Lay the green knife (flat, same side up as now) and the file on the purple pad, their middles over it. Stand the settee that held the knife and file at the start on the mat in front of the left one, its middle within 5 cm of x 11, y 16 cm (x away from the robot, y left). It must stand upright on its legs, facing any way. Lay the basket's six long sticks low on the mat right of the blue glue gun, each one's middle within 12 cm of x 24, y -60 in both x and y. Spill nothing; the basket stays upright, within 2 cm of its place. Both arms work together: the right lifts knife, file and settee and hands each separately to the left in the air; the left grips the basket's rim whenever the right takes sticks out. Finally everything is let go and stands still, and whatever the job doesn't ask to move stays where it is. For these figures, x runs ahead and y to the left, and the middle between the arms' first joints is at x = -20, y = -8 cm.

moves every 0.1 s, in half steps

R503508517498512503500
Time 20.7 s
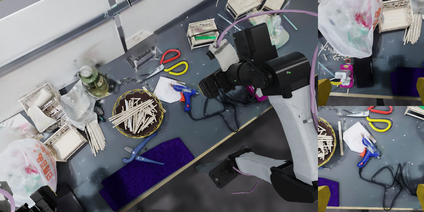C572 R542640320474589539581498558095 L417642232475590535580499560094

R504518535497524508500
R508528555495538511494
R507536569492546514494
R507534576494552518493
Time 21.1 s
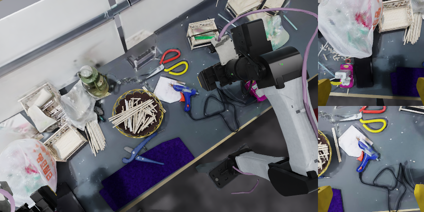C572 R543644326477589539589504545088 L417642232475590535580499560094

R508532579496554519500
R509530577497556518495
R508528579497556518500
R510530579497556518494
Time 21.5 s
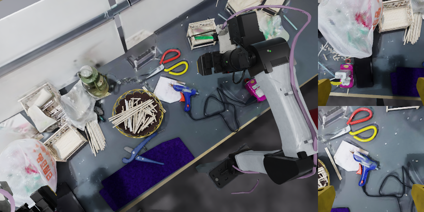C572 R544650337480589541597512521082 L417642232475590535580499560094

R510532579497556518500
R512530580497558518494
R510528579497558518500
R512524580497558518495
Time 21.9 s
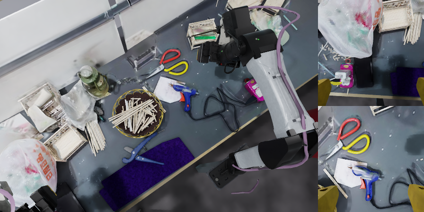C572 R545657347485591540598519494075 L417642232475590535580499560094

R512518583502558518500
R514514584502558518495
R514516581502558518500
R512518583500558517494
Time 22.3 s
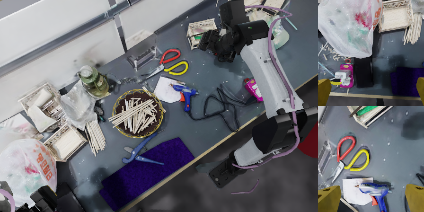C572 R547662358489591540591526468069 L417642232475590535580499560094

R514522581498558516500
R515522579498558516494
R516524578498558516500
R518524574498558516495
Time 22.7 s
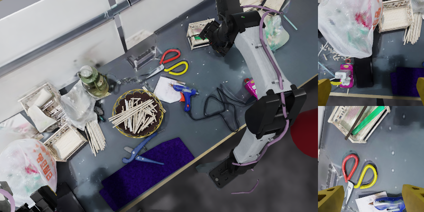C572 R548667370492591540578531445062 L417642232475590535580499560094

R518524574497558515500
R518526574497558515495
R520530568495558514500
R517524542493544510500
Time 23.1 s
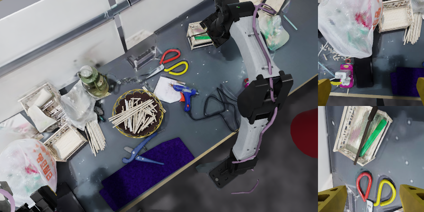C572 R549671382495591541559536427057 L417642232475590535580499560094

R518524533493540507500
R516520529493536507500
R517518532494536505500
R517522524492530504500
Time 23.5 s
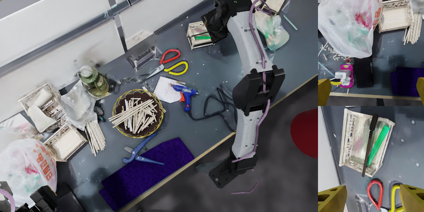C572 R549673388496592540545537419057 L417642232475590535580499560094

R517524517490526503493
R516520512492522501493
R516518512493522500500
R516518509493520500500
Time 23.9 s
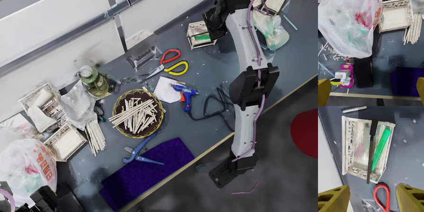C572 R550675391497592539536537415051 L417642232475590535580499560094

R515520510493520500500
R515522510493518500500
R515520506493516500500
R516518499492512497500
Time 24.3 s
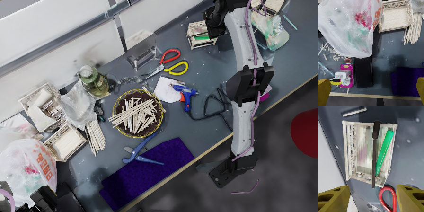C572 R550676394498592538530537412051 L417642232475590535580499560094

R513514495492508497500
R512510496495506497500
R512512496495506497500
R512514496495506497500
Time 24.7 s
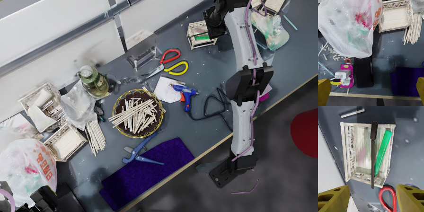C572 R551676393498593537529536411051 L417642232475590535580499560094

R511512498495504497500
R508510499
R504506501
R501500498
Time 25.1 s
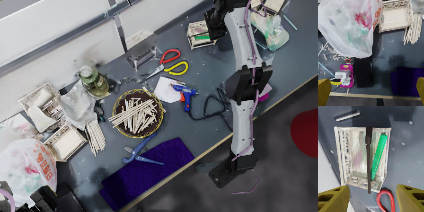C572 R552678393500594535528534410051 L417642232475590535580499560094

hold
hold
R498496499
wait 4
R499494502
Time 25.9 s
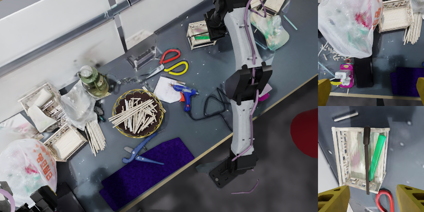C572 R552678393500594534528533410051 L417642232475590535580499560094

R499492502
R499492502
R499492502
R499492502
R499490502
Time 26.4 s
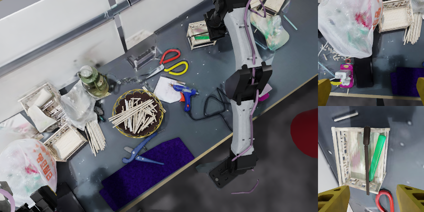C572 R552679393500594534528533410051 L417642232475590535580499560094

R499490502
R499490502
R499490502
R500492500
hold
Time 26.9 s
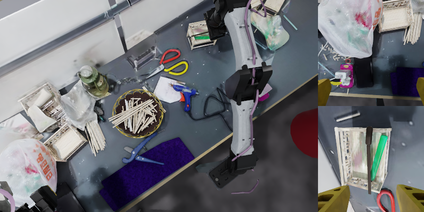C572 R552678393500594535528534410051 L417642232475590535580499560094

hold
hold
R506516509503500500489
R510532520503500500489
R515546530504502501479
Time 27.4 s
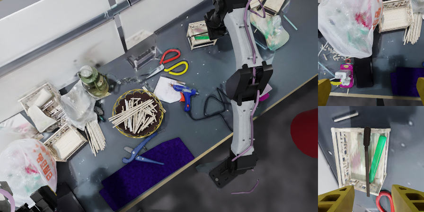C572 R553680394500593536527534410037 L417642232475590535580499560094

R517548539506502502485
R515556538504500501492
R510560531
R504566525
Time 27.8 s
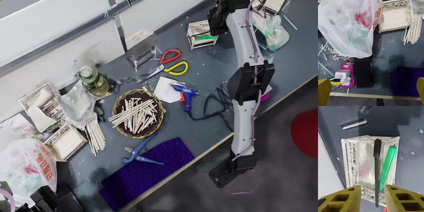C572 R555680398501591540526539411026 L417642232475590535580499560094

R502570518493498500500
R501576516488498499500
R502574514488498499500
R502566511488498499500
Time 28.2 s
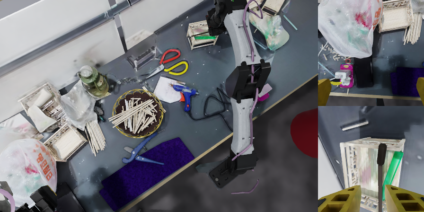C572 R555685401501591540526539412026 L417642232475590535580499560094

R502560504488498499500
R502556504488498499500
R503554500488498499500
R504552498488498499500
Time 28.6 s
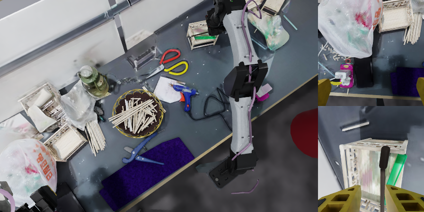C572 R555686402501592540526539411026 L417642232475590535580499560094

R505550493488498499500
R503548495488496499500
R503548495488496499500
R501548496488498499500
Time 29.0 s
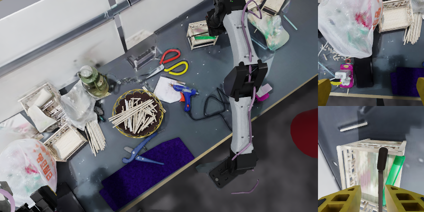C572 R556688402501592539526537411026 L417642232475590535580499560094

R501544496490498500500
R500528497494498501500
R498508499
hold
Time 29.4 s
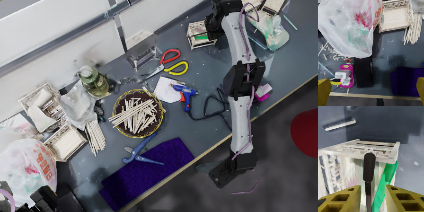C572 R556694401500594534527533409026 L417642232475590535580499560094

R499492504
R499492504
R499490502
R500484503
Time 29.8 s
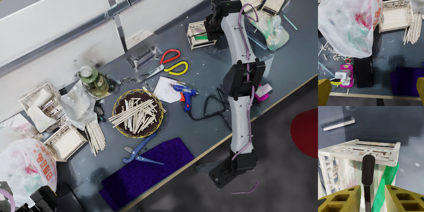C572 R555695401500594534527533409026 L417642232475590535580499560094

R500482503
R499482502
R500482500
R500482500
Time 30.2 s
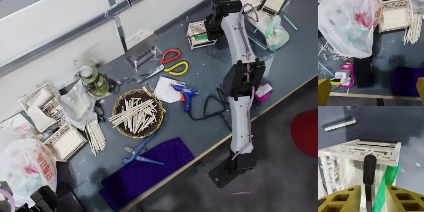C572 R555694402500594535527533410026 L417642232475590535580499560094

R500486500
R500492500
hold
R501508498
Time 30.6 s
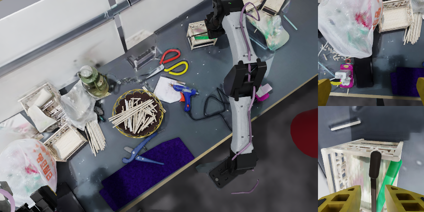C572 R555692402500593536527535410026 L417642232475590535580499560094

R501508498
R501508498
R500506500
R500504500
R500504500
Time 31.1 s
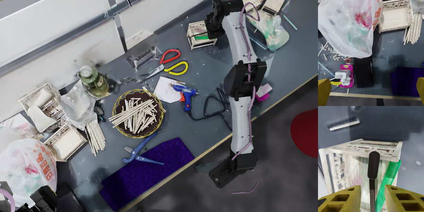C572 R555692402500593536527535410026 L417642232475590535580499560094

R500504500498500499475
R500504500498500499475
R500504500498500499490
R501514496
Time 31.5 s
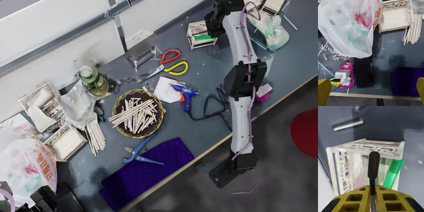C572 R555691402500593537527536411005 L417642232475590535580499560094

R501516496
R501516498
R500514500
R500512500
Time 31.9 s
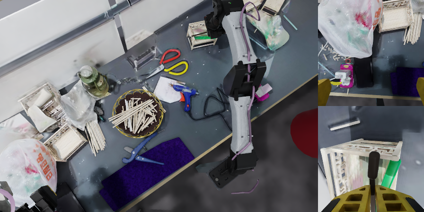C572 R555692402500593536527534410005 L417642232475590535580499560094

R500506500
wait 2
R503484490
R503466478
R498454452500498500496 L513508509503508500500
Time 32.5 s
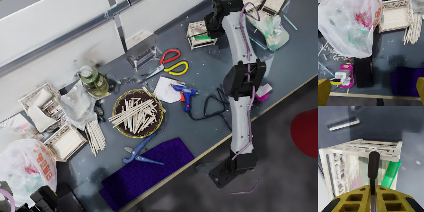C572 R556692401500593535527534410005 L417642232475590535580499560094

R492440428500496500496 L527516517507514500500
R488432420503494500496 L535520523510520500500
R473434434512490501496 L548516529516526502494
R459442441516486502496 L551510536520530502494
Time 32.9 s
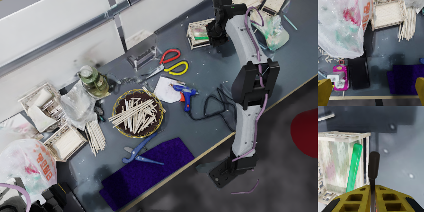C572 R555689386501596529529527408005 L422647234479590538584497554091

R453456435515482503496 L556516542520534502500
R465458460517486504496 L539508535519526501500
R467460460517488504496 L541508536519528501495
R465460456518488506496 L544510539520528502495
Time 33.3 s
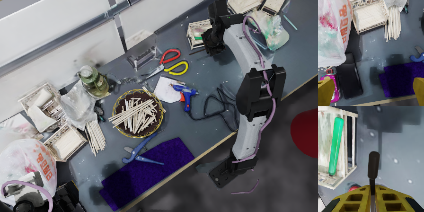C572 R551689376499596529535528410005 L429651238485588546591493542086

R457466433514484505496 L554516541523534502500
R460460452515486506496 L544506534519528501500
R461458455515486506496 L541504536520526502500
R464464450515486506496 L544506541522528503500
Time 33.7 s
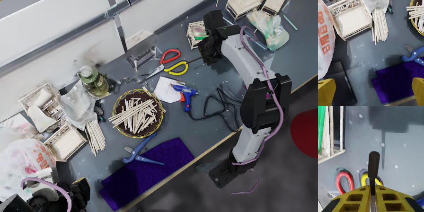C572 R546688366497595530541529413005 L435655243492585553595491529084

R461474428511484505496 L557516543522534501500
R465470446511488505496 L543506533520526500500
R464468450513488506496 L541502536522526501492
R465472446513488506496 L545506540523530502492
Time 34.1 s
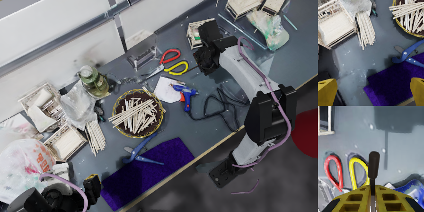C572 R541688356495595531547529417002 L442660247500581558598489516079

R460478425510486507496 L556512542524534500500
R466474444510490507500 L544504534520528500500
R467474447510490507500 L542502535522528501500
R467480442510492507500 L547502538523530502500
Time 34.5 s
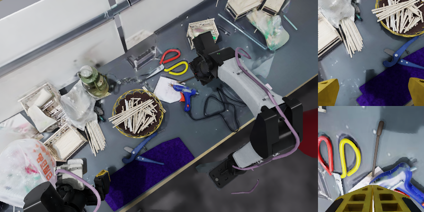C572 R536687346492595531553530421000 L449664251508578562599488503077

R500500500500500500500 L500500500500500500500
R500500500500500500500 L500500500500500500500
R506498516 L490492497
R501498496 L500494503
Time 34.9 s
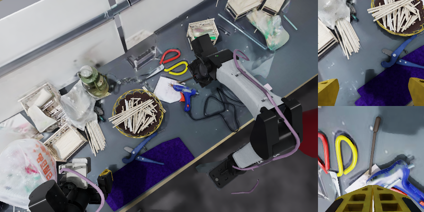C572 R536688345493595530553529420000 L450665252509578562599488501077

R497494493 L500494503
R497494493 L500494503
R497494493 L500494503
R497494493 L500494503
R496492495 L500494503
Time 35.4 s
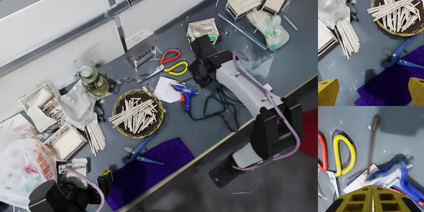C572 R536688344493595529553529420000 L450665252509578562599488501077

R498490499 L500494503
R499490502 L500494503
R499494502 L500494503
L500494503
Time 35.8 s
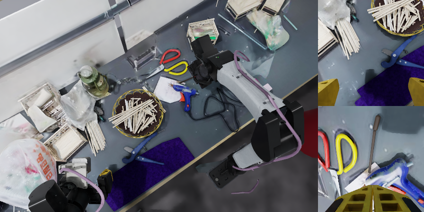C572 R536687344492595531553530421000 L450665252509578562599488501077

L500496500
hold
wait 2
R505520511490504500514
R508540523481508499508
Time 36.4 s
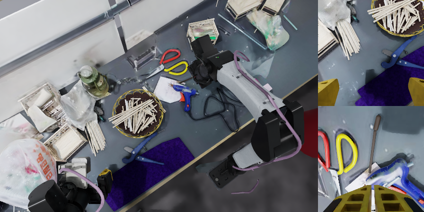C572 R535688345492595530553530421006 L450664252509577563599488501077

R512564538471512499513
R516580546463514501505
R518576537463514501505
R515568528464512502509
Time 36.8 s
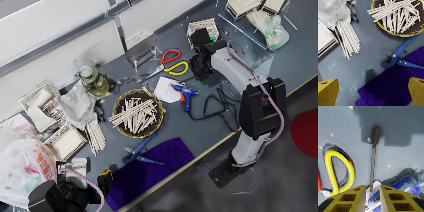C572 R538699353494598517548517414017 L450664252509577563599488500077

R509558519467512501509
R507552515470510501505
R510548507473510500500
R510542500476510500500
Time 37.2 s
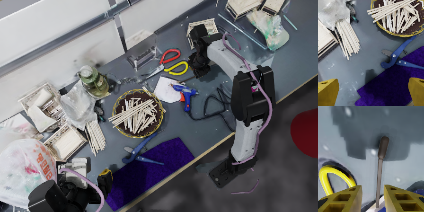C572 R538706357494600507546509412023 L450664252509577563599488500077

R509536494480508500500
R506532495484506501500
R505532493487506501500
R505532493488506499500
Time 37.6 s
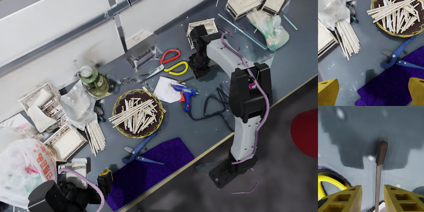C572 R539709357494600503545506411023 L450664252509577563599488500077

R503534495490506500500
R503536495490506500500
R503534495490506500500
R505530493490506500500
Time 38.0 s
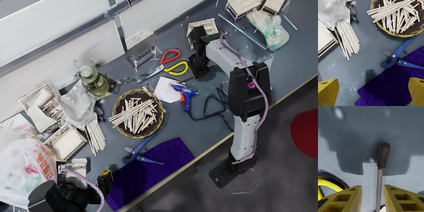C572 R538710358494600503545505411023 L450664252509577563599488500077

R506526492490506500500
R506524492491506499500
R506524492491506499500
R507524490491506499500
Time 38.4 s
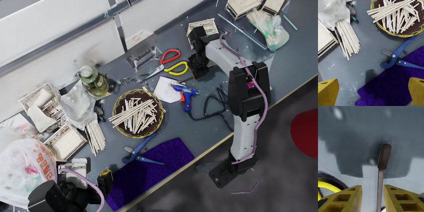C572 R538711358494600503544505411023 L450664252509577563599488500077

R506522492491506499500
R505512493493504500500
R502504494
R500498497
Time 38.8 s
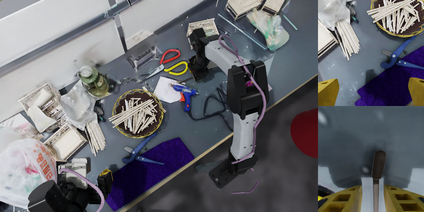C572 R539714357495600499542502409023 L450664252509577563599488500077

R498496499
R500496500
R499496502
R498496503
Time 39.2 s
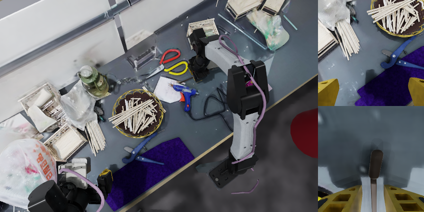C572 R539714356495600498542501409023 L450664252509577563599488500077

R499496504
R499496504
hold
hold
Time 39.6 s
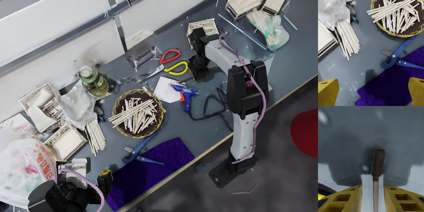C572 R539713357495600499542501409023 L450664252509577563599488500077

hold
R501506498500498500493
R502510494500500500493
R502510494500500500495
R502510494
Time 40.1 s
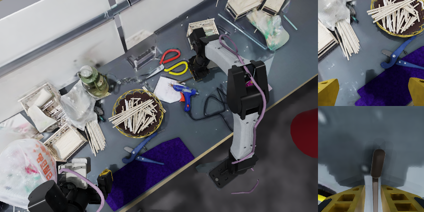C572 R539714357495600499542501409017 L450664252509577563599488500077

R502508494
R502508497
R502506497
hold
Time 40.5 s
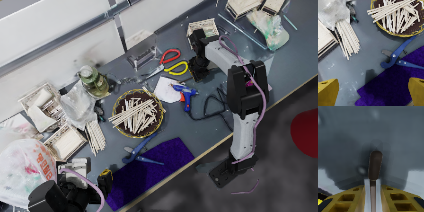C572 R539715356495600498542501409016 L450664252509577563599488500077

hold
R501502498502500501484
R501502498500500500484
R499502502503500500495
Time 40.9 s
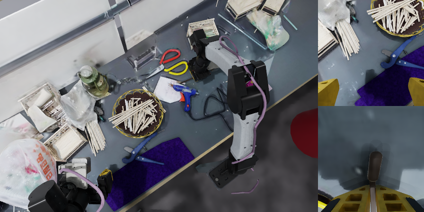C572 R540715355495600498542500409005 L450664252509577563599488500077

hold
hold
hold
hold
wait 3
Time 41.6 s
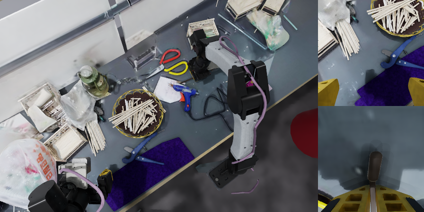C572 R540715355495600498542500409005 L450664252509577563599488500077

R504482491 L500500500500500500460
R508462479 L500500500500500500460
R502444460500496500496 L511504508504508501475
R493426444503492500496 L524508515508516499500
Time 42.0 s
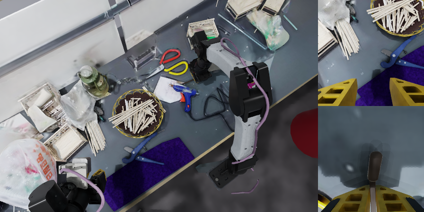C572 R540713353494600498542501409005 L450665252510577563599487499035

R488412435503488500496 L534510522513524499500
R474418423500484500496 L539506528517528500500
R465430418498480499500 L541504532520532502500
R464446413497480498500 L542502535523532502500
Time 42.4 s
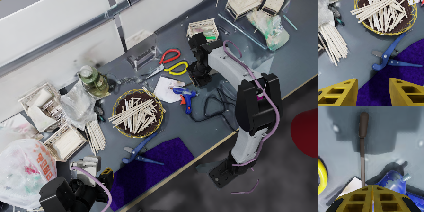C572 R536703342494600500549503413000 L457669254519575564598486487034

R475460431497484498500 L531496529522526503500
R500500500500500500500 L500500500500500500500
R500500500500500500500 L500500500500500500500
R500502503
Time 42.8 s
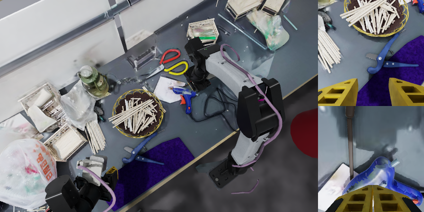C572 R535702338494600499552502414000 L459670255524573564597486481034

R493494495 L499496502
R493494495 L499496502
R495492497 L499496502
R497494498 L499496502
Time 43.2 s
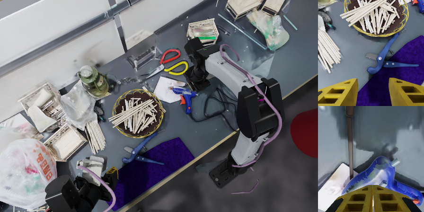C572 R534702338494600498552502415000 L459670255524573564597486481034

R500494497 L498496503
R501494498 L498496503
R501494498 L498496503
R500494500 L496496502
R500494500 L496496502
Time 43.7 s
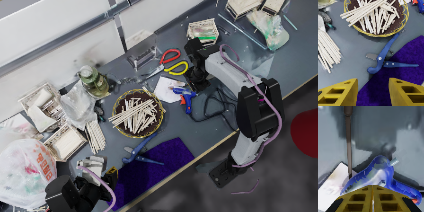C572 R534702337495600498552501415000 L459670255524573564597486481034

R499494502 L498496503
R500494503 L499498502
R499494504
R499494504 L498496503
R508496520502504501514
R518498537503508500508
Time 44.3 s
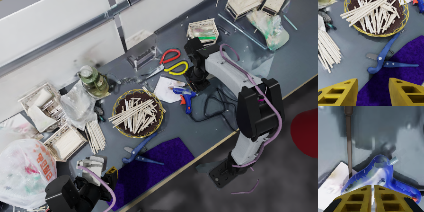C572 R534700338494600499552502415006 L459670255523573564597486481034

R531508559501514498513 L499496502
R545524569497518498506
R546540560492518497506
R534558534491512496500
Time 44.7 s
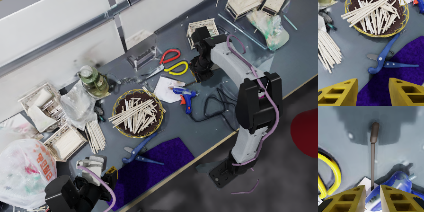C572 R539700349493600502544505410016 L459670255523573565597486481034

R521564515492506497500
R512564511495504497500
R509566509
R509566501495502497500
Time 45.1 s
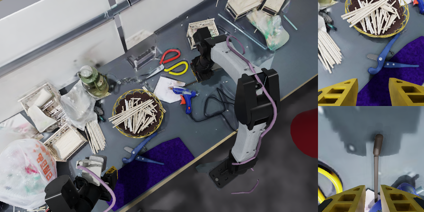C572 R540704351493600502542505410016 L459670255523573565597486481034

R510562500493502495500
R510558500493502495500
R510550500495502497500
R510550497495502497500
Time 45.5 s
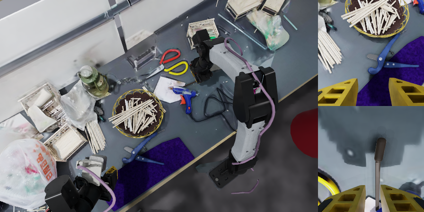C572 R540708351493600502542505410016 L459670255523573565597486481034

R511550495493502495500
R511554495492500497500
R512550494492502497500
R511546491492502497500
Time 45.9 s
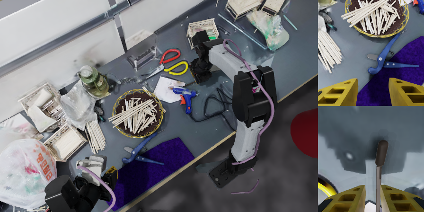C572 R540710352493600502542504410016 L459670255523573565597486481034

R509540491493500495500
R510538493493500495500
R510538493493502495500
R513538492492502497500
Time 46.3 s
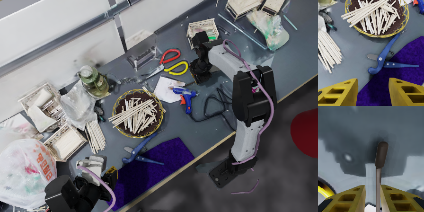C572 R540711352493600502542504410016 L459670255523573565597486481034

R509532491492500497500
R508520496
R504506501
hold
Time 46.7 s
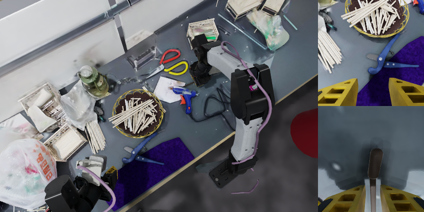C572 R541715350494600498542501409016 L459670255523573565597486481034

hold
R503502502501500498484
R503502502501500498484
R502502501503500500495
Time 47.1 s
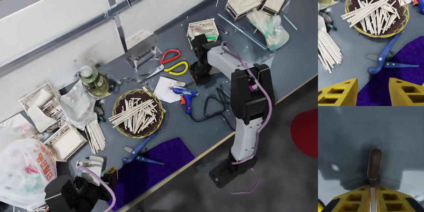C572 R541715350495600498542500409005 L459670255523573565597486481034

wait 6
R509494509
R514488515
R519478521
R522470528
R514456525
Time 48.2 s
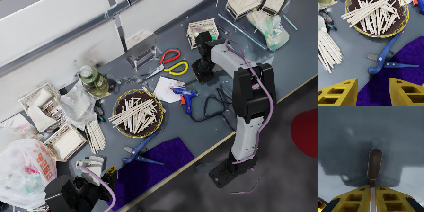C572 R544713354495600500541502409005 L459670255523573565597486481034

R508448516
R504460505
R502474497
R500484493
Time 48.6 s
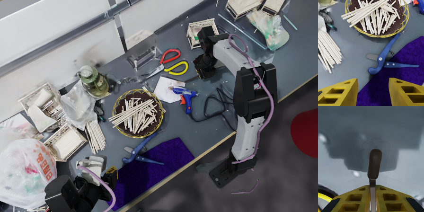C572 R545709355495600500542502409005 L459670255523573565597486481034

R498484496
R498484499
R497484500
R496486502
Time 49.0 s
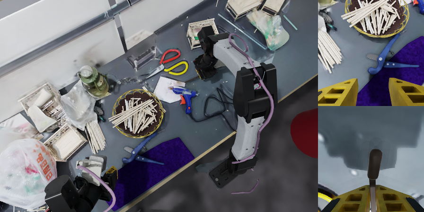C572 R545709355495600499542501409005 L459670255523573565597486481034

R496488502
R497492500
R497494500
R497496500
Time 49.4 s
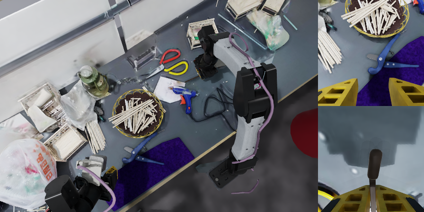C572 R545708355495600499542501409005 L459670255523573565597486481034

R496496502
R497496500
R499496502
R499496502
R499496502
R497496500
R499496502
R499496502
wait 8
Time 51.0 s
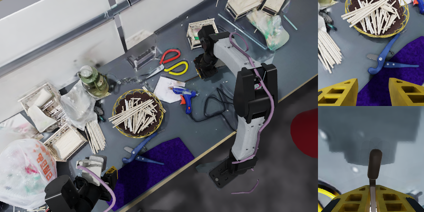C572 R545707355495600499542501409005 L459670255523573565597486481034

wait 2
R500482500
R500462500
R494434488500498500496
R489416475498496499496
R490424466496496499496
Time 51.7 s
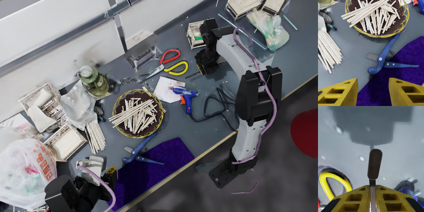C572 R545697355494600503543505410005 L459670255523573565597486481034

R477448442492490497496
R467474422490486497496
R462490409490484497496
R461498403490484497496
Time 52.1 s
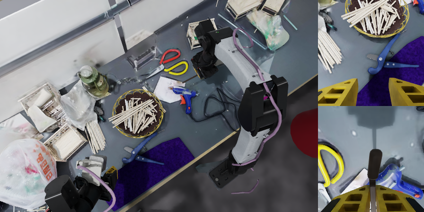C572 R539690346494600502550505413005 L459670255523573565597486481034

R462498409492484497496
R461498413492484497496
R460498415495486497496 L513506509504506501500
R462500416495486497496 L524512517507514500500
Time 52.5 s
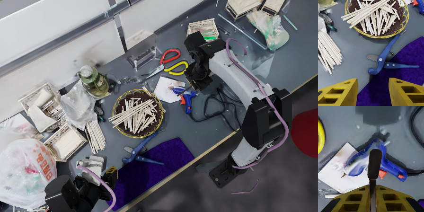C572 R532688332494600500559504420005 L460669256523572566597487480034

R463500414493488495496 L534520524510518500500
R463498417495488497496 L544532529511524498505
R464500416493488495496 L553540535512530496505
R468502414493490495496 L558540539515534496500
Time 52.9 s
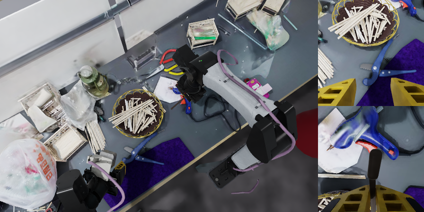C572 R524685320493600501567505426005 L466672260531568567594488469038

R464502416493492495496 L560536543520536497506
R463506417492494494496 L562534544523538499506
R465508426493498493496 L559528542523536499500
R471512437493502493496 L564530545523538499507
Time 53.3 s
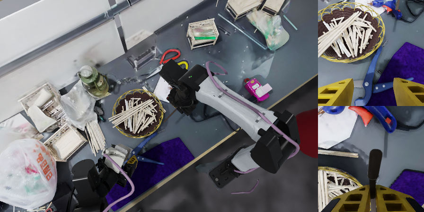C572 R516684308492600500573506432005 L475677267542562566588491453045

R477514447493506493496 L570532547526540499506
R486514461493508493496 L561530541523536499500
R496514475493508493496 L563530542520532500505
R506514485496508492496 L565524546520530500505
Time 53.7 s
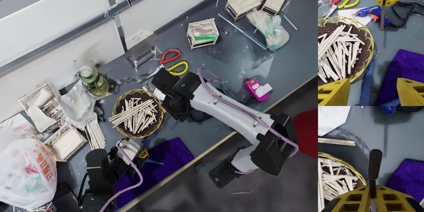C572 R512684304492600499572505431005 L484682274553556564579496439053

R510514490496506492496 L572526554520530500500
R510514490496504492496 L556516542516522499500
R510514490496502492496 L550502550516514499494
R510514490496502492496 L548492554514508498493
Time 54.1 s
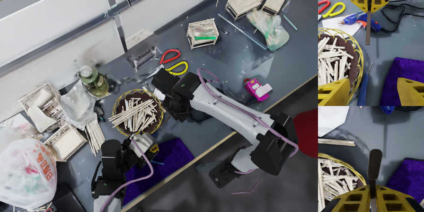C572 R512684303493600499571504430005 L493685280560553561572499430050

R509512491496502492496 L547498555511504498500
R508510496496502495496 L541508546
R506508499 L528512537
R504508501 L520510534500496500482
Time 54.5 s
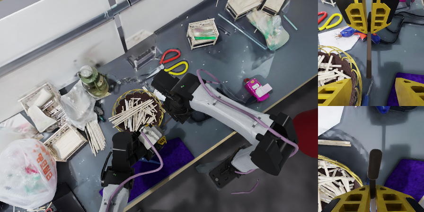C572 R513685302494600498571502429005 L500685286562550561570501428044

R503506500 L515510530500496500482
R502506501 L513512526497498500490
R502504501 L512514521
R502504501 L512516518
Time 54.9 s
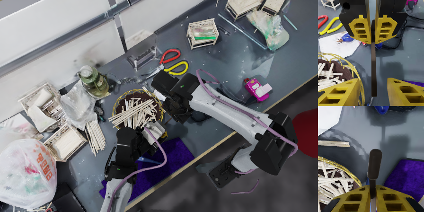C572 R513685302495600497571502429005 L502684290561549562570502429030

L511516515
L511518515
L508518513
L504518508
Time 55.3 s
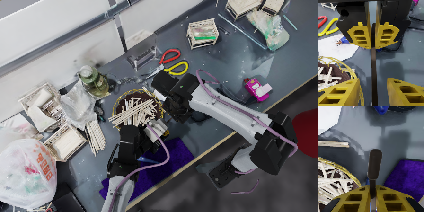C572 R513686302495600497571501429005 L504685291561550561570502429030

L501516506
L501516506
L501514506
L501516506
L500512503
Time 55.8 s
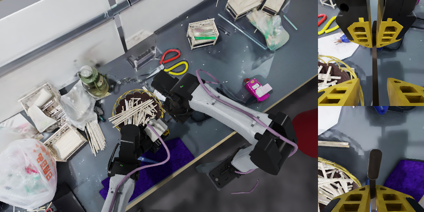C572 R513686302495600497571501429005 L504686292561551561570501429030

L500506503
hold
hold
hold
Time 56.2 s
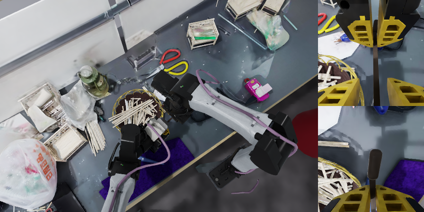C572 R513686302495600497571501429005 L504687292561551561571501429030

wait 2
L502502497500500500490
L503502495500500500490
L503502495500500500484
L502502494500500500489
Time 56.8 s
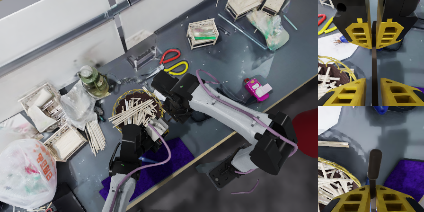C572 R513686302495600497571501429005 L505686292561550561570501429013

L499504494500498500484
L499504494500498500490
L497504493500500500495
L497504493500500500495
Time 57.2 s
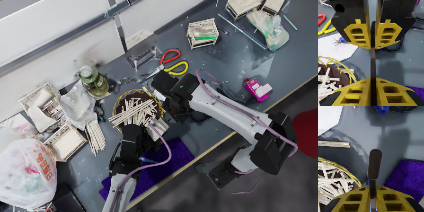C572 R513686302495600497571502429005 L505686292561550561571501429005

L497504493498500499495
L497504493
L499504494
L499502494
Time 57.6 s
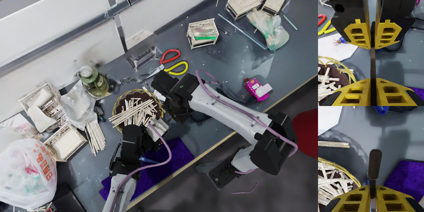C572 R513686302495600497571501430005 L505686292561550562571501429005

L499502494
L499502494
L499502494
L499502494
L499502494
L499502494
L501502496
L501502496
L501502496
L500502497
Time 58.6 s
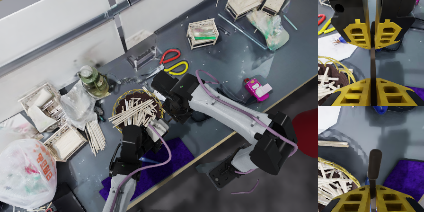C572 R513686302495600497571501430005 L505686292561550561571501429005

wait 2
R498498503
R498498503
R498498503
R498498503
R498498503
R498498503
R498498503
R498498503
R498498503
R498498503
R498498503503500500524
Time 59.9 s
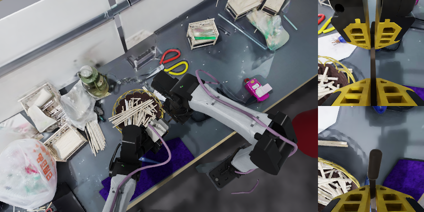C572 R513686302495600496571501429008 L505687291562550561570500429005

R498498503503500500524
R499498504503500500518
L501490508507500500495
R504502498 L502486511510500500495
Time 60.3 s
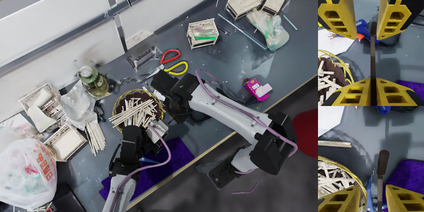C572 R513685303495600498571502429028 L505689290561553559570498429005

R502502497 L502484511510500500495
R504478498 L493490493509498501495
R506456499 L483498473507498500495
R519452526500506500500 L471504447
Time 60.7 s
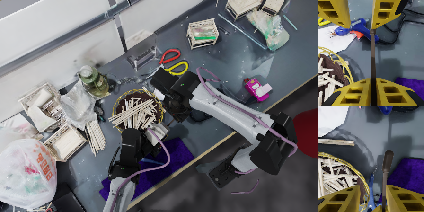C572 R512681304493600500570504429028 L503690287561553559571499429005

R535464547501512498500 L462500439504500501495
R550482560500516497500 L464494437507500500495
R550496568502516497506 L466496437507502500495
R545504569503514500506 L469502434504504501495
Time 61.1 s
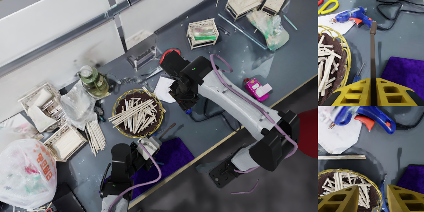C572 R518677315493600502561506421032 L497692276559553561572499430005

R542508572504512501500 L469504434
R529506560504508501500 L477502449
R525504562506508502500 L479506443
R525504569508510503500 L476512437
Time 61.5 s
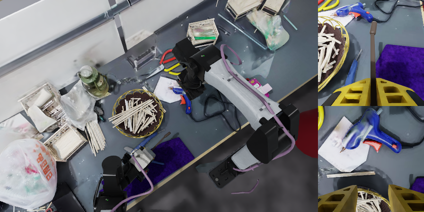C572 R525678325493600505554508416033 L491692267559551562572501430005

R532506579509512504500 L470518425
R527506566508510503500 L479514441
R527506566508508503505 L481514440497506500495
R526504570509510504505 L480516434496506499495
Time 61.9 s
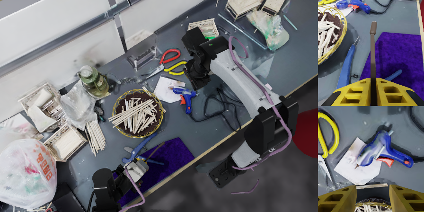C572 R530679335493599509546511412037 L486694258559551563572502431005

R531506581509512504500 L474522420494504501495
R526506567508510503500 L482518433494506498495
R524506566508510503500 L485520431494508498495
R525506569508510503500 L483524427492508497495
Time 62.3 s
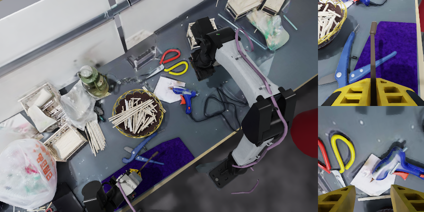C572 R535680346492599513538515409038 L480696249557552564573504432005

R530504582509514504500 L480526414492508497495
R527506569509512504500 L491522427491510496495
R528508567508512503506 L496526426492512494495
R527506569508512503506 L498530423490512493495
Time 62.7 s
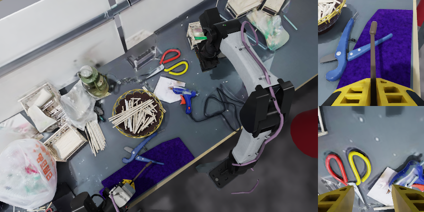C572 R541680357492598517530519406042 L474699241555553564574505433005

R530504582509514504500 L492532418493510493495
R525508565507512505500 L503526431493512493495
R530510565507514505500 L513532443494514491495
R529508570507516505500 L516534453497514490495
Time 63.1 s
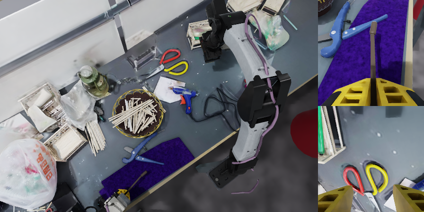C572 R546681369492597522522523405043 L470704233555555563573504432005

R531506581508518506500 L510540458498510489495
R526510563507514505500 L512530467500508490495
R528512557504514505506 L515524476501508491495
R525510555504514505506 L514518483502508494495
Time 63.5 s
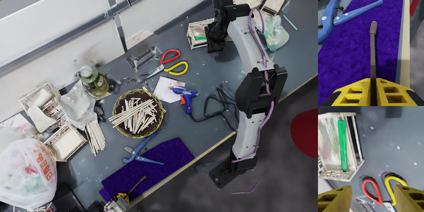C572 R551682380493596527514528405047 L469710229557556561572504430005

R523508561505514503500 L512520486501504491495
R522512548502512504500 L511518488501504491495
R518514533498510503500 L510514490500502490495
R515512523498508503500 L513504492499502492495
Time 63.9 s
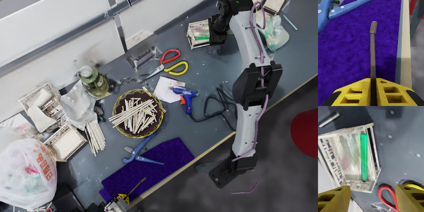C572 R554682389493595531507531405049 L468713228557555561571505429005

R512512518498506503500 L513500492499502492495
R510512514498506503500 L513498492496500492495
R508512516 L514498490496500492495
R508514516499504502500 L514498490494500491495
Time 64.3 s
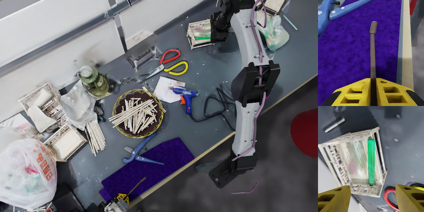C572 R556682392494595532504532405049 L468714228557554562570506429005

R507514515 L514498490493500490495
R509514511496504502500 L514498490494500491495
R507512510 L514498490494500491495
R505514503 L512498494496500492495
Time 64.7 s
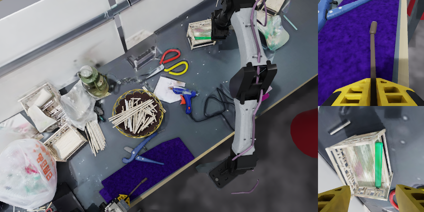C572 R557682395494594533502533406049 L469714227558554561570504429005

R503516495 L508498496497500493495
R500514497 L504498498
R500512500
R500512500
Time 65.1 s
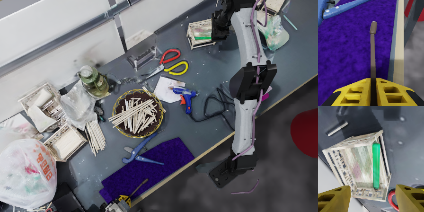C572 R557682394494595532501532405049 L470713226560554560570501429005

R500512500
R500508500
L498498503
hold
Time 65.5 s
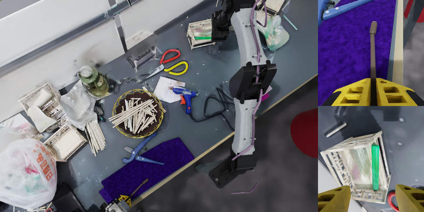C572 R557683394494595531501531405049 L471713227560553560570501429005

R497504500 L498500503
R497504500
hold
L496500502
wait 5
R498516506498500499491 L497500500500500503514
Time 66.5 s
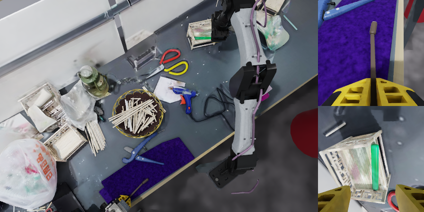C572 R557683394493595531501531405047 L470713227560553560570501429006

R497534510497502500491 L499500502499500502513
R496556517496502499482 L500500500500500500511
R494564523496502499487
R494546518498502499493
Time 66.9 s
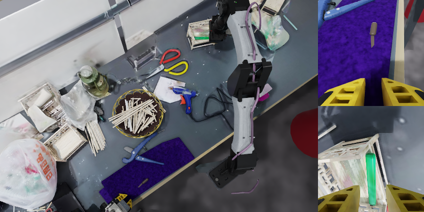C572 R557694396494596527501527404028 L470713227560553560570501429018

R497534518 L500488500
R499518519506500499500 L500474500
R498504516507500500500 L500460500
R497504510 L505458496
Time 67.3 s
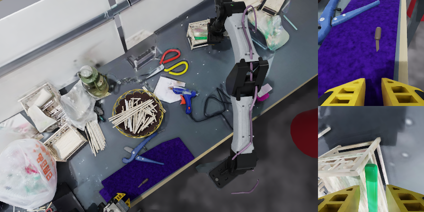C572 R557698398494596527501527404028 L469709228558553562570506429018

R498500506 L511462491495500494500
R499494504 L514470488491500491500
R500496503 L513478489491500491500
R499496502 L511480491493500493500
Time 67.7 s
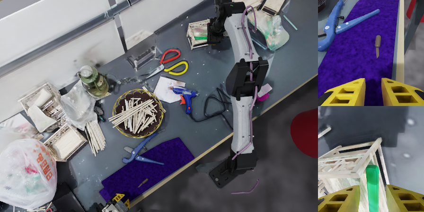C572 R557698398494596528501528404028 L469705228558553561570505429018

R499496502 L510482493495500494500
L507480493495500497500
L506480495495500497500
L506482495495500497500
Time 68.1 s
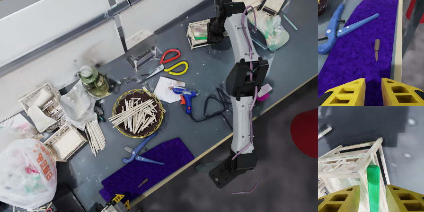C572 R557698398494596528501528404028 L469702228558553561570505429018

L506488495495500494500
L506494495495500494500
L506498495495500497500
L505498496
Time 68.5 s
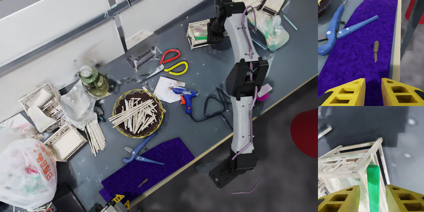C572 R557698398494596528501528404028 L470701227559553561570504429018

L505500496
L505500496
L503500495
L502500497
hold
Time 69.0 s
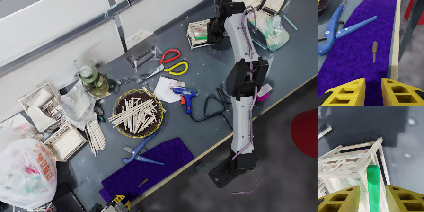C572 R557698398494596528501528404028 L470701227559553561571502429018

hold
hold
hold
R500498500501500498490
R500500500501500498490
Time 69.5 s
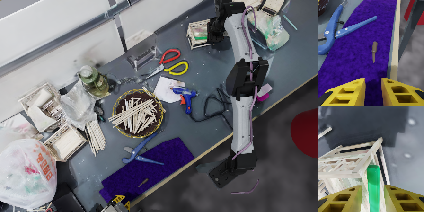C572 R557699398494596528501528404021 L470701227559553561571502429018

R500500500500500500477
R502494501503500500482
R500492503503500500489
R499492502503500500489
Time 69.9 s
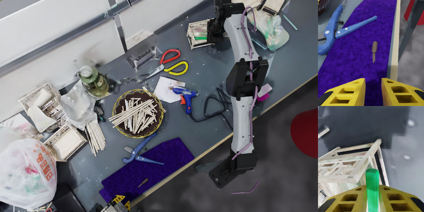C572 R557700398494596527501527404012 L470701227559553560571502429018

R500492503502502501489
R500492500
R500492500
R500492500
R500492500
R500492500
R500492500
R500492500
R499492502
R497494500
R500494500
R500494500
R500496500
hold
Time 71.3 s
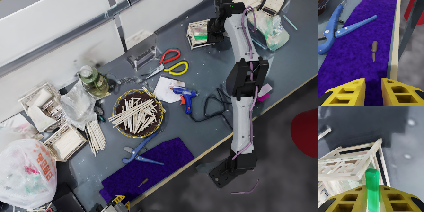C572 R557699398494596528500528404012 L470701227559553560571502429018

hold
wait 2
R499492492500510497490
R499482484499520494490
R502482477499532492490
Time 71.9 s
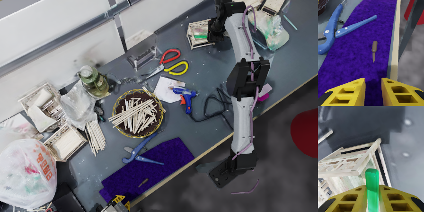C572 R557696397496596529495529404012 L470701227559553560571502429018

R500488473497536490490
R510500468496538492490
R528508468494538491490
R541512470496532492490
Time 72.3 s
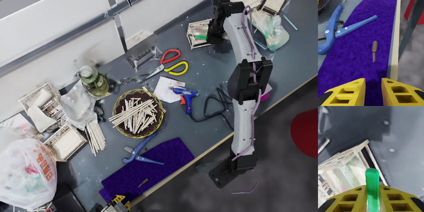C572 R558693392503596527480527406012 L470701227559553560571502429018

R546506476499526492490
R534484487502516494490
R527462497505512493490
R510444490505502496490
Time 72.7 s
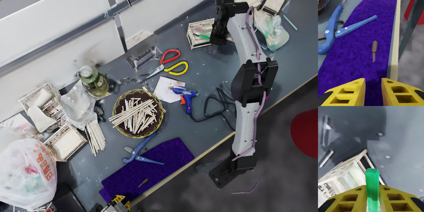C572 R561690390507596528474528408012 L470701227559553560571502429018

R497430473505494496490
R493434465502490497490
R482460446500482497490
R468498428493472495490
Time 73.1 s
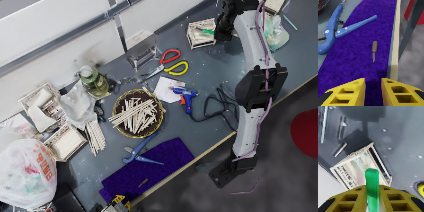C572 R561677384506594532476533409012 L470701227559553560571502429018

R454528413491464496490
R459524451496472499490
R459518461502470501490
R460518459503470502490
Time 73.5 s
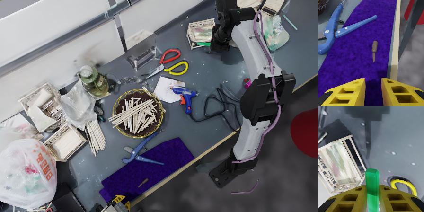C572 R556678373503595530489530405012 L470701227559553560571502429018

R453528435497464500490
R459518454500470500490
R457514457502470501490
R459520451502468501490
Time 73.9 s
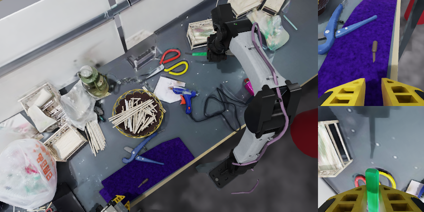C572 R550679363498595530502530405012 L470701227559553560571502429018

R453528432497464500490
R462522451499472502490
R459518454499470502490
R460522449499470502490
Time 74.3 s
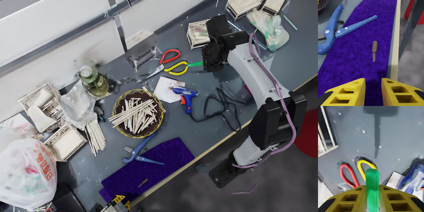C572 R545679353494595529515530406012 L470701227559553560571502429018

R452528429497464500490
R462524446497472500490
R463520449499470502490 L505496513
R462522446499470502490 L509492526
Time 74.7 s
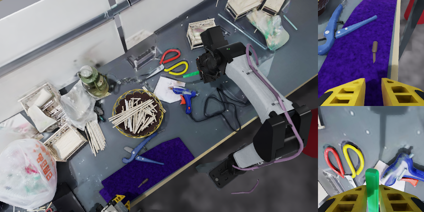C572 R540680345489595528526530408012 L470701227559554560570502429018

R455530426496464499490 L513488536
R462524443496472499490 L505490528499494494500
R462522446497472500490 L509488543497492493511
R463526442496470499490 L515484558497492490511
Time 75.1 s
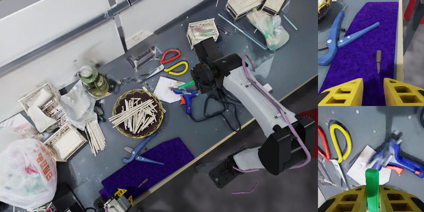C572 R534681334485595526540530413012 L473699233561553559568503427025

R457532423496464499490 L525478575499494494506
R465524443496472499490 L509484560499490494500
R466524444496474499490 L503480568500486497508
R464524440496472499490 L503476578501484498508
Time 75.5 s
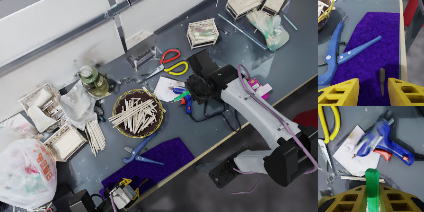C572 R528682324481595523552530420012 L478696240563553557567500426034

R458530421494466498490 L515470592503490500500
R469526441496474499490 L504476577503488500500
R467522447496480499490 L501474582504486501508
R461524445496482499490 L504472584504488501508
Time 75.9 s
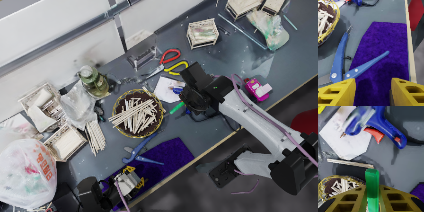C572 R522682314477595520562530428012 L482693250563553557568498427041

R451526431494480498490 L515466596507490500500
R467524450495486497490 L507472576507492500500
R474522467497496498490 L507472576509490501507
R479522475 L512472580507490500507
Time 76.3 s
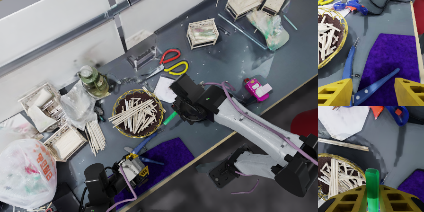C572 R516683306475595517568530433012 L485690261563552558568498427048

R475522473 L520470596507492500500
R481522479 L513474575507492500500
R493522493498504496490 L515480575509492501505
R502522501499504494490 L525484575507492500505
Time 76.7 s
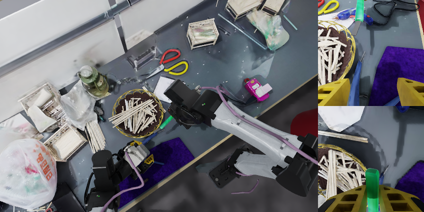C572 R513683302474595516568530433012 L489687271563552558569498427053

R503522502499502494490 L537486590507492500500
R503522502499502494490 L526486570507492500500
R502522501499502494490 L525490565509490501492
R502520501499502494490 L525494557509492501492
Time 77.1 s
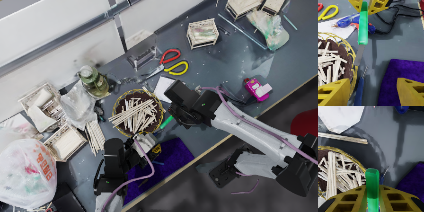C572 R513683303475595517567530432012 L496687279563552558569498427049

R500518500 L529498563507492500495
R500514500 L528498557507494500500
R501508498 L520494551510492500500
L515492545510492500483
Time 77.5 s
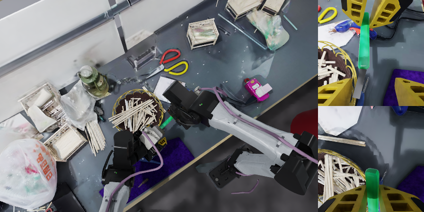C572 R513685303477596517567528432012 L501688285563553558569498427043

L513494541510492500483
L509492539507494500491
L509492536507494500500
L507492535507494500500
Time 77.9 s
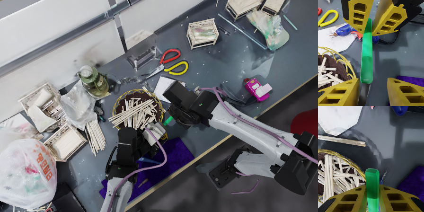C572 R513685303477596517567529432012 L503688288562552559569499428030

L511496530507494500500
L509500529507494500500
L504498525507494500500
L500494524508496499500
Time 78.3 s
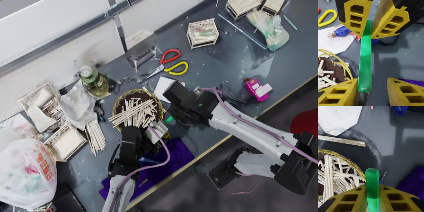C572 R513685303477596517567528432012 L504689289562553558569498428030

L498492523508496499500
L499492522508496499500
L499492519508496499500
L499492519508496499500
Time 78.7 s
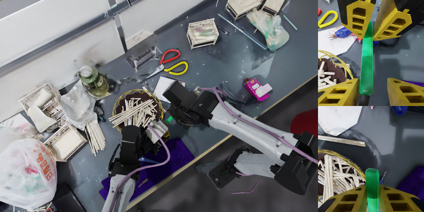C572 R513685303477596517567528432012 L505689290562552559570499428030

L497492518507496500500
L498494513504496501500
L499496509
hold
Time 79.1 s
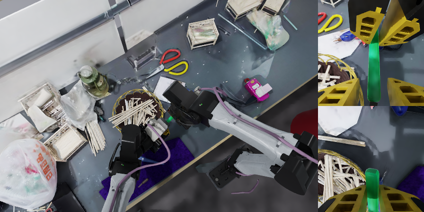C572 R513685303477596517567528432012 L504688292561550561571501429030

hold
hold
L502502497
L502502497
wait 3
L500502497500502500469
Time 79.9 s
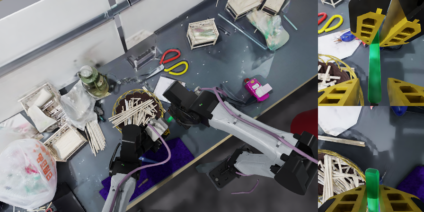C572 R513685303477596517567528432012 L504688292561550562571501430021

L498502499500502500469
L498502499500500500488
L500502497500500500488
L500502497500500500488
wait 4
R498500499498498499524
R498500499498498499524
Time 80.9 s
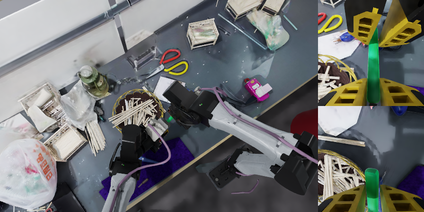C572 R513685302477596516567528432025 L505688292561550562571501429012

R498500499500500500520
R498498503
R497498505
R498498506
R503476502 L489498485499502502490
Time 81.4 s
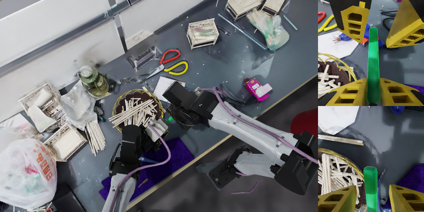C572 R513686302477596516568527432035 L504688292561551561571501429012

R510454500 L476498468498502503490
R524450525510494497500 L462496443495504507490
R539452552516488494500 L449486430497504508490
R550464565520484490500 L452480429499508509490
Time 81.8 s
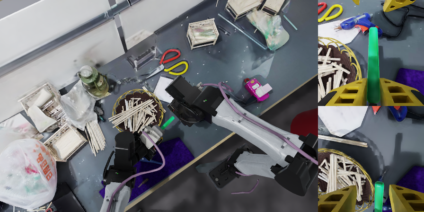C572 R516680305478596518570528434035 L498689285558554561572501430012

R551478576522480486500 L455486426497508508490
R546488580525474486500 L457496423494510508490
R546494587526474484500 L455504414491510509490
R531496571522478486500 L470502432491510506490
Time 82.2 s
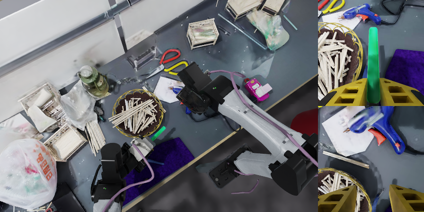C572 R524680316482596523577528443035 L490688275556557560571504430012

R527494576524478487505 L472506433492510504490
R528492584527476490505 L469510429493510503490
R534492598530476489500 L459514417493508503490
R527490583526480491500 L472508433496508499490
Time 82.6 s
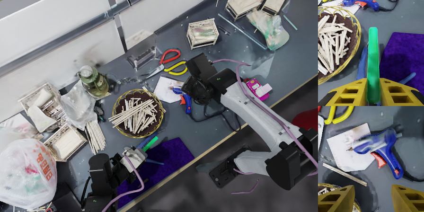C572 R530682326485595529583528452040 L482689266554560559572505430012

R524490583527478490500 L475508435497510498490
R528488589528478488500 L473516434498510496490
R533488602531476488500 L464522423497508493490
R529486587527482490500 L478514438499510494490
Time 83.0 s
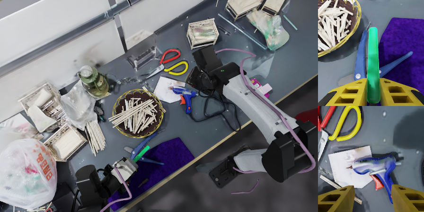C572 R535683336487593535589526463040 L475693257553561559572504431012

R526486587529480491500 L481514440501512491490
R528484591530478489500 L481516437503512490490
R535486603533476489500 L468526428502508487490
R528484589529482491500 L484518440504510488490
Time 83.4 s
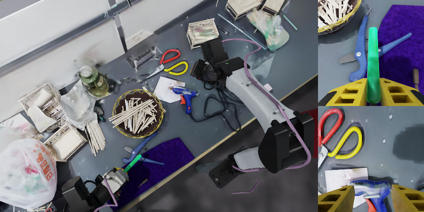C572 R540684346489590542593524473040 L467696250553560561573504432012

R525482589529480491505 L493520444504512488490
R524480593530478492505 L493526444503512485490
R531482605531476490500 L485534438502508484490
R526482587527480493500 L494524449503508485490
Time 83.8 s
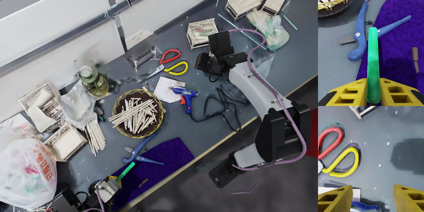C572 R546685357490587548597520484044 L461702243553558561574504432012

R523482588529478491500 L507522459505510486490
R525478592530476492500 L512524469506510487490
R531480605533476492500 L508534469503508485490
R526480587529480494500 L507524476504506488490
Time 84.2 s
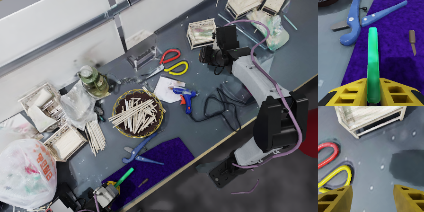C572 R551687367489583554599516494044 L459709238556557560572502431012

R525480589530480492500 L507518483505506489490
R524476593531476490500 L508514489506504492490
R531476608534474490500 L508522489505502489490
R526478587529480494500 L510514490505502489490
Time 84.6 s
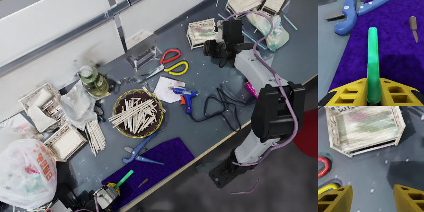C572 R555687377488579560599512504044 L458713237557557559571504429012

R528478584527480493505 L510502493504502491490
R522476579527480493505 L512496494503502492490
R521474584529480494500 L512496494500502493490
R521478574526482494500 L512496494499502492490
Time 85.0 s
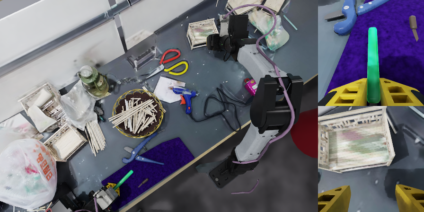C572 R559688386487575565599507513049 L458714237557555561571504429012

R520480561523486495500 L512496494499500492490
R517476556522488496500 L512496494499500492490
R511476550521488498500 L512496494497500490490
R509476546518490498500 L512496494497500490490
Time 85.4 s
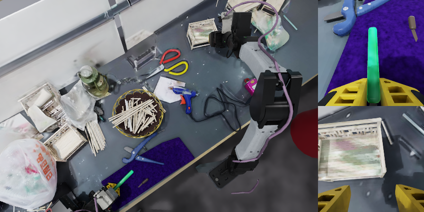C572 R562688392485572568598503519049 L459714237558554561570504429012

R511478543518492498500 L509496494497500493490
R510480541516494499500 L505496496
R511480540516494499500 L503496500
R511480540516494499500
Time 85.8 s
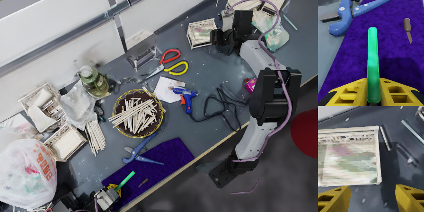C572 R563688395484570569598500522049 L460714236560554560570501429012

R508480533514494500500
R507480527513496502500
R505480523512498504500
R505480523512498504500
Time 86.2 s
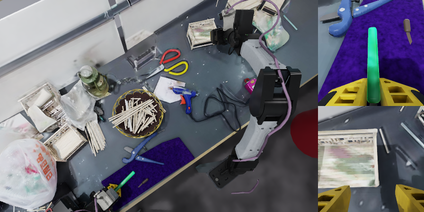C572 R564688396484570570597500523049 L460713236560553560570501429012

R505480523512498504500
R504480522512498504500
R503484520510500503500
R501488513507500500500
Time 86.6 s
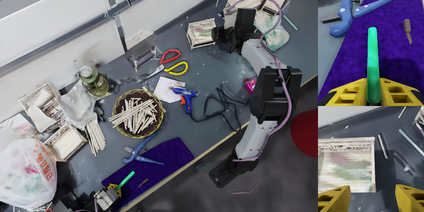C572 R565687399483567573597500523049 L460713236560553560570501429012

R500494507
hold
hold
hold
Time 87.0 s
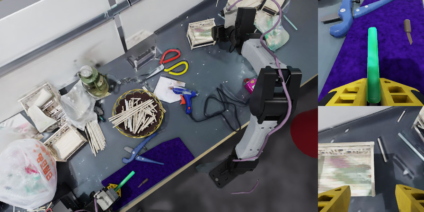C572 R565686399483565574597499524049 L460713236560553560570502429012

hold
R497514510500500500491 L500500500500500500514
R494524523500500500491 L500502500500500500513
R488540541500498500483 L500500500500500500511
R487550550497500500488
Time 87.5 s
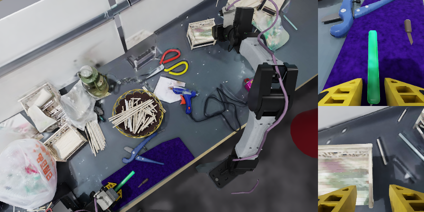C572 R565690404483566573597499524032 L460713236559553560570502429024

R491534537500500500493
R489526529 L500488500
R485516524 L500474500
R487506522 L501462498
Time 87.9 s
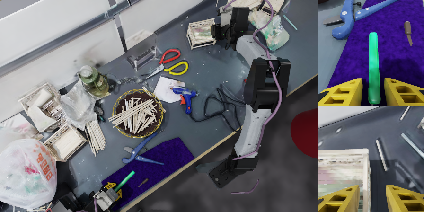C572 R564696409482566573597500524029 L460711236559553561570504429024

R489504512 L501458498
R492504501 L501460498
R494500501 L501466498495500494500
R494500501 L502476497495500494500
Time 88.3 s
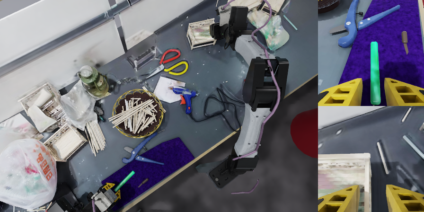C572 R563696410482566573597499524029 L460706236559553561570504429024

R496500499 L501478498496500495500
L501478498
L497476500
L496474502
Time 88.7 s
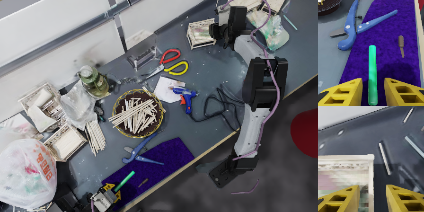C572 R563696410482565573597499524029 L460703236559553560570502429024

L496478502
L496484502
L497490500
L496492502
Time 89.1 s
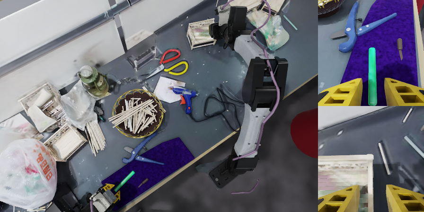C572 R563696410482565574597500524029 L460702236560553560570502429024

L496492502
L495492504
L495494504
L496496502
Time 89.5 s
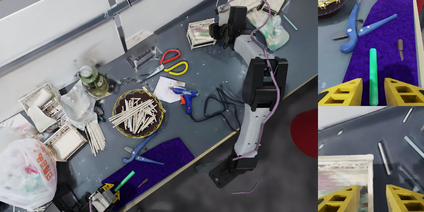C572 R563696410482565574597500524029 L460701236560553560570502429024

hold
hold
hold
hold
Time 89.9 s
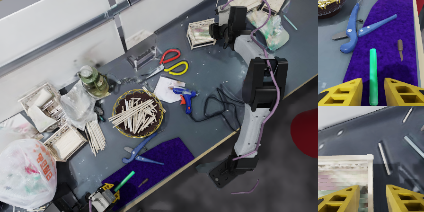C572 R563696410482565574597500524029 L460701236560553560570501429024

R500500500500500500472
R500500500500500500472
R500500500500500500489
R500500500498500499495
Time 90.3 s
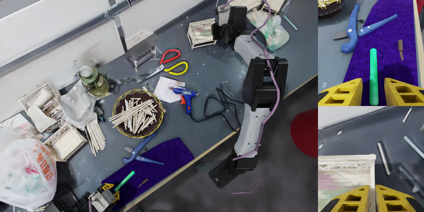C572 R563696410482565574597499524006 L460701236560553560570501429024

R501502498498500499495
R500500500500500500495
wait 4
R501482488
R502464477
R500442458
R502418442498498499495
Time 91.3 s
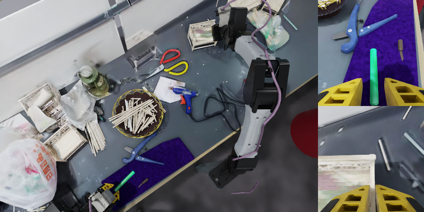C572 R563695407483567572597500524006 L460701236560553560570502429024

R500400441
R486402436504490501495
R475422425504484501495
R463444414503478500495
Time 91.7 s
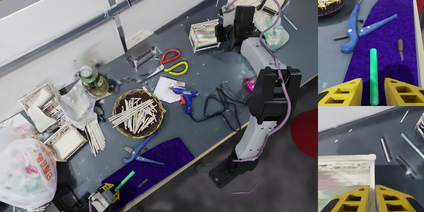C572 R562684397481567572597499526006 L460701236560553560570502429024

R451462411502474501495
R442466412503470502495
R440466415506468502495
R455466443508474503495
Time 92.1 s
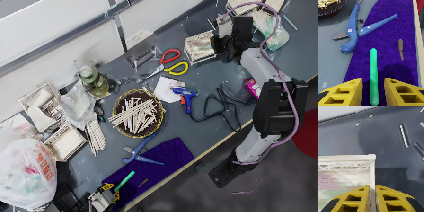C572 R555683383473569567593500537006 L460701236560553560570502429024

R455464443509474501495 L506494509499498502500
R454466438509474501495 L513486519
R446468420508470503495 L517480527497494500500
R455464443509474504495 L516488519496494499500
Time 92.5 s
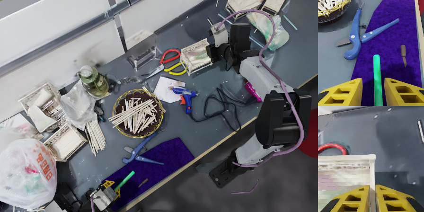C572 R549683373466569564588500547006 L461698239558553561570505429024

R455462443509474504495 L522484528492488497505
R455470436508474503495 L532480538489486495505
R446478417506470502495 L538470549490486497500
R455474436507474505495 L521482539488484499500
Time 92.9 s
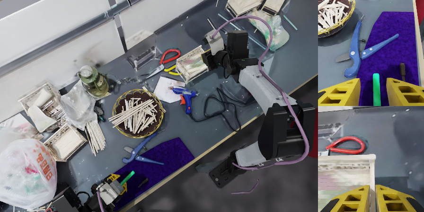C572 R543681364460568561583499556006 L468692245559553561570504429029

R456472437507474505495 L515484545486478500500
R455478431505474503495 L516480553486476502500
R448482414503470502495 L524466566489476505500
R455482431502474504495 L508466557495478507500
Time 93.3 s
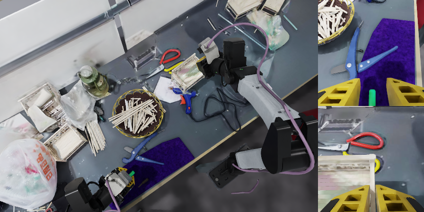C572 R537680354453567557576499565006 L474689250558557559572498431029

R457480433502476504495 L501460564498474506508
R458484428502474504495 L505460570497474508508
R451488411500470503495 L519450577497476508500
R461486428500476503495 L508460565500478507500
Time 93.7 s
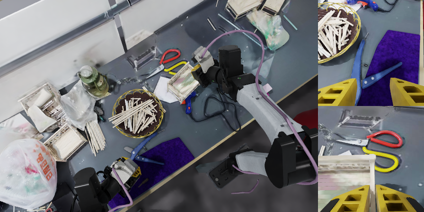C572 R531679344447567552569498573006 L479682258554559560576498435036

R461484431500476503495 L505466565498474506500
R460488425500476503495 L510468566495474507500
R452492409500472503495 L520456578497474508500
R463492427499476504495 L511462564501478506500
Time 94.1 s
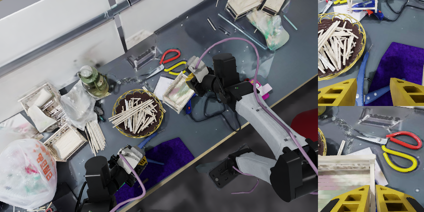C572 R525678334442567546560498580006 L484676267549561562579498439036

R465490431499476504495 L508464562500476507507
R464492430498476503495 L511466564498474506507
R457494413499472502495 L523456578497474508500
R468492431498478503495 L514464559499478504500
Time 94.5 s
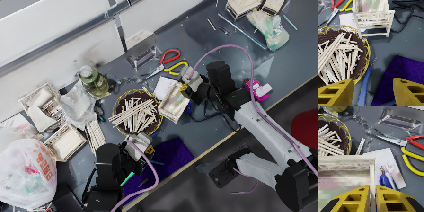C572 R519677324437567539551498586006 L489670275545563563582499443043

R479492446498484503495 L510468559498476506500
R483494456499486502495 L511470560495476507500
R480498449499486502495 L523460575497476508500
R484496457499488502495 L518470557499480504500
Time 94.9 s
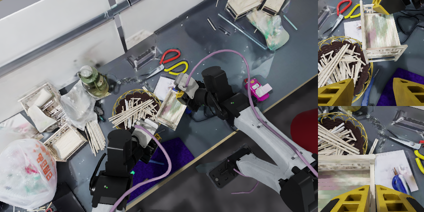C572 R516676318434567534545498589006 L494664284541565564585499448043

R494496474499494502495 L514480559499478504507
R501496488 L518492564497478505507
R503496490 L527488583498478506500
R503496490 L529506580501482506494
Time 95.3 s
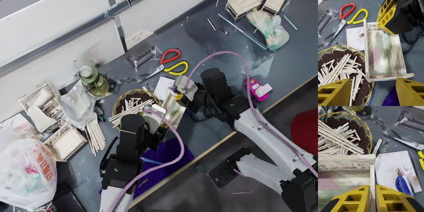C572 R515676317433567534543498590006 L499662293537567564588498452048

R501496491 L518522567502484504494
R501496491 L508534557502486504500
R500498493 L507526556508488503500
R501500496 L508510555513488502500
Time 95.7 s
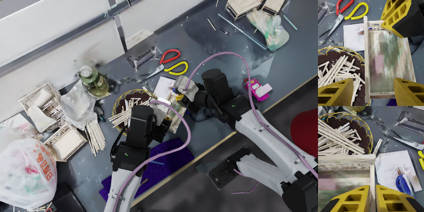C572 R516676316433566534544498590006 L501670298534571561589497454044

L506498551516490502486
L508492547514490500486
L508492545514490500492
L507496542513490502500
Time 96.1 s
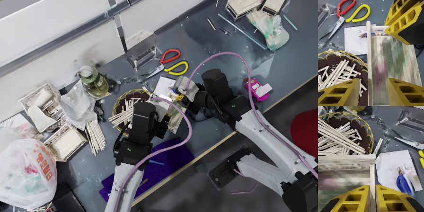C572 R516676316433566533543498590006 L502671301534570563589498455030

L505500541512492501500
L505500541512492501500
L505496538512492501500
L504492532512492501500
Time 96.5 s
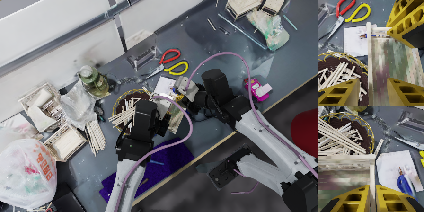C572 R515676316433566533543499590006 L503673303534571562589498455030

L504488530512492501500
L502486528512492501500
L502488528512492501500
L501492523510492503500
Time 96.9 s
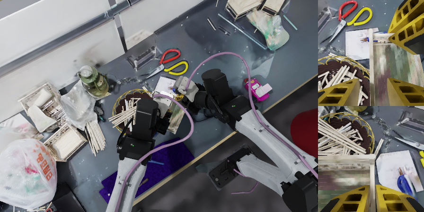C572 R515676316433566533543499590006 L503672305532569565590499456030

L498494516507494500500
L499496509
L498498503
hold
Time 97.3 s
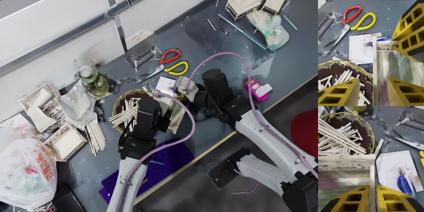C572 R515676316433566533543499590006 L503671307531567568591501458030

L498504499
L500504497
L500504497
L500502497
L500502497
L502504497
L502502497
L502502497
hold
hold
L500502497
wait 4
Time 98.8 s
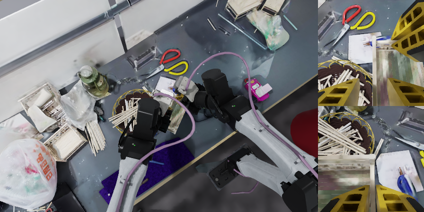C572 R515676316433566533543499590006 L503672307531567567591500458030

hold
hold
L500500500502500501470
L500500500502500501470
L500500500502500501488
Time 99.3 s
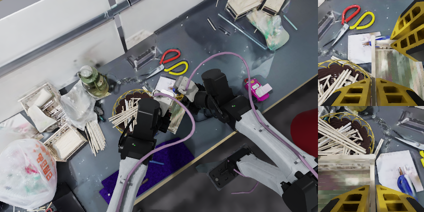C572 R515676316433566533543499590006 L503672307531567567591500458005

L497500500502500501495
L497500500502500501495
L499500502502500501495
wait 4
L500500500500500500514
L500500500500500500511
L500500500500500500509
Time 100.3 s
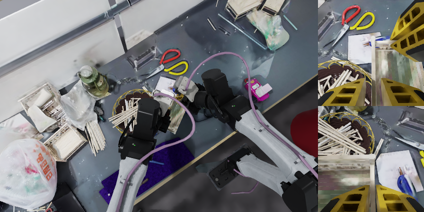C572 R515676316433566533543499590006 L504672307531567567590500457017

hold
L498506499
L498512499
L500512500
L500514500
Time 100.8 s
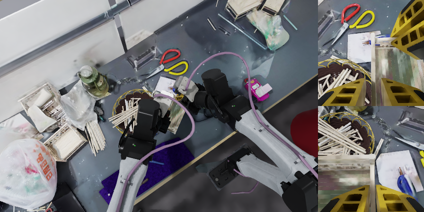C572 R515676316433566533543499590006 L503673306531567567590500457016

L502514501
L502514501
L502510501500500500483
L500504503500500500483
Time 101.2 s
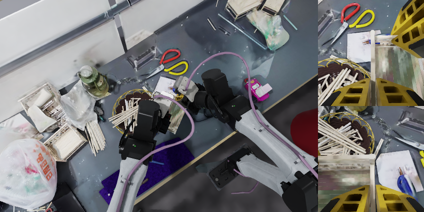C572 R515676316433566533543499590006 L503674306531567567590501457006

L500504503500500500495
L500504503500500500495
L500504503500500500495
L500504503
L500504503
L500504503
L502504501
L500504500
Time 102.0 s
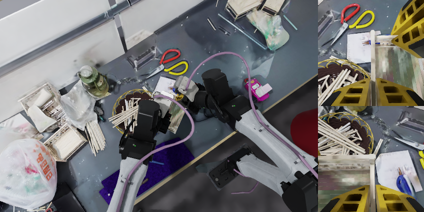C572 R516676316433566533543498590006 L504674307532567568590500457006

hold
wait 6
R500500497499500502524
R500500497499500502524
R500500497500500500519
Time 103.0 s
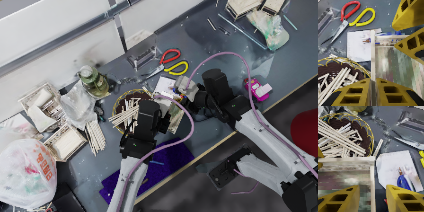C572 R515676316433566533543499590029 L503676307531568567591501458006

L502490501
L502482501
L502482501
R516486492 L503484500
R530472485 L503484500
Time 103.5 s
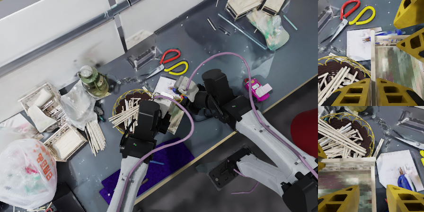C572 R516675315433566533543499590029 L503677306531568567591501458006

R544458480 L484480484501490498495
R549452479 L468478470501482498495
R533464484 L447474450501472498495
R515478489 L431472438500464497495
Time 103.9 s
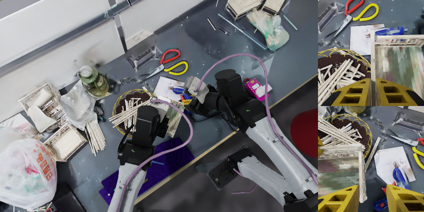C572 R522669313433565535545499589029 L500675302526568568593501463006

R503492492498494499500 L426474442500460497495
R501494498 L420478443500456497495
R500490503 L420486440497454498495
R500490503 L419492438497456498495
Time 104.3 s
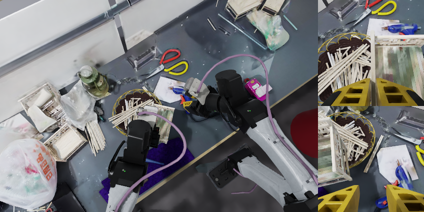C572 R523670311433566533543499590029 L490671293514568572598501480006

R499490504 L418492436497454498495
R499492504 L416494435497454498495
L419496438497454498495
L418498436497454498495
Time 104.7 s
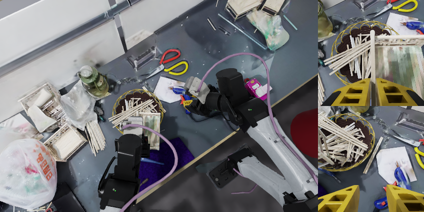C572 R523668312432566533542499591029 L480669284501568574600500498006

L414502434497452498495
L418504436496454499495
L416506435496454499495
L417508434496454499495
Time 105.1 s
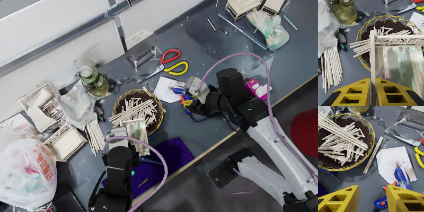C572 R523668312432566533542499591029 L469668275487568572598499518006

L420512436496456499495
L419514435497454500495
L417516434497454500495
L420516436497456500495
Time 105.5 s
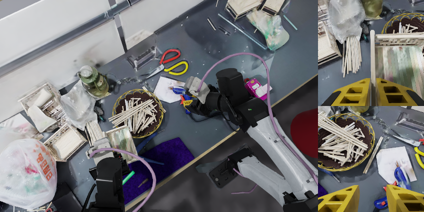C572 R523668312432566533542499591029 L458668267473568568593499537006

L419516435497454500495
L420518436499454502495
L425520439499456502495
L422522437499456502495
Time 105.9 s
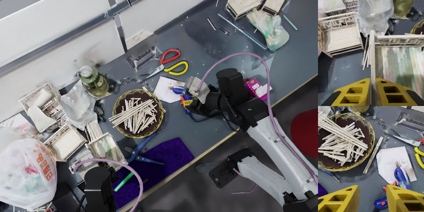C572 R523668312432566533542499591029 L447670259461568562584499554006

L420522436499454502495
L425520439499456502495
L425528439499458502495
L427534441499458502495
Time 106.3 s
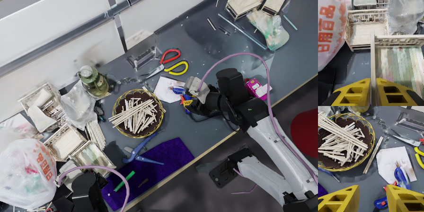C572 R523668312432566533542499591029 L435673251449568553572500570006

L429536442499460502495
L441548458502468504495
L454554472505478503495
L466554483505484503495
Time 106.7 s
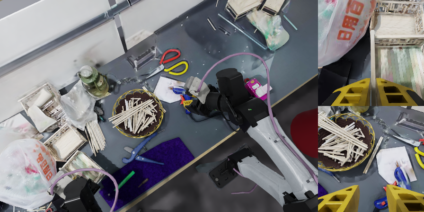C572 R523668312432566533542499591029 L427682244442569543561502579006

L475544494507490505495
L482534504507494505495
L485536504505496503495
L486532502503496502495
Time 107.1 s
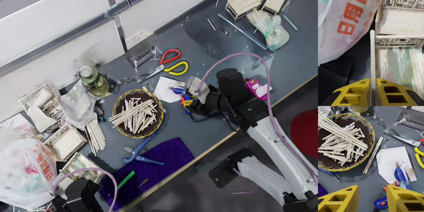C572 R523668312432566533542499591029 L425688244441568543559501581006

L489522502
L492520501
L493520500
L493526495
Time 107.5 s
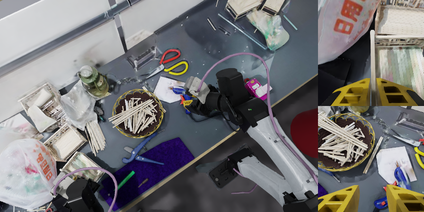C572 R523668312432566533542499591029 L425690244441567544559499581006

L495528494
L493526495
L495522497
L495516497
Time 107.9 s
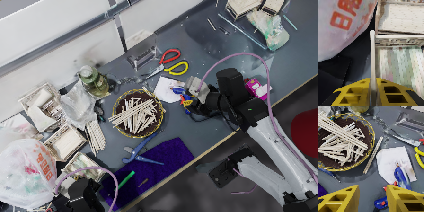C572 R523668312432566533542499591029 L425693244441567544559499581006

L495512494
L495510494
L496510492
L496510492
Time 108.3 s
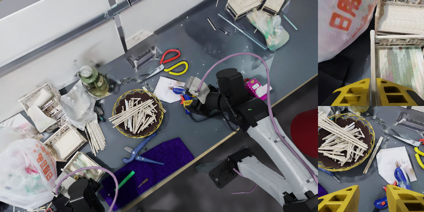C572 R523668312432566533542499591029 L425693245440567544559499581006

L496510492
L497510493
L498506496
L497504498
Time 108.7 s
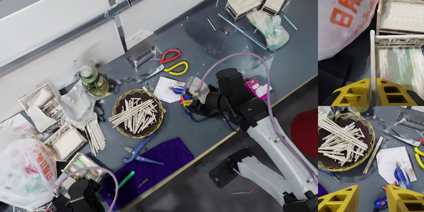C572 R523668312432566533542499591029 L424694244440567543559500581006

hold
hold
hold
hold
L500500497499498502520
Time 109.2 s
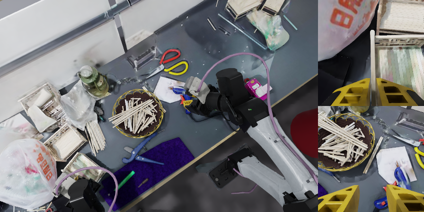C572 R523668312432566533542499591029 L424694244440567543558500581008

L500500497499498502520
L500500497500500500516
hold
L503502500
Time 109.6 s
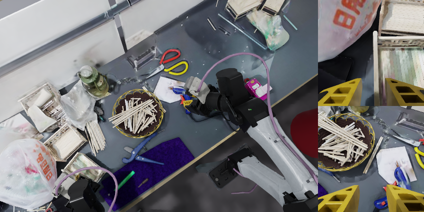C572 R523668312432566533542499591029 L424694244439567543558500582025

hold
L515484493
L526466484
L544446480502500497500
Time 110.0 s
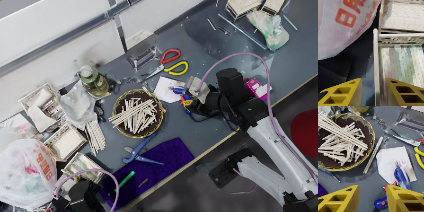C572 R523668312432566533542499591029 L426692242440567544559500581025

L555432478503496492500
L552434478501492491500
R480508498501490496500 L558460495505486479500
R457516494500478493500 L563490508509480467500
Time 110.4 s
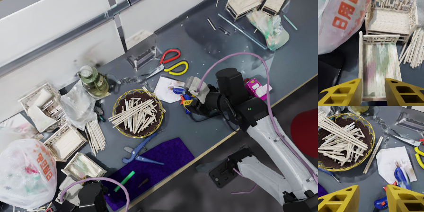C572 R522669312432567531541499591029 L435682243444567548560493580025

R461516497500480493500 L549506508506480470500
R447520492503472490508 L546508518510478468500
R438520490505464489508 L552504530518476464500
R443516491507468490505 L542498530516480470500
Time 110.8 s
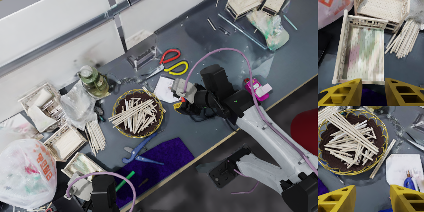C572 R514672311432570522529499596037 L442685246450573546553484583025

R440522491505466489505 L554500538520480465500
R435524488506462487505 L557502543521478461500
R445518491505468489500 L549500538516482467500
R443526487504464488505 L557500543515482462500
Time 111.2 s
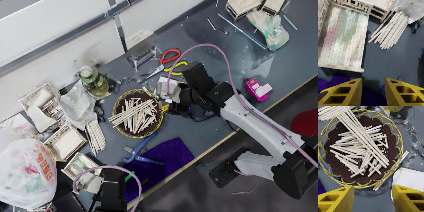C572 R503675311433573510510496599042 L451687253458577548542470585025

R440530484503460485505 L563498550517478458500
R450524484502466487500 L553498543514482466500
R447532477500464486506 L561502546512480462505
R448536473500460483505 L564502548512476459505
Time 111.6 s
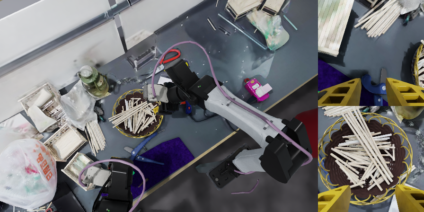C572 R493678311436576500492493599049 L459688259467581549529459587028

R453530476499466484500 L555498544510480465500
R450536474497462483505 L562500544508478461500
R452538471497460480505 L564502545505476459500
R460532474497466483500 L555502539503480465500
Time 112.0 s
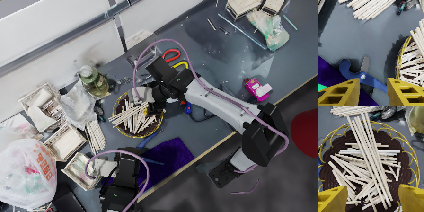C572 R482681310440580491474492596055 L467689267476583549513452587030

R463536469496466482505 L556504535502482467508
R474536467496468482505 L550506526500482468508
R470532474496468482500 L550502530500482468500
R476534471494472484500 L545502527500484473500
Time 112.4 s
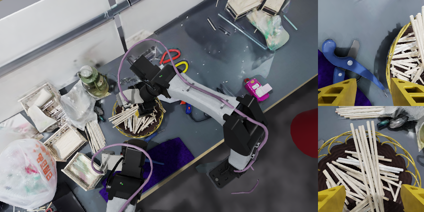C572 R474684309446582484459491591060 L473690272483586549500451587037

R486532471494476484500 L539500521499486477500
R494530471494480484500 L534500517500490480500
R497524473493482485500 L530500514498492482500
R499524474493484485500 L527500514499492484500
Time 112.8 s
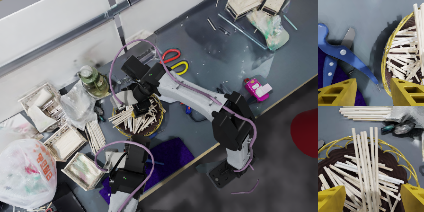C572 R470685309450584479451492587060 L477691274488587548492451587037

R500526476493486485500 L527500514498492486500
R500528476493486485500 L527498514498494486500
R501528474493488485500 L525498513498494486500
R506526475493490485500 L520498510498496489500
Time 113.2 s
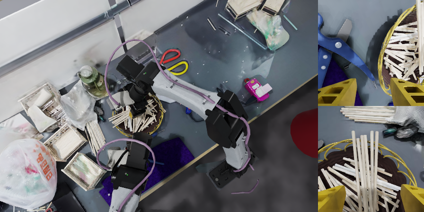C572 R468686308452585477447493584060 L479691276490587548487451586037

R512522477492492487500 L517498504499498492500
R515520479494494488500 L513498502499498494500
R514520480494496488500 L513498502
R514520480494498488500 L512498501
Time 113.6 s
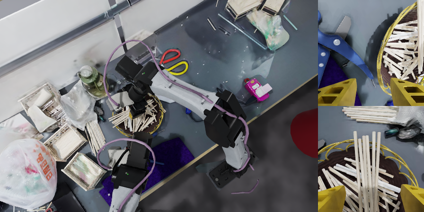C572 R468687308453585476446494584060 L480691276491587548486451586037

R514520480494498488500 L510498500
R512518484494498491500 L507498500
R508514489495498494500 L504500501
R506508495
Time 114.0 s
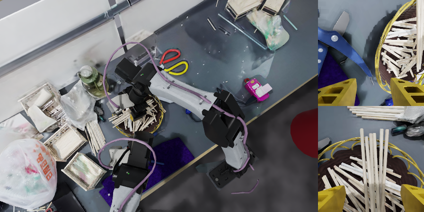C572 R469689306457586474445498583060 L481690277492587549485451586037

R504504498 L501504496
R501502498 L499502494
hold
hold
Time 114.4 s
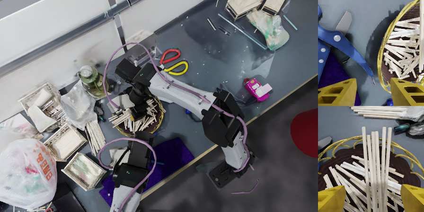C572 R469689305458587473444499583060 L481691277492588547485452586037

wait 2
R493514500 L504510512
R487530498 L507520525
R481544496500502500495 L509532536500500500489
R480550493500502500495 L509532539503500500489
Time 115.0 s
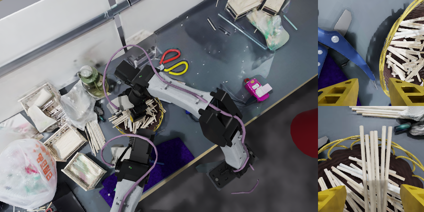C572 R468692305458587473444498583058 L481694278492589545485454588033

R480544493 L508526537506500499493
R481534499 L506516533506500499500
R483524503 L505510531506500499500
R486520502 L503508527506500499500
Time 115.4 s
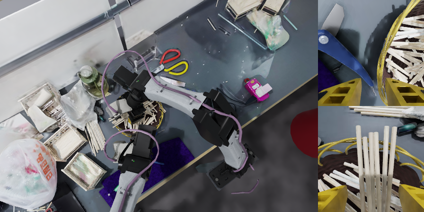C572 R466698304457586473444498583055 L482699282492589545485454588026

R488520499 L502510521
R491522496 L499512519
R491524496 L499516519
R491522496 L500516517
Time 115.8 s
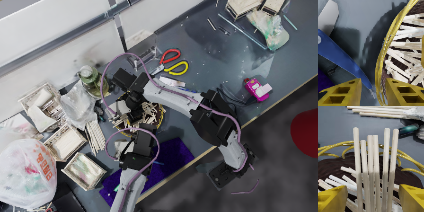C572 R464700303457586473444498583055 L483701284492589545485454587026

R493518500 L500510514
R497512500 L499504512
R499508502 L499500509
R500508503 L497502508
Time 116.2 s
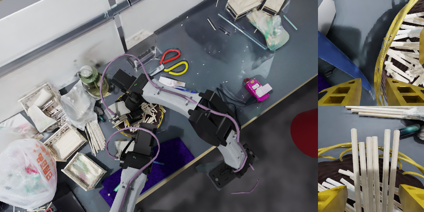C572 R464701303457586473444498583055 L483701284492589546485453587026

R500506503 L497502508
R500506503 L497502508
R500506500 L497502505
R500506500 L498502503
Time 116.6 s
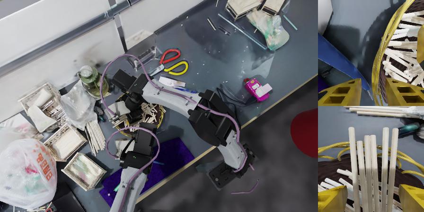C572 R464702303457586474445498583055 L483701285493588547485453587026

L496502502
hold
hold
hold
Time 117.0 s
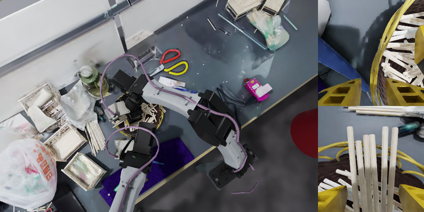C572 R464702304457587474445498584055 L483702286493588547485452587026

hold
hold
L501500498500500500491
L501500498500500500491
R501500498500500500492 L501500498500500500487
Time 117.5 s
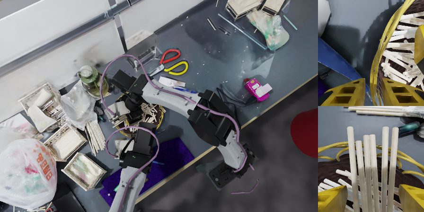C572 R464702303457587474445498584054 L483702286493588547485452587016

R500500500500500500492 L501500498500500500492
R500498500500500500488 L500500497500500500492
R499496502500500500491
R500496500500500500487
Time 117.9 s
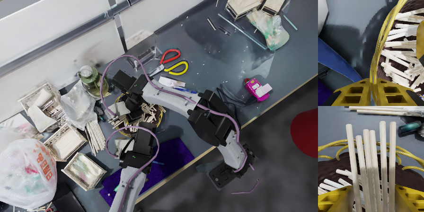C572 R464702303457587474445498584038 L483701286493588548486452586005

R499496502500500500492 L498500496
R499496502500500500488 L498500496
R499496502500500500492 L498500496
R499496502500500500487 L498500496500498500506
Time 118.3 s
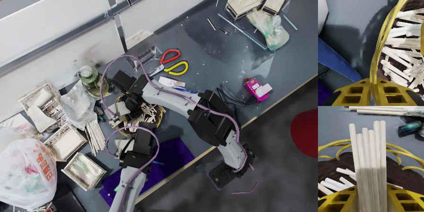C572 R464702303457587474445498584023 L483701286493588548486452586005

R499494502500500500491 L498500496
R500496500500500500488 L498500496
R503500500500500500492 L498500496
R501500498500500500486 L498500496
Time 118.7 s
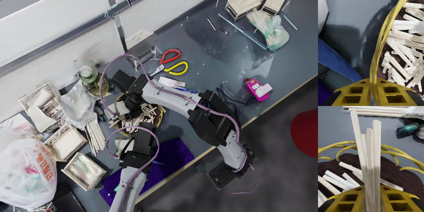C572 R463701303457586474445498584012 L483701286493588548486452586005

R503500500500500500488 L498500496
R503502500500500500489 L498500496
R503502500500500500490 L498500496
R504502501501500498490 L498500496
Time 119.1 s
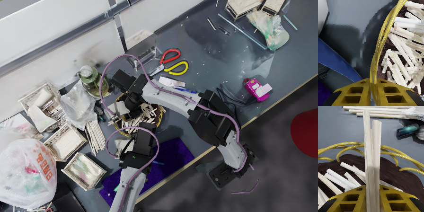C572 R463701303457586473445498583010 L483701286493587548485452586005

R504502501 L498500496
R504502501 L498500496
R504502501
R504502501
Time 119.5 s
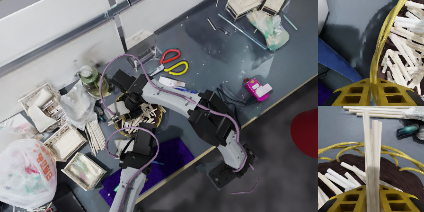C572 R463701303457586473445498583010 L483701286493587548485451586005

R503502500
hold
hold
hold
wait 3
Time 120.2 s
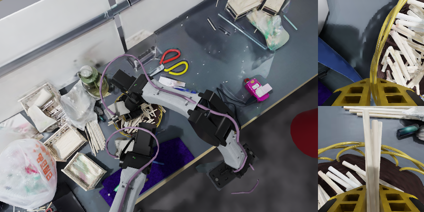C572 R463701303457586473445498583010 L483701286493587548485451586005

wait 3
R502490501502502497506
R500482503506502492500
R502474504508502489500
R502466504509502484500
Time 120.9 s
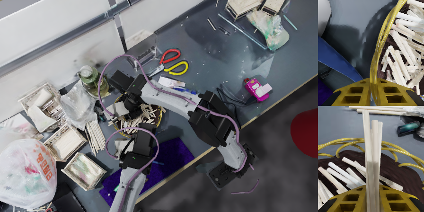C572 R464700303461589477445497583010 L482701285492588547485452586005

R498470503504502491500
R492476501 L504502505
R491488499 L505500506
R488490496 L505502506
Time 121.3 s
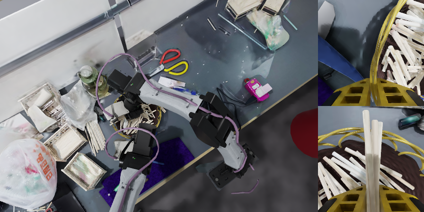C572 R466699304466592479445498584010 L482701285491588547485452587005

R484488498495500507500 L505500506
R481488499497500508500 L505500506
R484490498497500508500 L505500506
R489496495497500505500 L505500506
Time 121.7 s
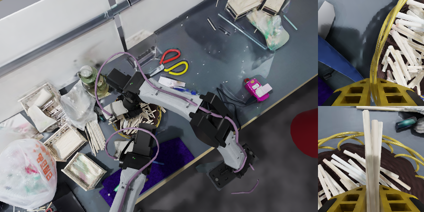C572 R465697304465591479446498584010 L482701285491588547485452587005

R492498494 L505500506
R494500498 L505500506
R494498501 L504500505
R496498502 L504500505
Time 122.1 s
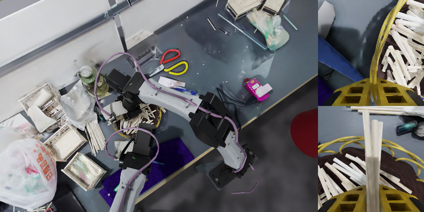C572 R464697303464591478445499584010 L482701285491588547485452587005

L505500506
L504500505
L502502504
hold
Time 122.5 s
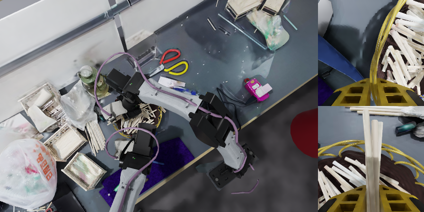C572 R464697303463590478445498584010 L483701285493588547485452586005

hold
hold
hold
hold
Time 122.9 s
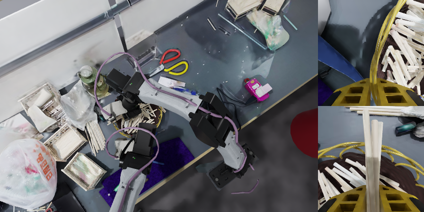C572 R464697303463590478445498584010 L483701285493588548485452586005

hold
R502478501505500493500
R503454502510500485500
R529452518510510483500
R563468532507522480500
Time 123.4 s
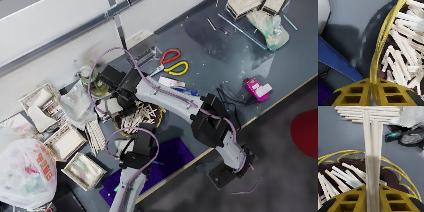C572 R461691305464591482446495584010 L483701285493588548485452586005

R589492541502530480500
R598490552502534484500
R595478560505536493500
R588476563507536497500
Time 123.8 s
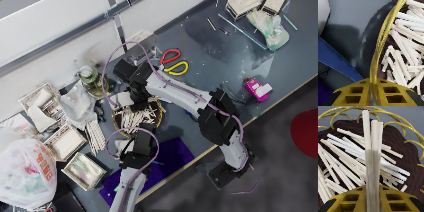C572 R475693312470594485460502592010 L483701286493588548485452586005

R564478545507528500500
R558482546508526503500
R564486548506528502500
R575488553506532502500
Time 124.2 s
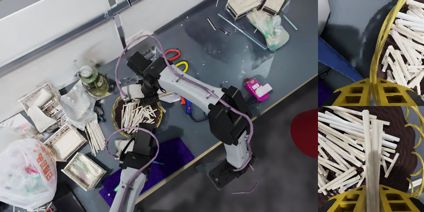C572 R484693319469594490474502596010 L483701286493588548485452586005

R560482547506528502500
R561482549509528501500
R563484550509528501500
R576488552507532500500
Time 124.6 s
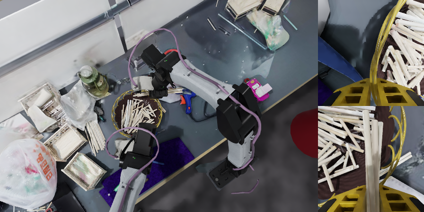C572 R492694326467594495488501599010 L483701286493587548485452586005

R562484544507526500500
R565484546507528500500
R565484546507530500500
R576488549506532499500
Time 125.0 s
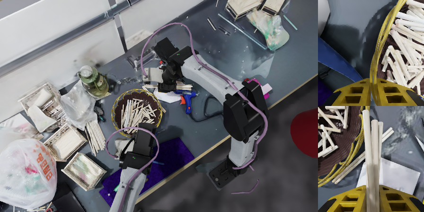C572 R501694334467594500503501600010 L483701286493587548485452586005

R563486540507526500500
R565486544507528500500
R567486543507528500500
R574486551507532500500
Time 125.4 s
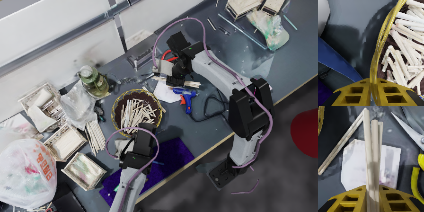C572 R510695341467594505517501598010 L483701286493587548485452586005

R563486540506526499500
R566486542506528499500
R567488543506528499500
R574490551506532499500
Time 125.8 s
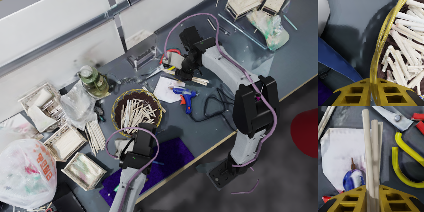C572 R520695348468594509531501595010 L483701286493587548485452586005

R561490541507526497500
R564492545505528496500
R564494548505530496500
R573496557504534498500
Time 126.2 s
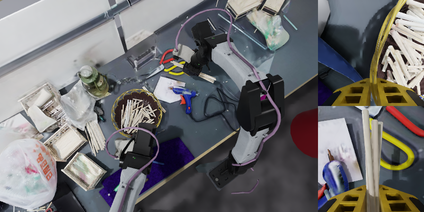C572 R529694355469594515545500589010 L483701286493587548485452586005

R562500547502528497500
R567504548502528497500
R566504549502528497500
R573502557502532497500
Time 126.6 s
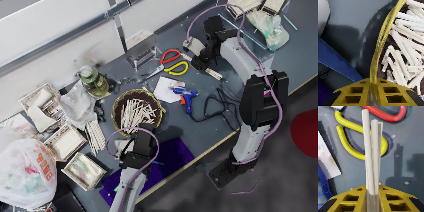C572 R537694361471594519556501583010 L483701286493587548485452586005

R561502546502526497500
R565508546501528496500
R565516546501528496500
R567518550501528496500
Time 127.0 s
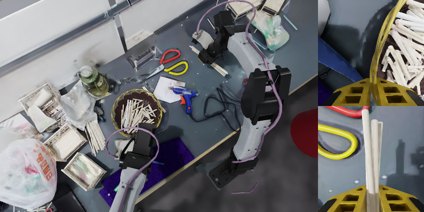C572 R547696370474594523568501573010 L483701286493587548485452586005

R566536549501526496500
R564542548502524494500
R547536538503516495500
R534536529503510495500
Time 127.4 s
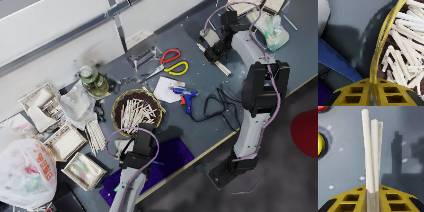C572 R554703376477594524575502566010 L483701286493587548485452586005

R524532525505506496500
R521532525505504496500
R520528520505504496500
R520524517505504496500
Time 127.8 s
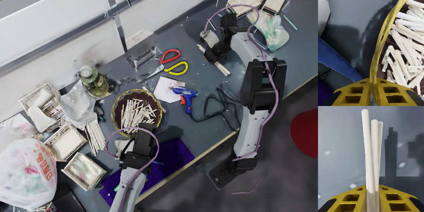C572 R555708378477594525576501565010 L483701286493587548485452586005

R518518516505502496500
R518520513
R519524508
R519524508
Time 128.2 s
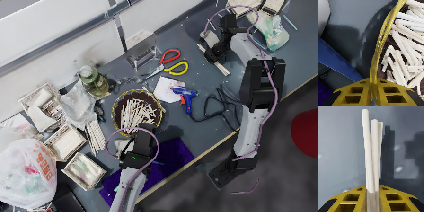C572 R556711380477594526576501565010 L483701285493587548485452586005

R519520508
R517516507
R515510506
R514506505
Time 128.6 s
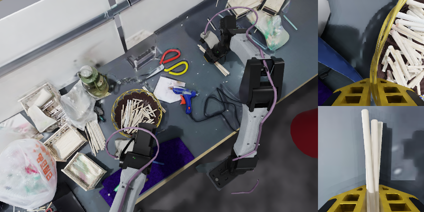C572 R556712380478594526577501564010 L483701285493587548485452586005

R515506503
R513506502
R513506502
R512506501
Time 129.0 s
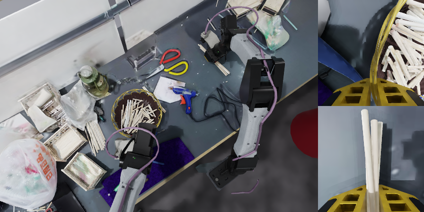C572 R557712381478594527577500564010 L483701285493587548485452586005

R510506500
R505506496
R502504497
R501504496
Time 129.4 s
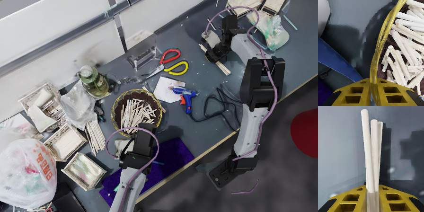C572 R558713381479594527576498564010 L483701285493587548485452586005

R501504496
R499502494
R500502497
hold
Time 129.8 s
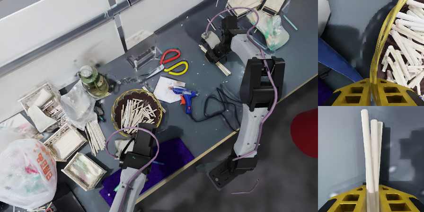C572 R558713381479594527576499564010 L483701285493588548485452586005

hold
hold
R498498499500500500508 L500498500500502500514
L500498500500502500505
R498498499500500500514 L502498501500500500508
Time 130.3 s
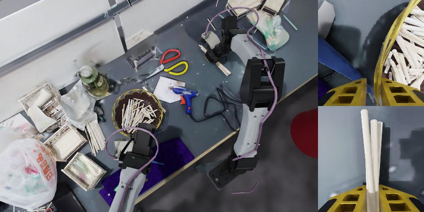C572 R558713381479594527576499564012 L482702285492588546485453587014

R500498500500500500505 L505494506
R498498499500500500507 L508494506503502500512
L507494507503502500509
R500498500500500500512 L507494507503502500505
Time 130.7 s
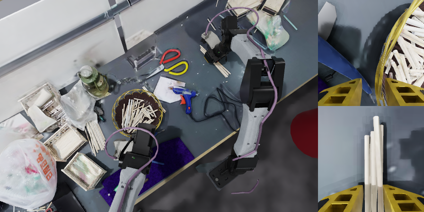C572 R558713381479594527576499564023 L482702284492588546485453587025

R500498500500500500508 L504494508
L506472499
L507452490
R502486497 L503428475502504501500
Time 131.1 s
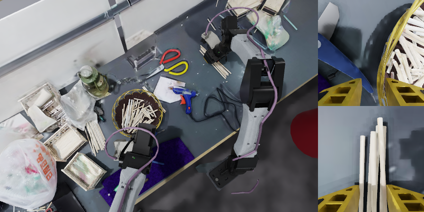C572 R558713381479594527576499564029 L482701283492589545485455588026

R505476493 L497404463500506503500
R506466492 L491394457501508506500
R512434486 L473404444491518516500
R520402482 L455422426481526526500
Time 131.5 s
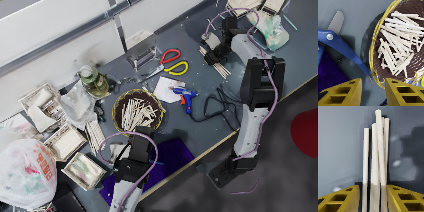C572 R559712378479595523576501564029 L481687278492589545491454588026

R523376482507500500500 L443438418475532531500
R523364485509500501500 L435444415472534532500
R515386489509500501500 L447454433479528527500
R511410488 L450454435479530527500
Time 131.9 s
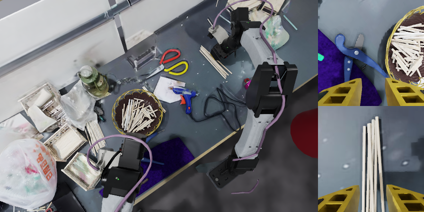C572 R563698376480595526577499564029 L474680268486592536508465593026

R506430485 L449452434477532528500
R505442489 L453454442483528524500
R503446495 L448448438481528526500
R502450501508498503500 L446446435480530528500
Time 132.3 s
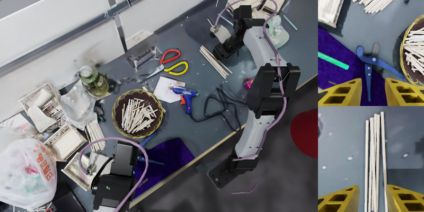C572 R563695374480595523577501564029 L467675260480593529524476594026

R499452504509498501500 L452452444483526524500
R498454506510498503500 L452454444484526523500
R498456506510498503500 L458458445485526521500
R498456506510498503500 L460460449485524521500
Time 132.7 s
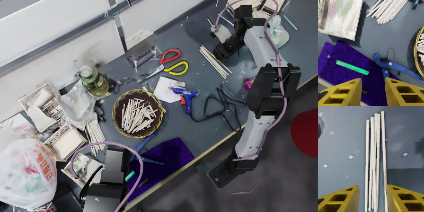C572 R564694374480595523577500564029 L461670253474593525537486592026

R497460508510498503500 L465460456489520519500
R498472506506500502500 L473468469492514514500
R498490503 L475472473494512513500
R498504499 L477474477495510511500
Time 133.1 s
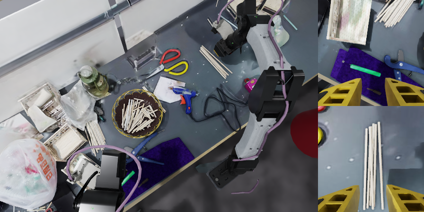C572 R563688375479594527577498564029 L458668249470593522544493590026

R500510497 L477474477497510510500
R501510498 L479472478497510510500
R500510500 L479472478499508509500
R500510500 L481474479499508509500
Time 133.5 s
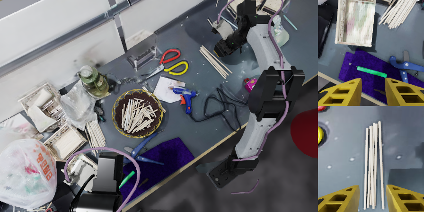C572 R563688375479594527577498564029 L456666247468593521548497588026

R500508500 L481474479499508509500
R500508500 L484476484500506507500
R500508500 L488480489501504506500
R500508500 L491482491
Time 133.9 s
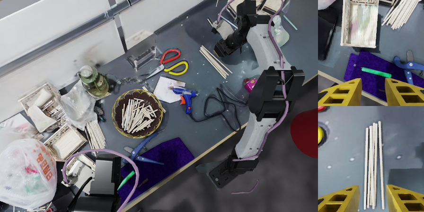C572 R563688375479594527577498564029 L455665245467592520550499586026

R500508500 L493484493
R500508500 L492484494
R500508500 L492484494
R500508500 L493484495
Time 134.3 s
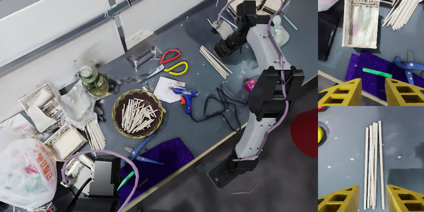C572 R563689375479594527577499564029 L455664245466592520551499586026

R500504500 L495488497
L497494498
hold
hold
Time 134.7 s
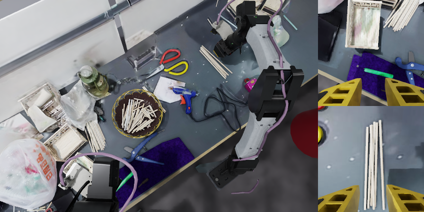C572 R563689375479594526577499564029 L454663244465592521551500586026

hold
hold
hold
hold
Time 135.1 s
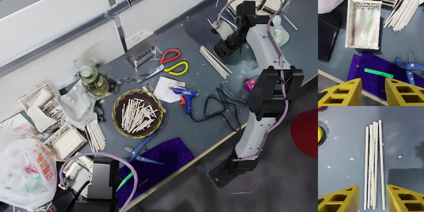C572 R563689375479594526577499564029 L454663244465592521551500586026

hold
hold
hold
hold
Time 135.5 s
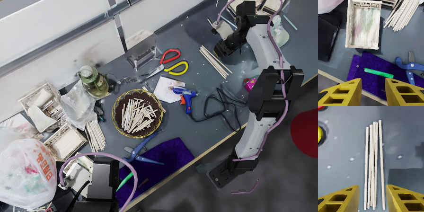C572 R563689375479594526577499564029 L454663244465592521551500586026

hold
hold
hold
hold
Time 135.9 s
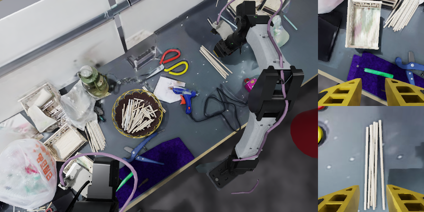C572 R563689375479594526577499564029 L454663244465592521551500586026

done
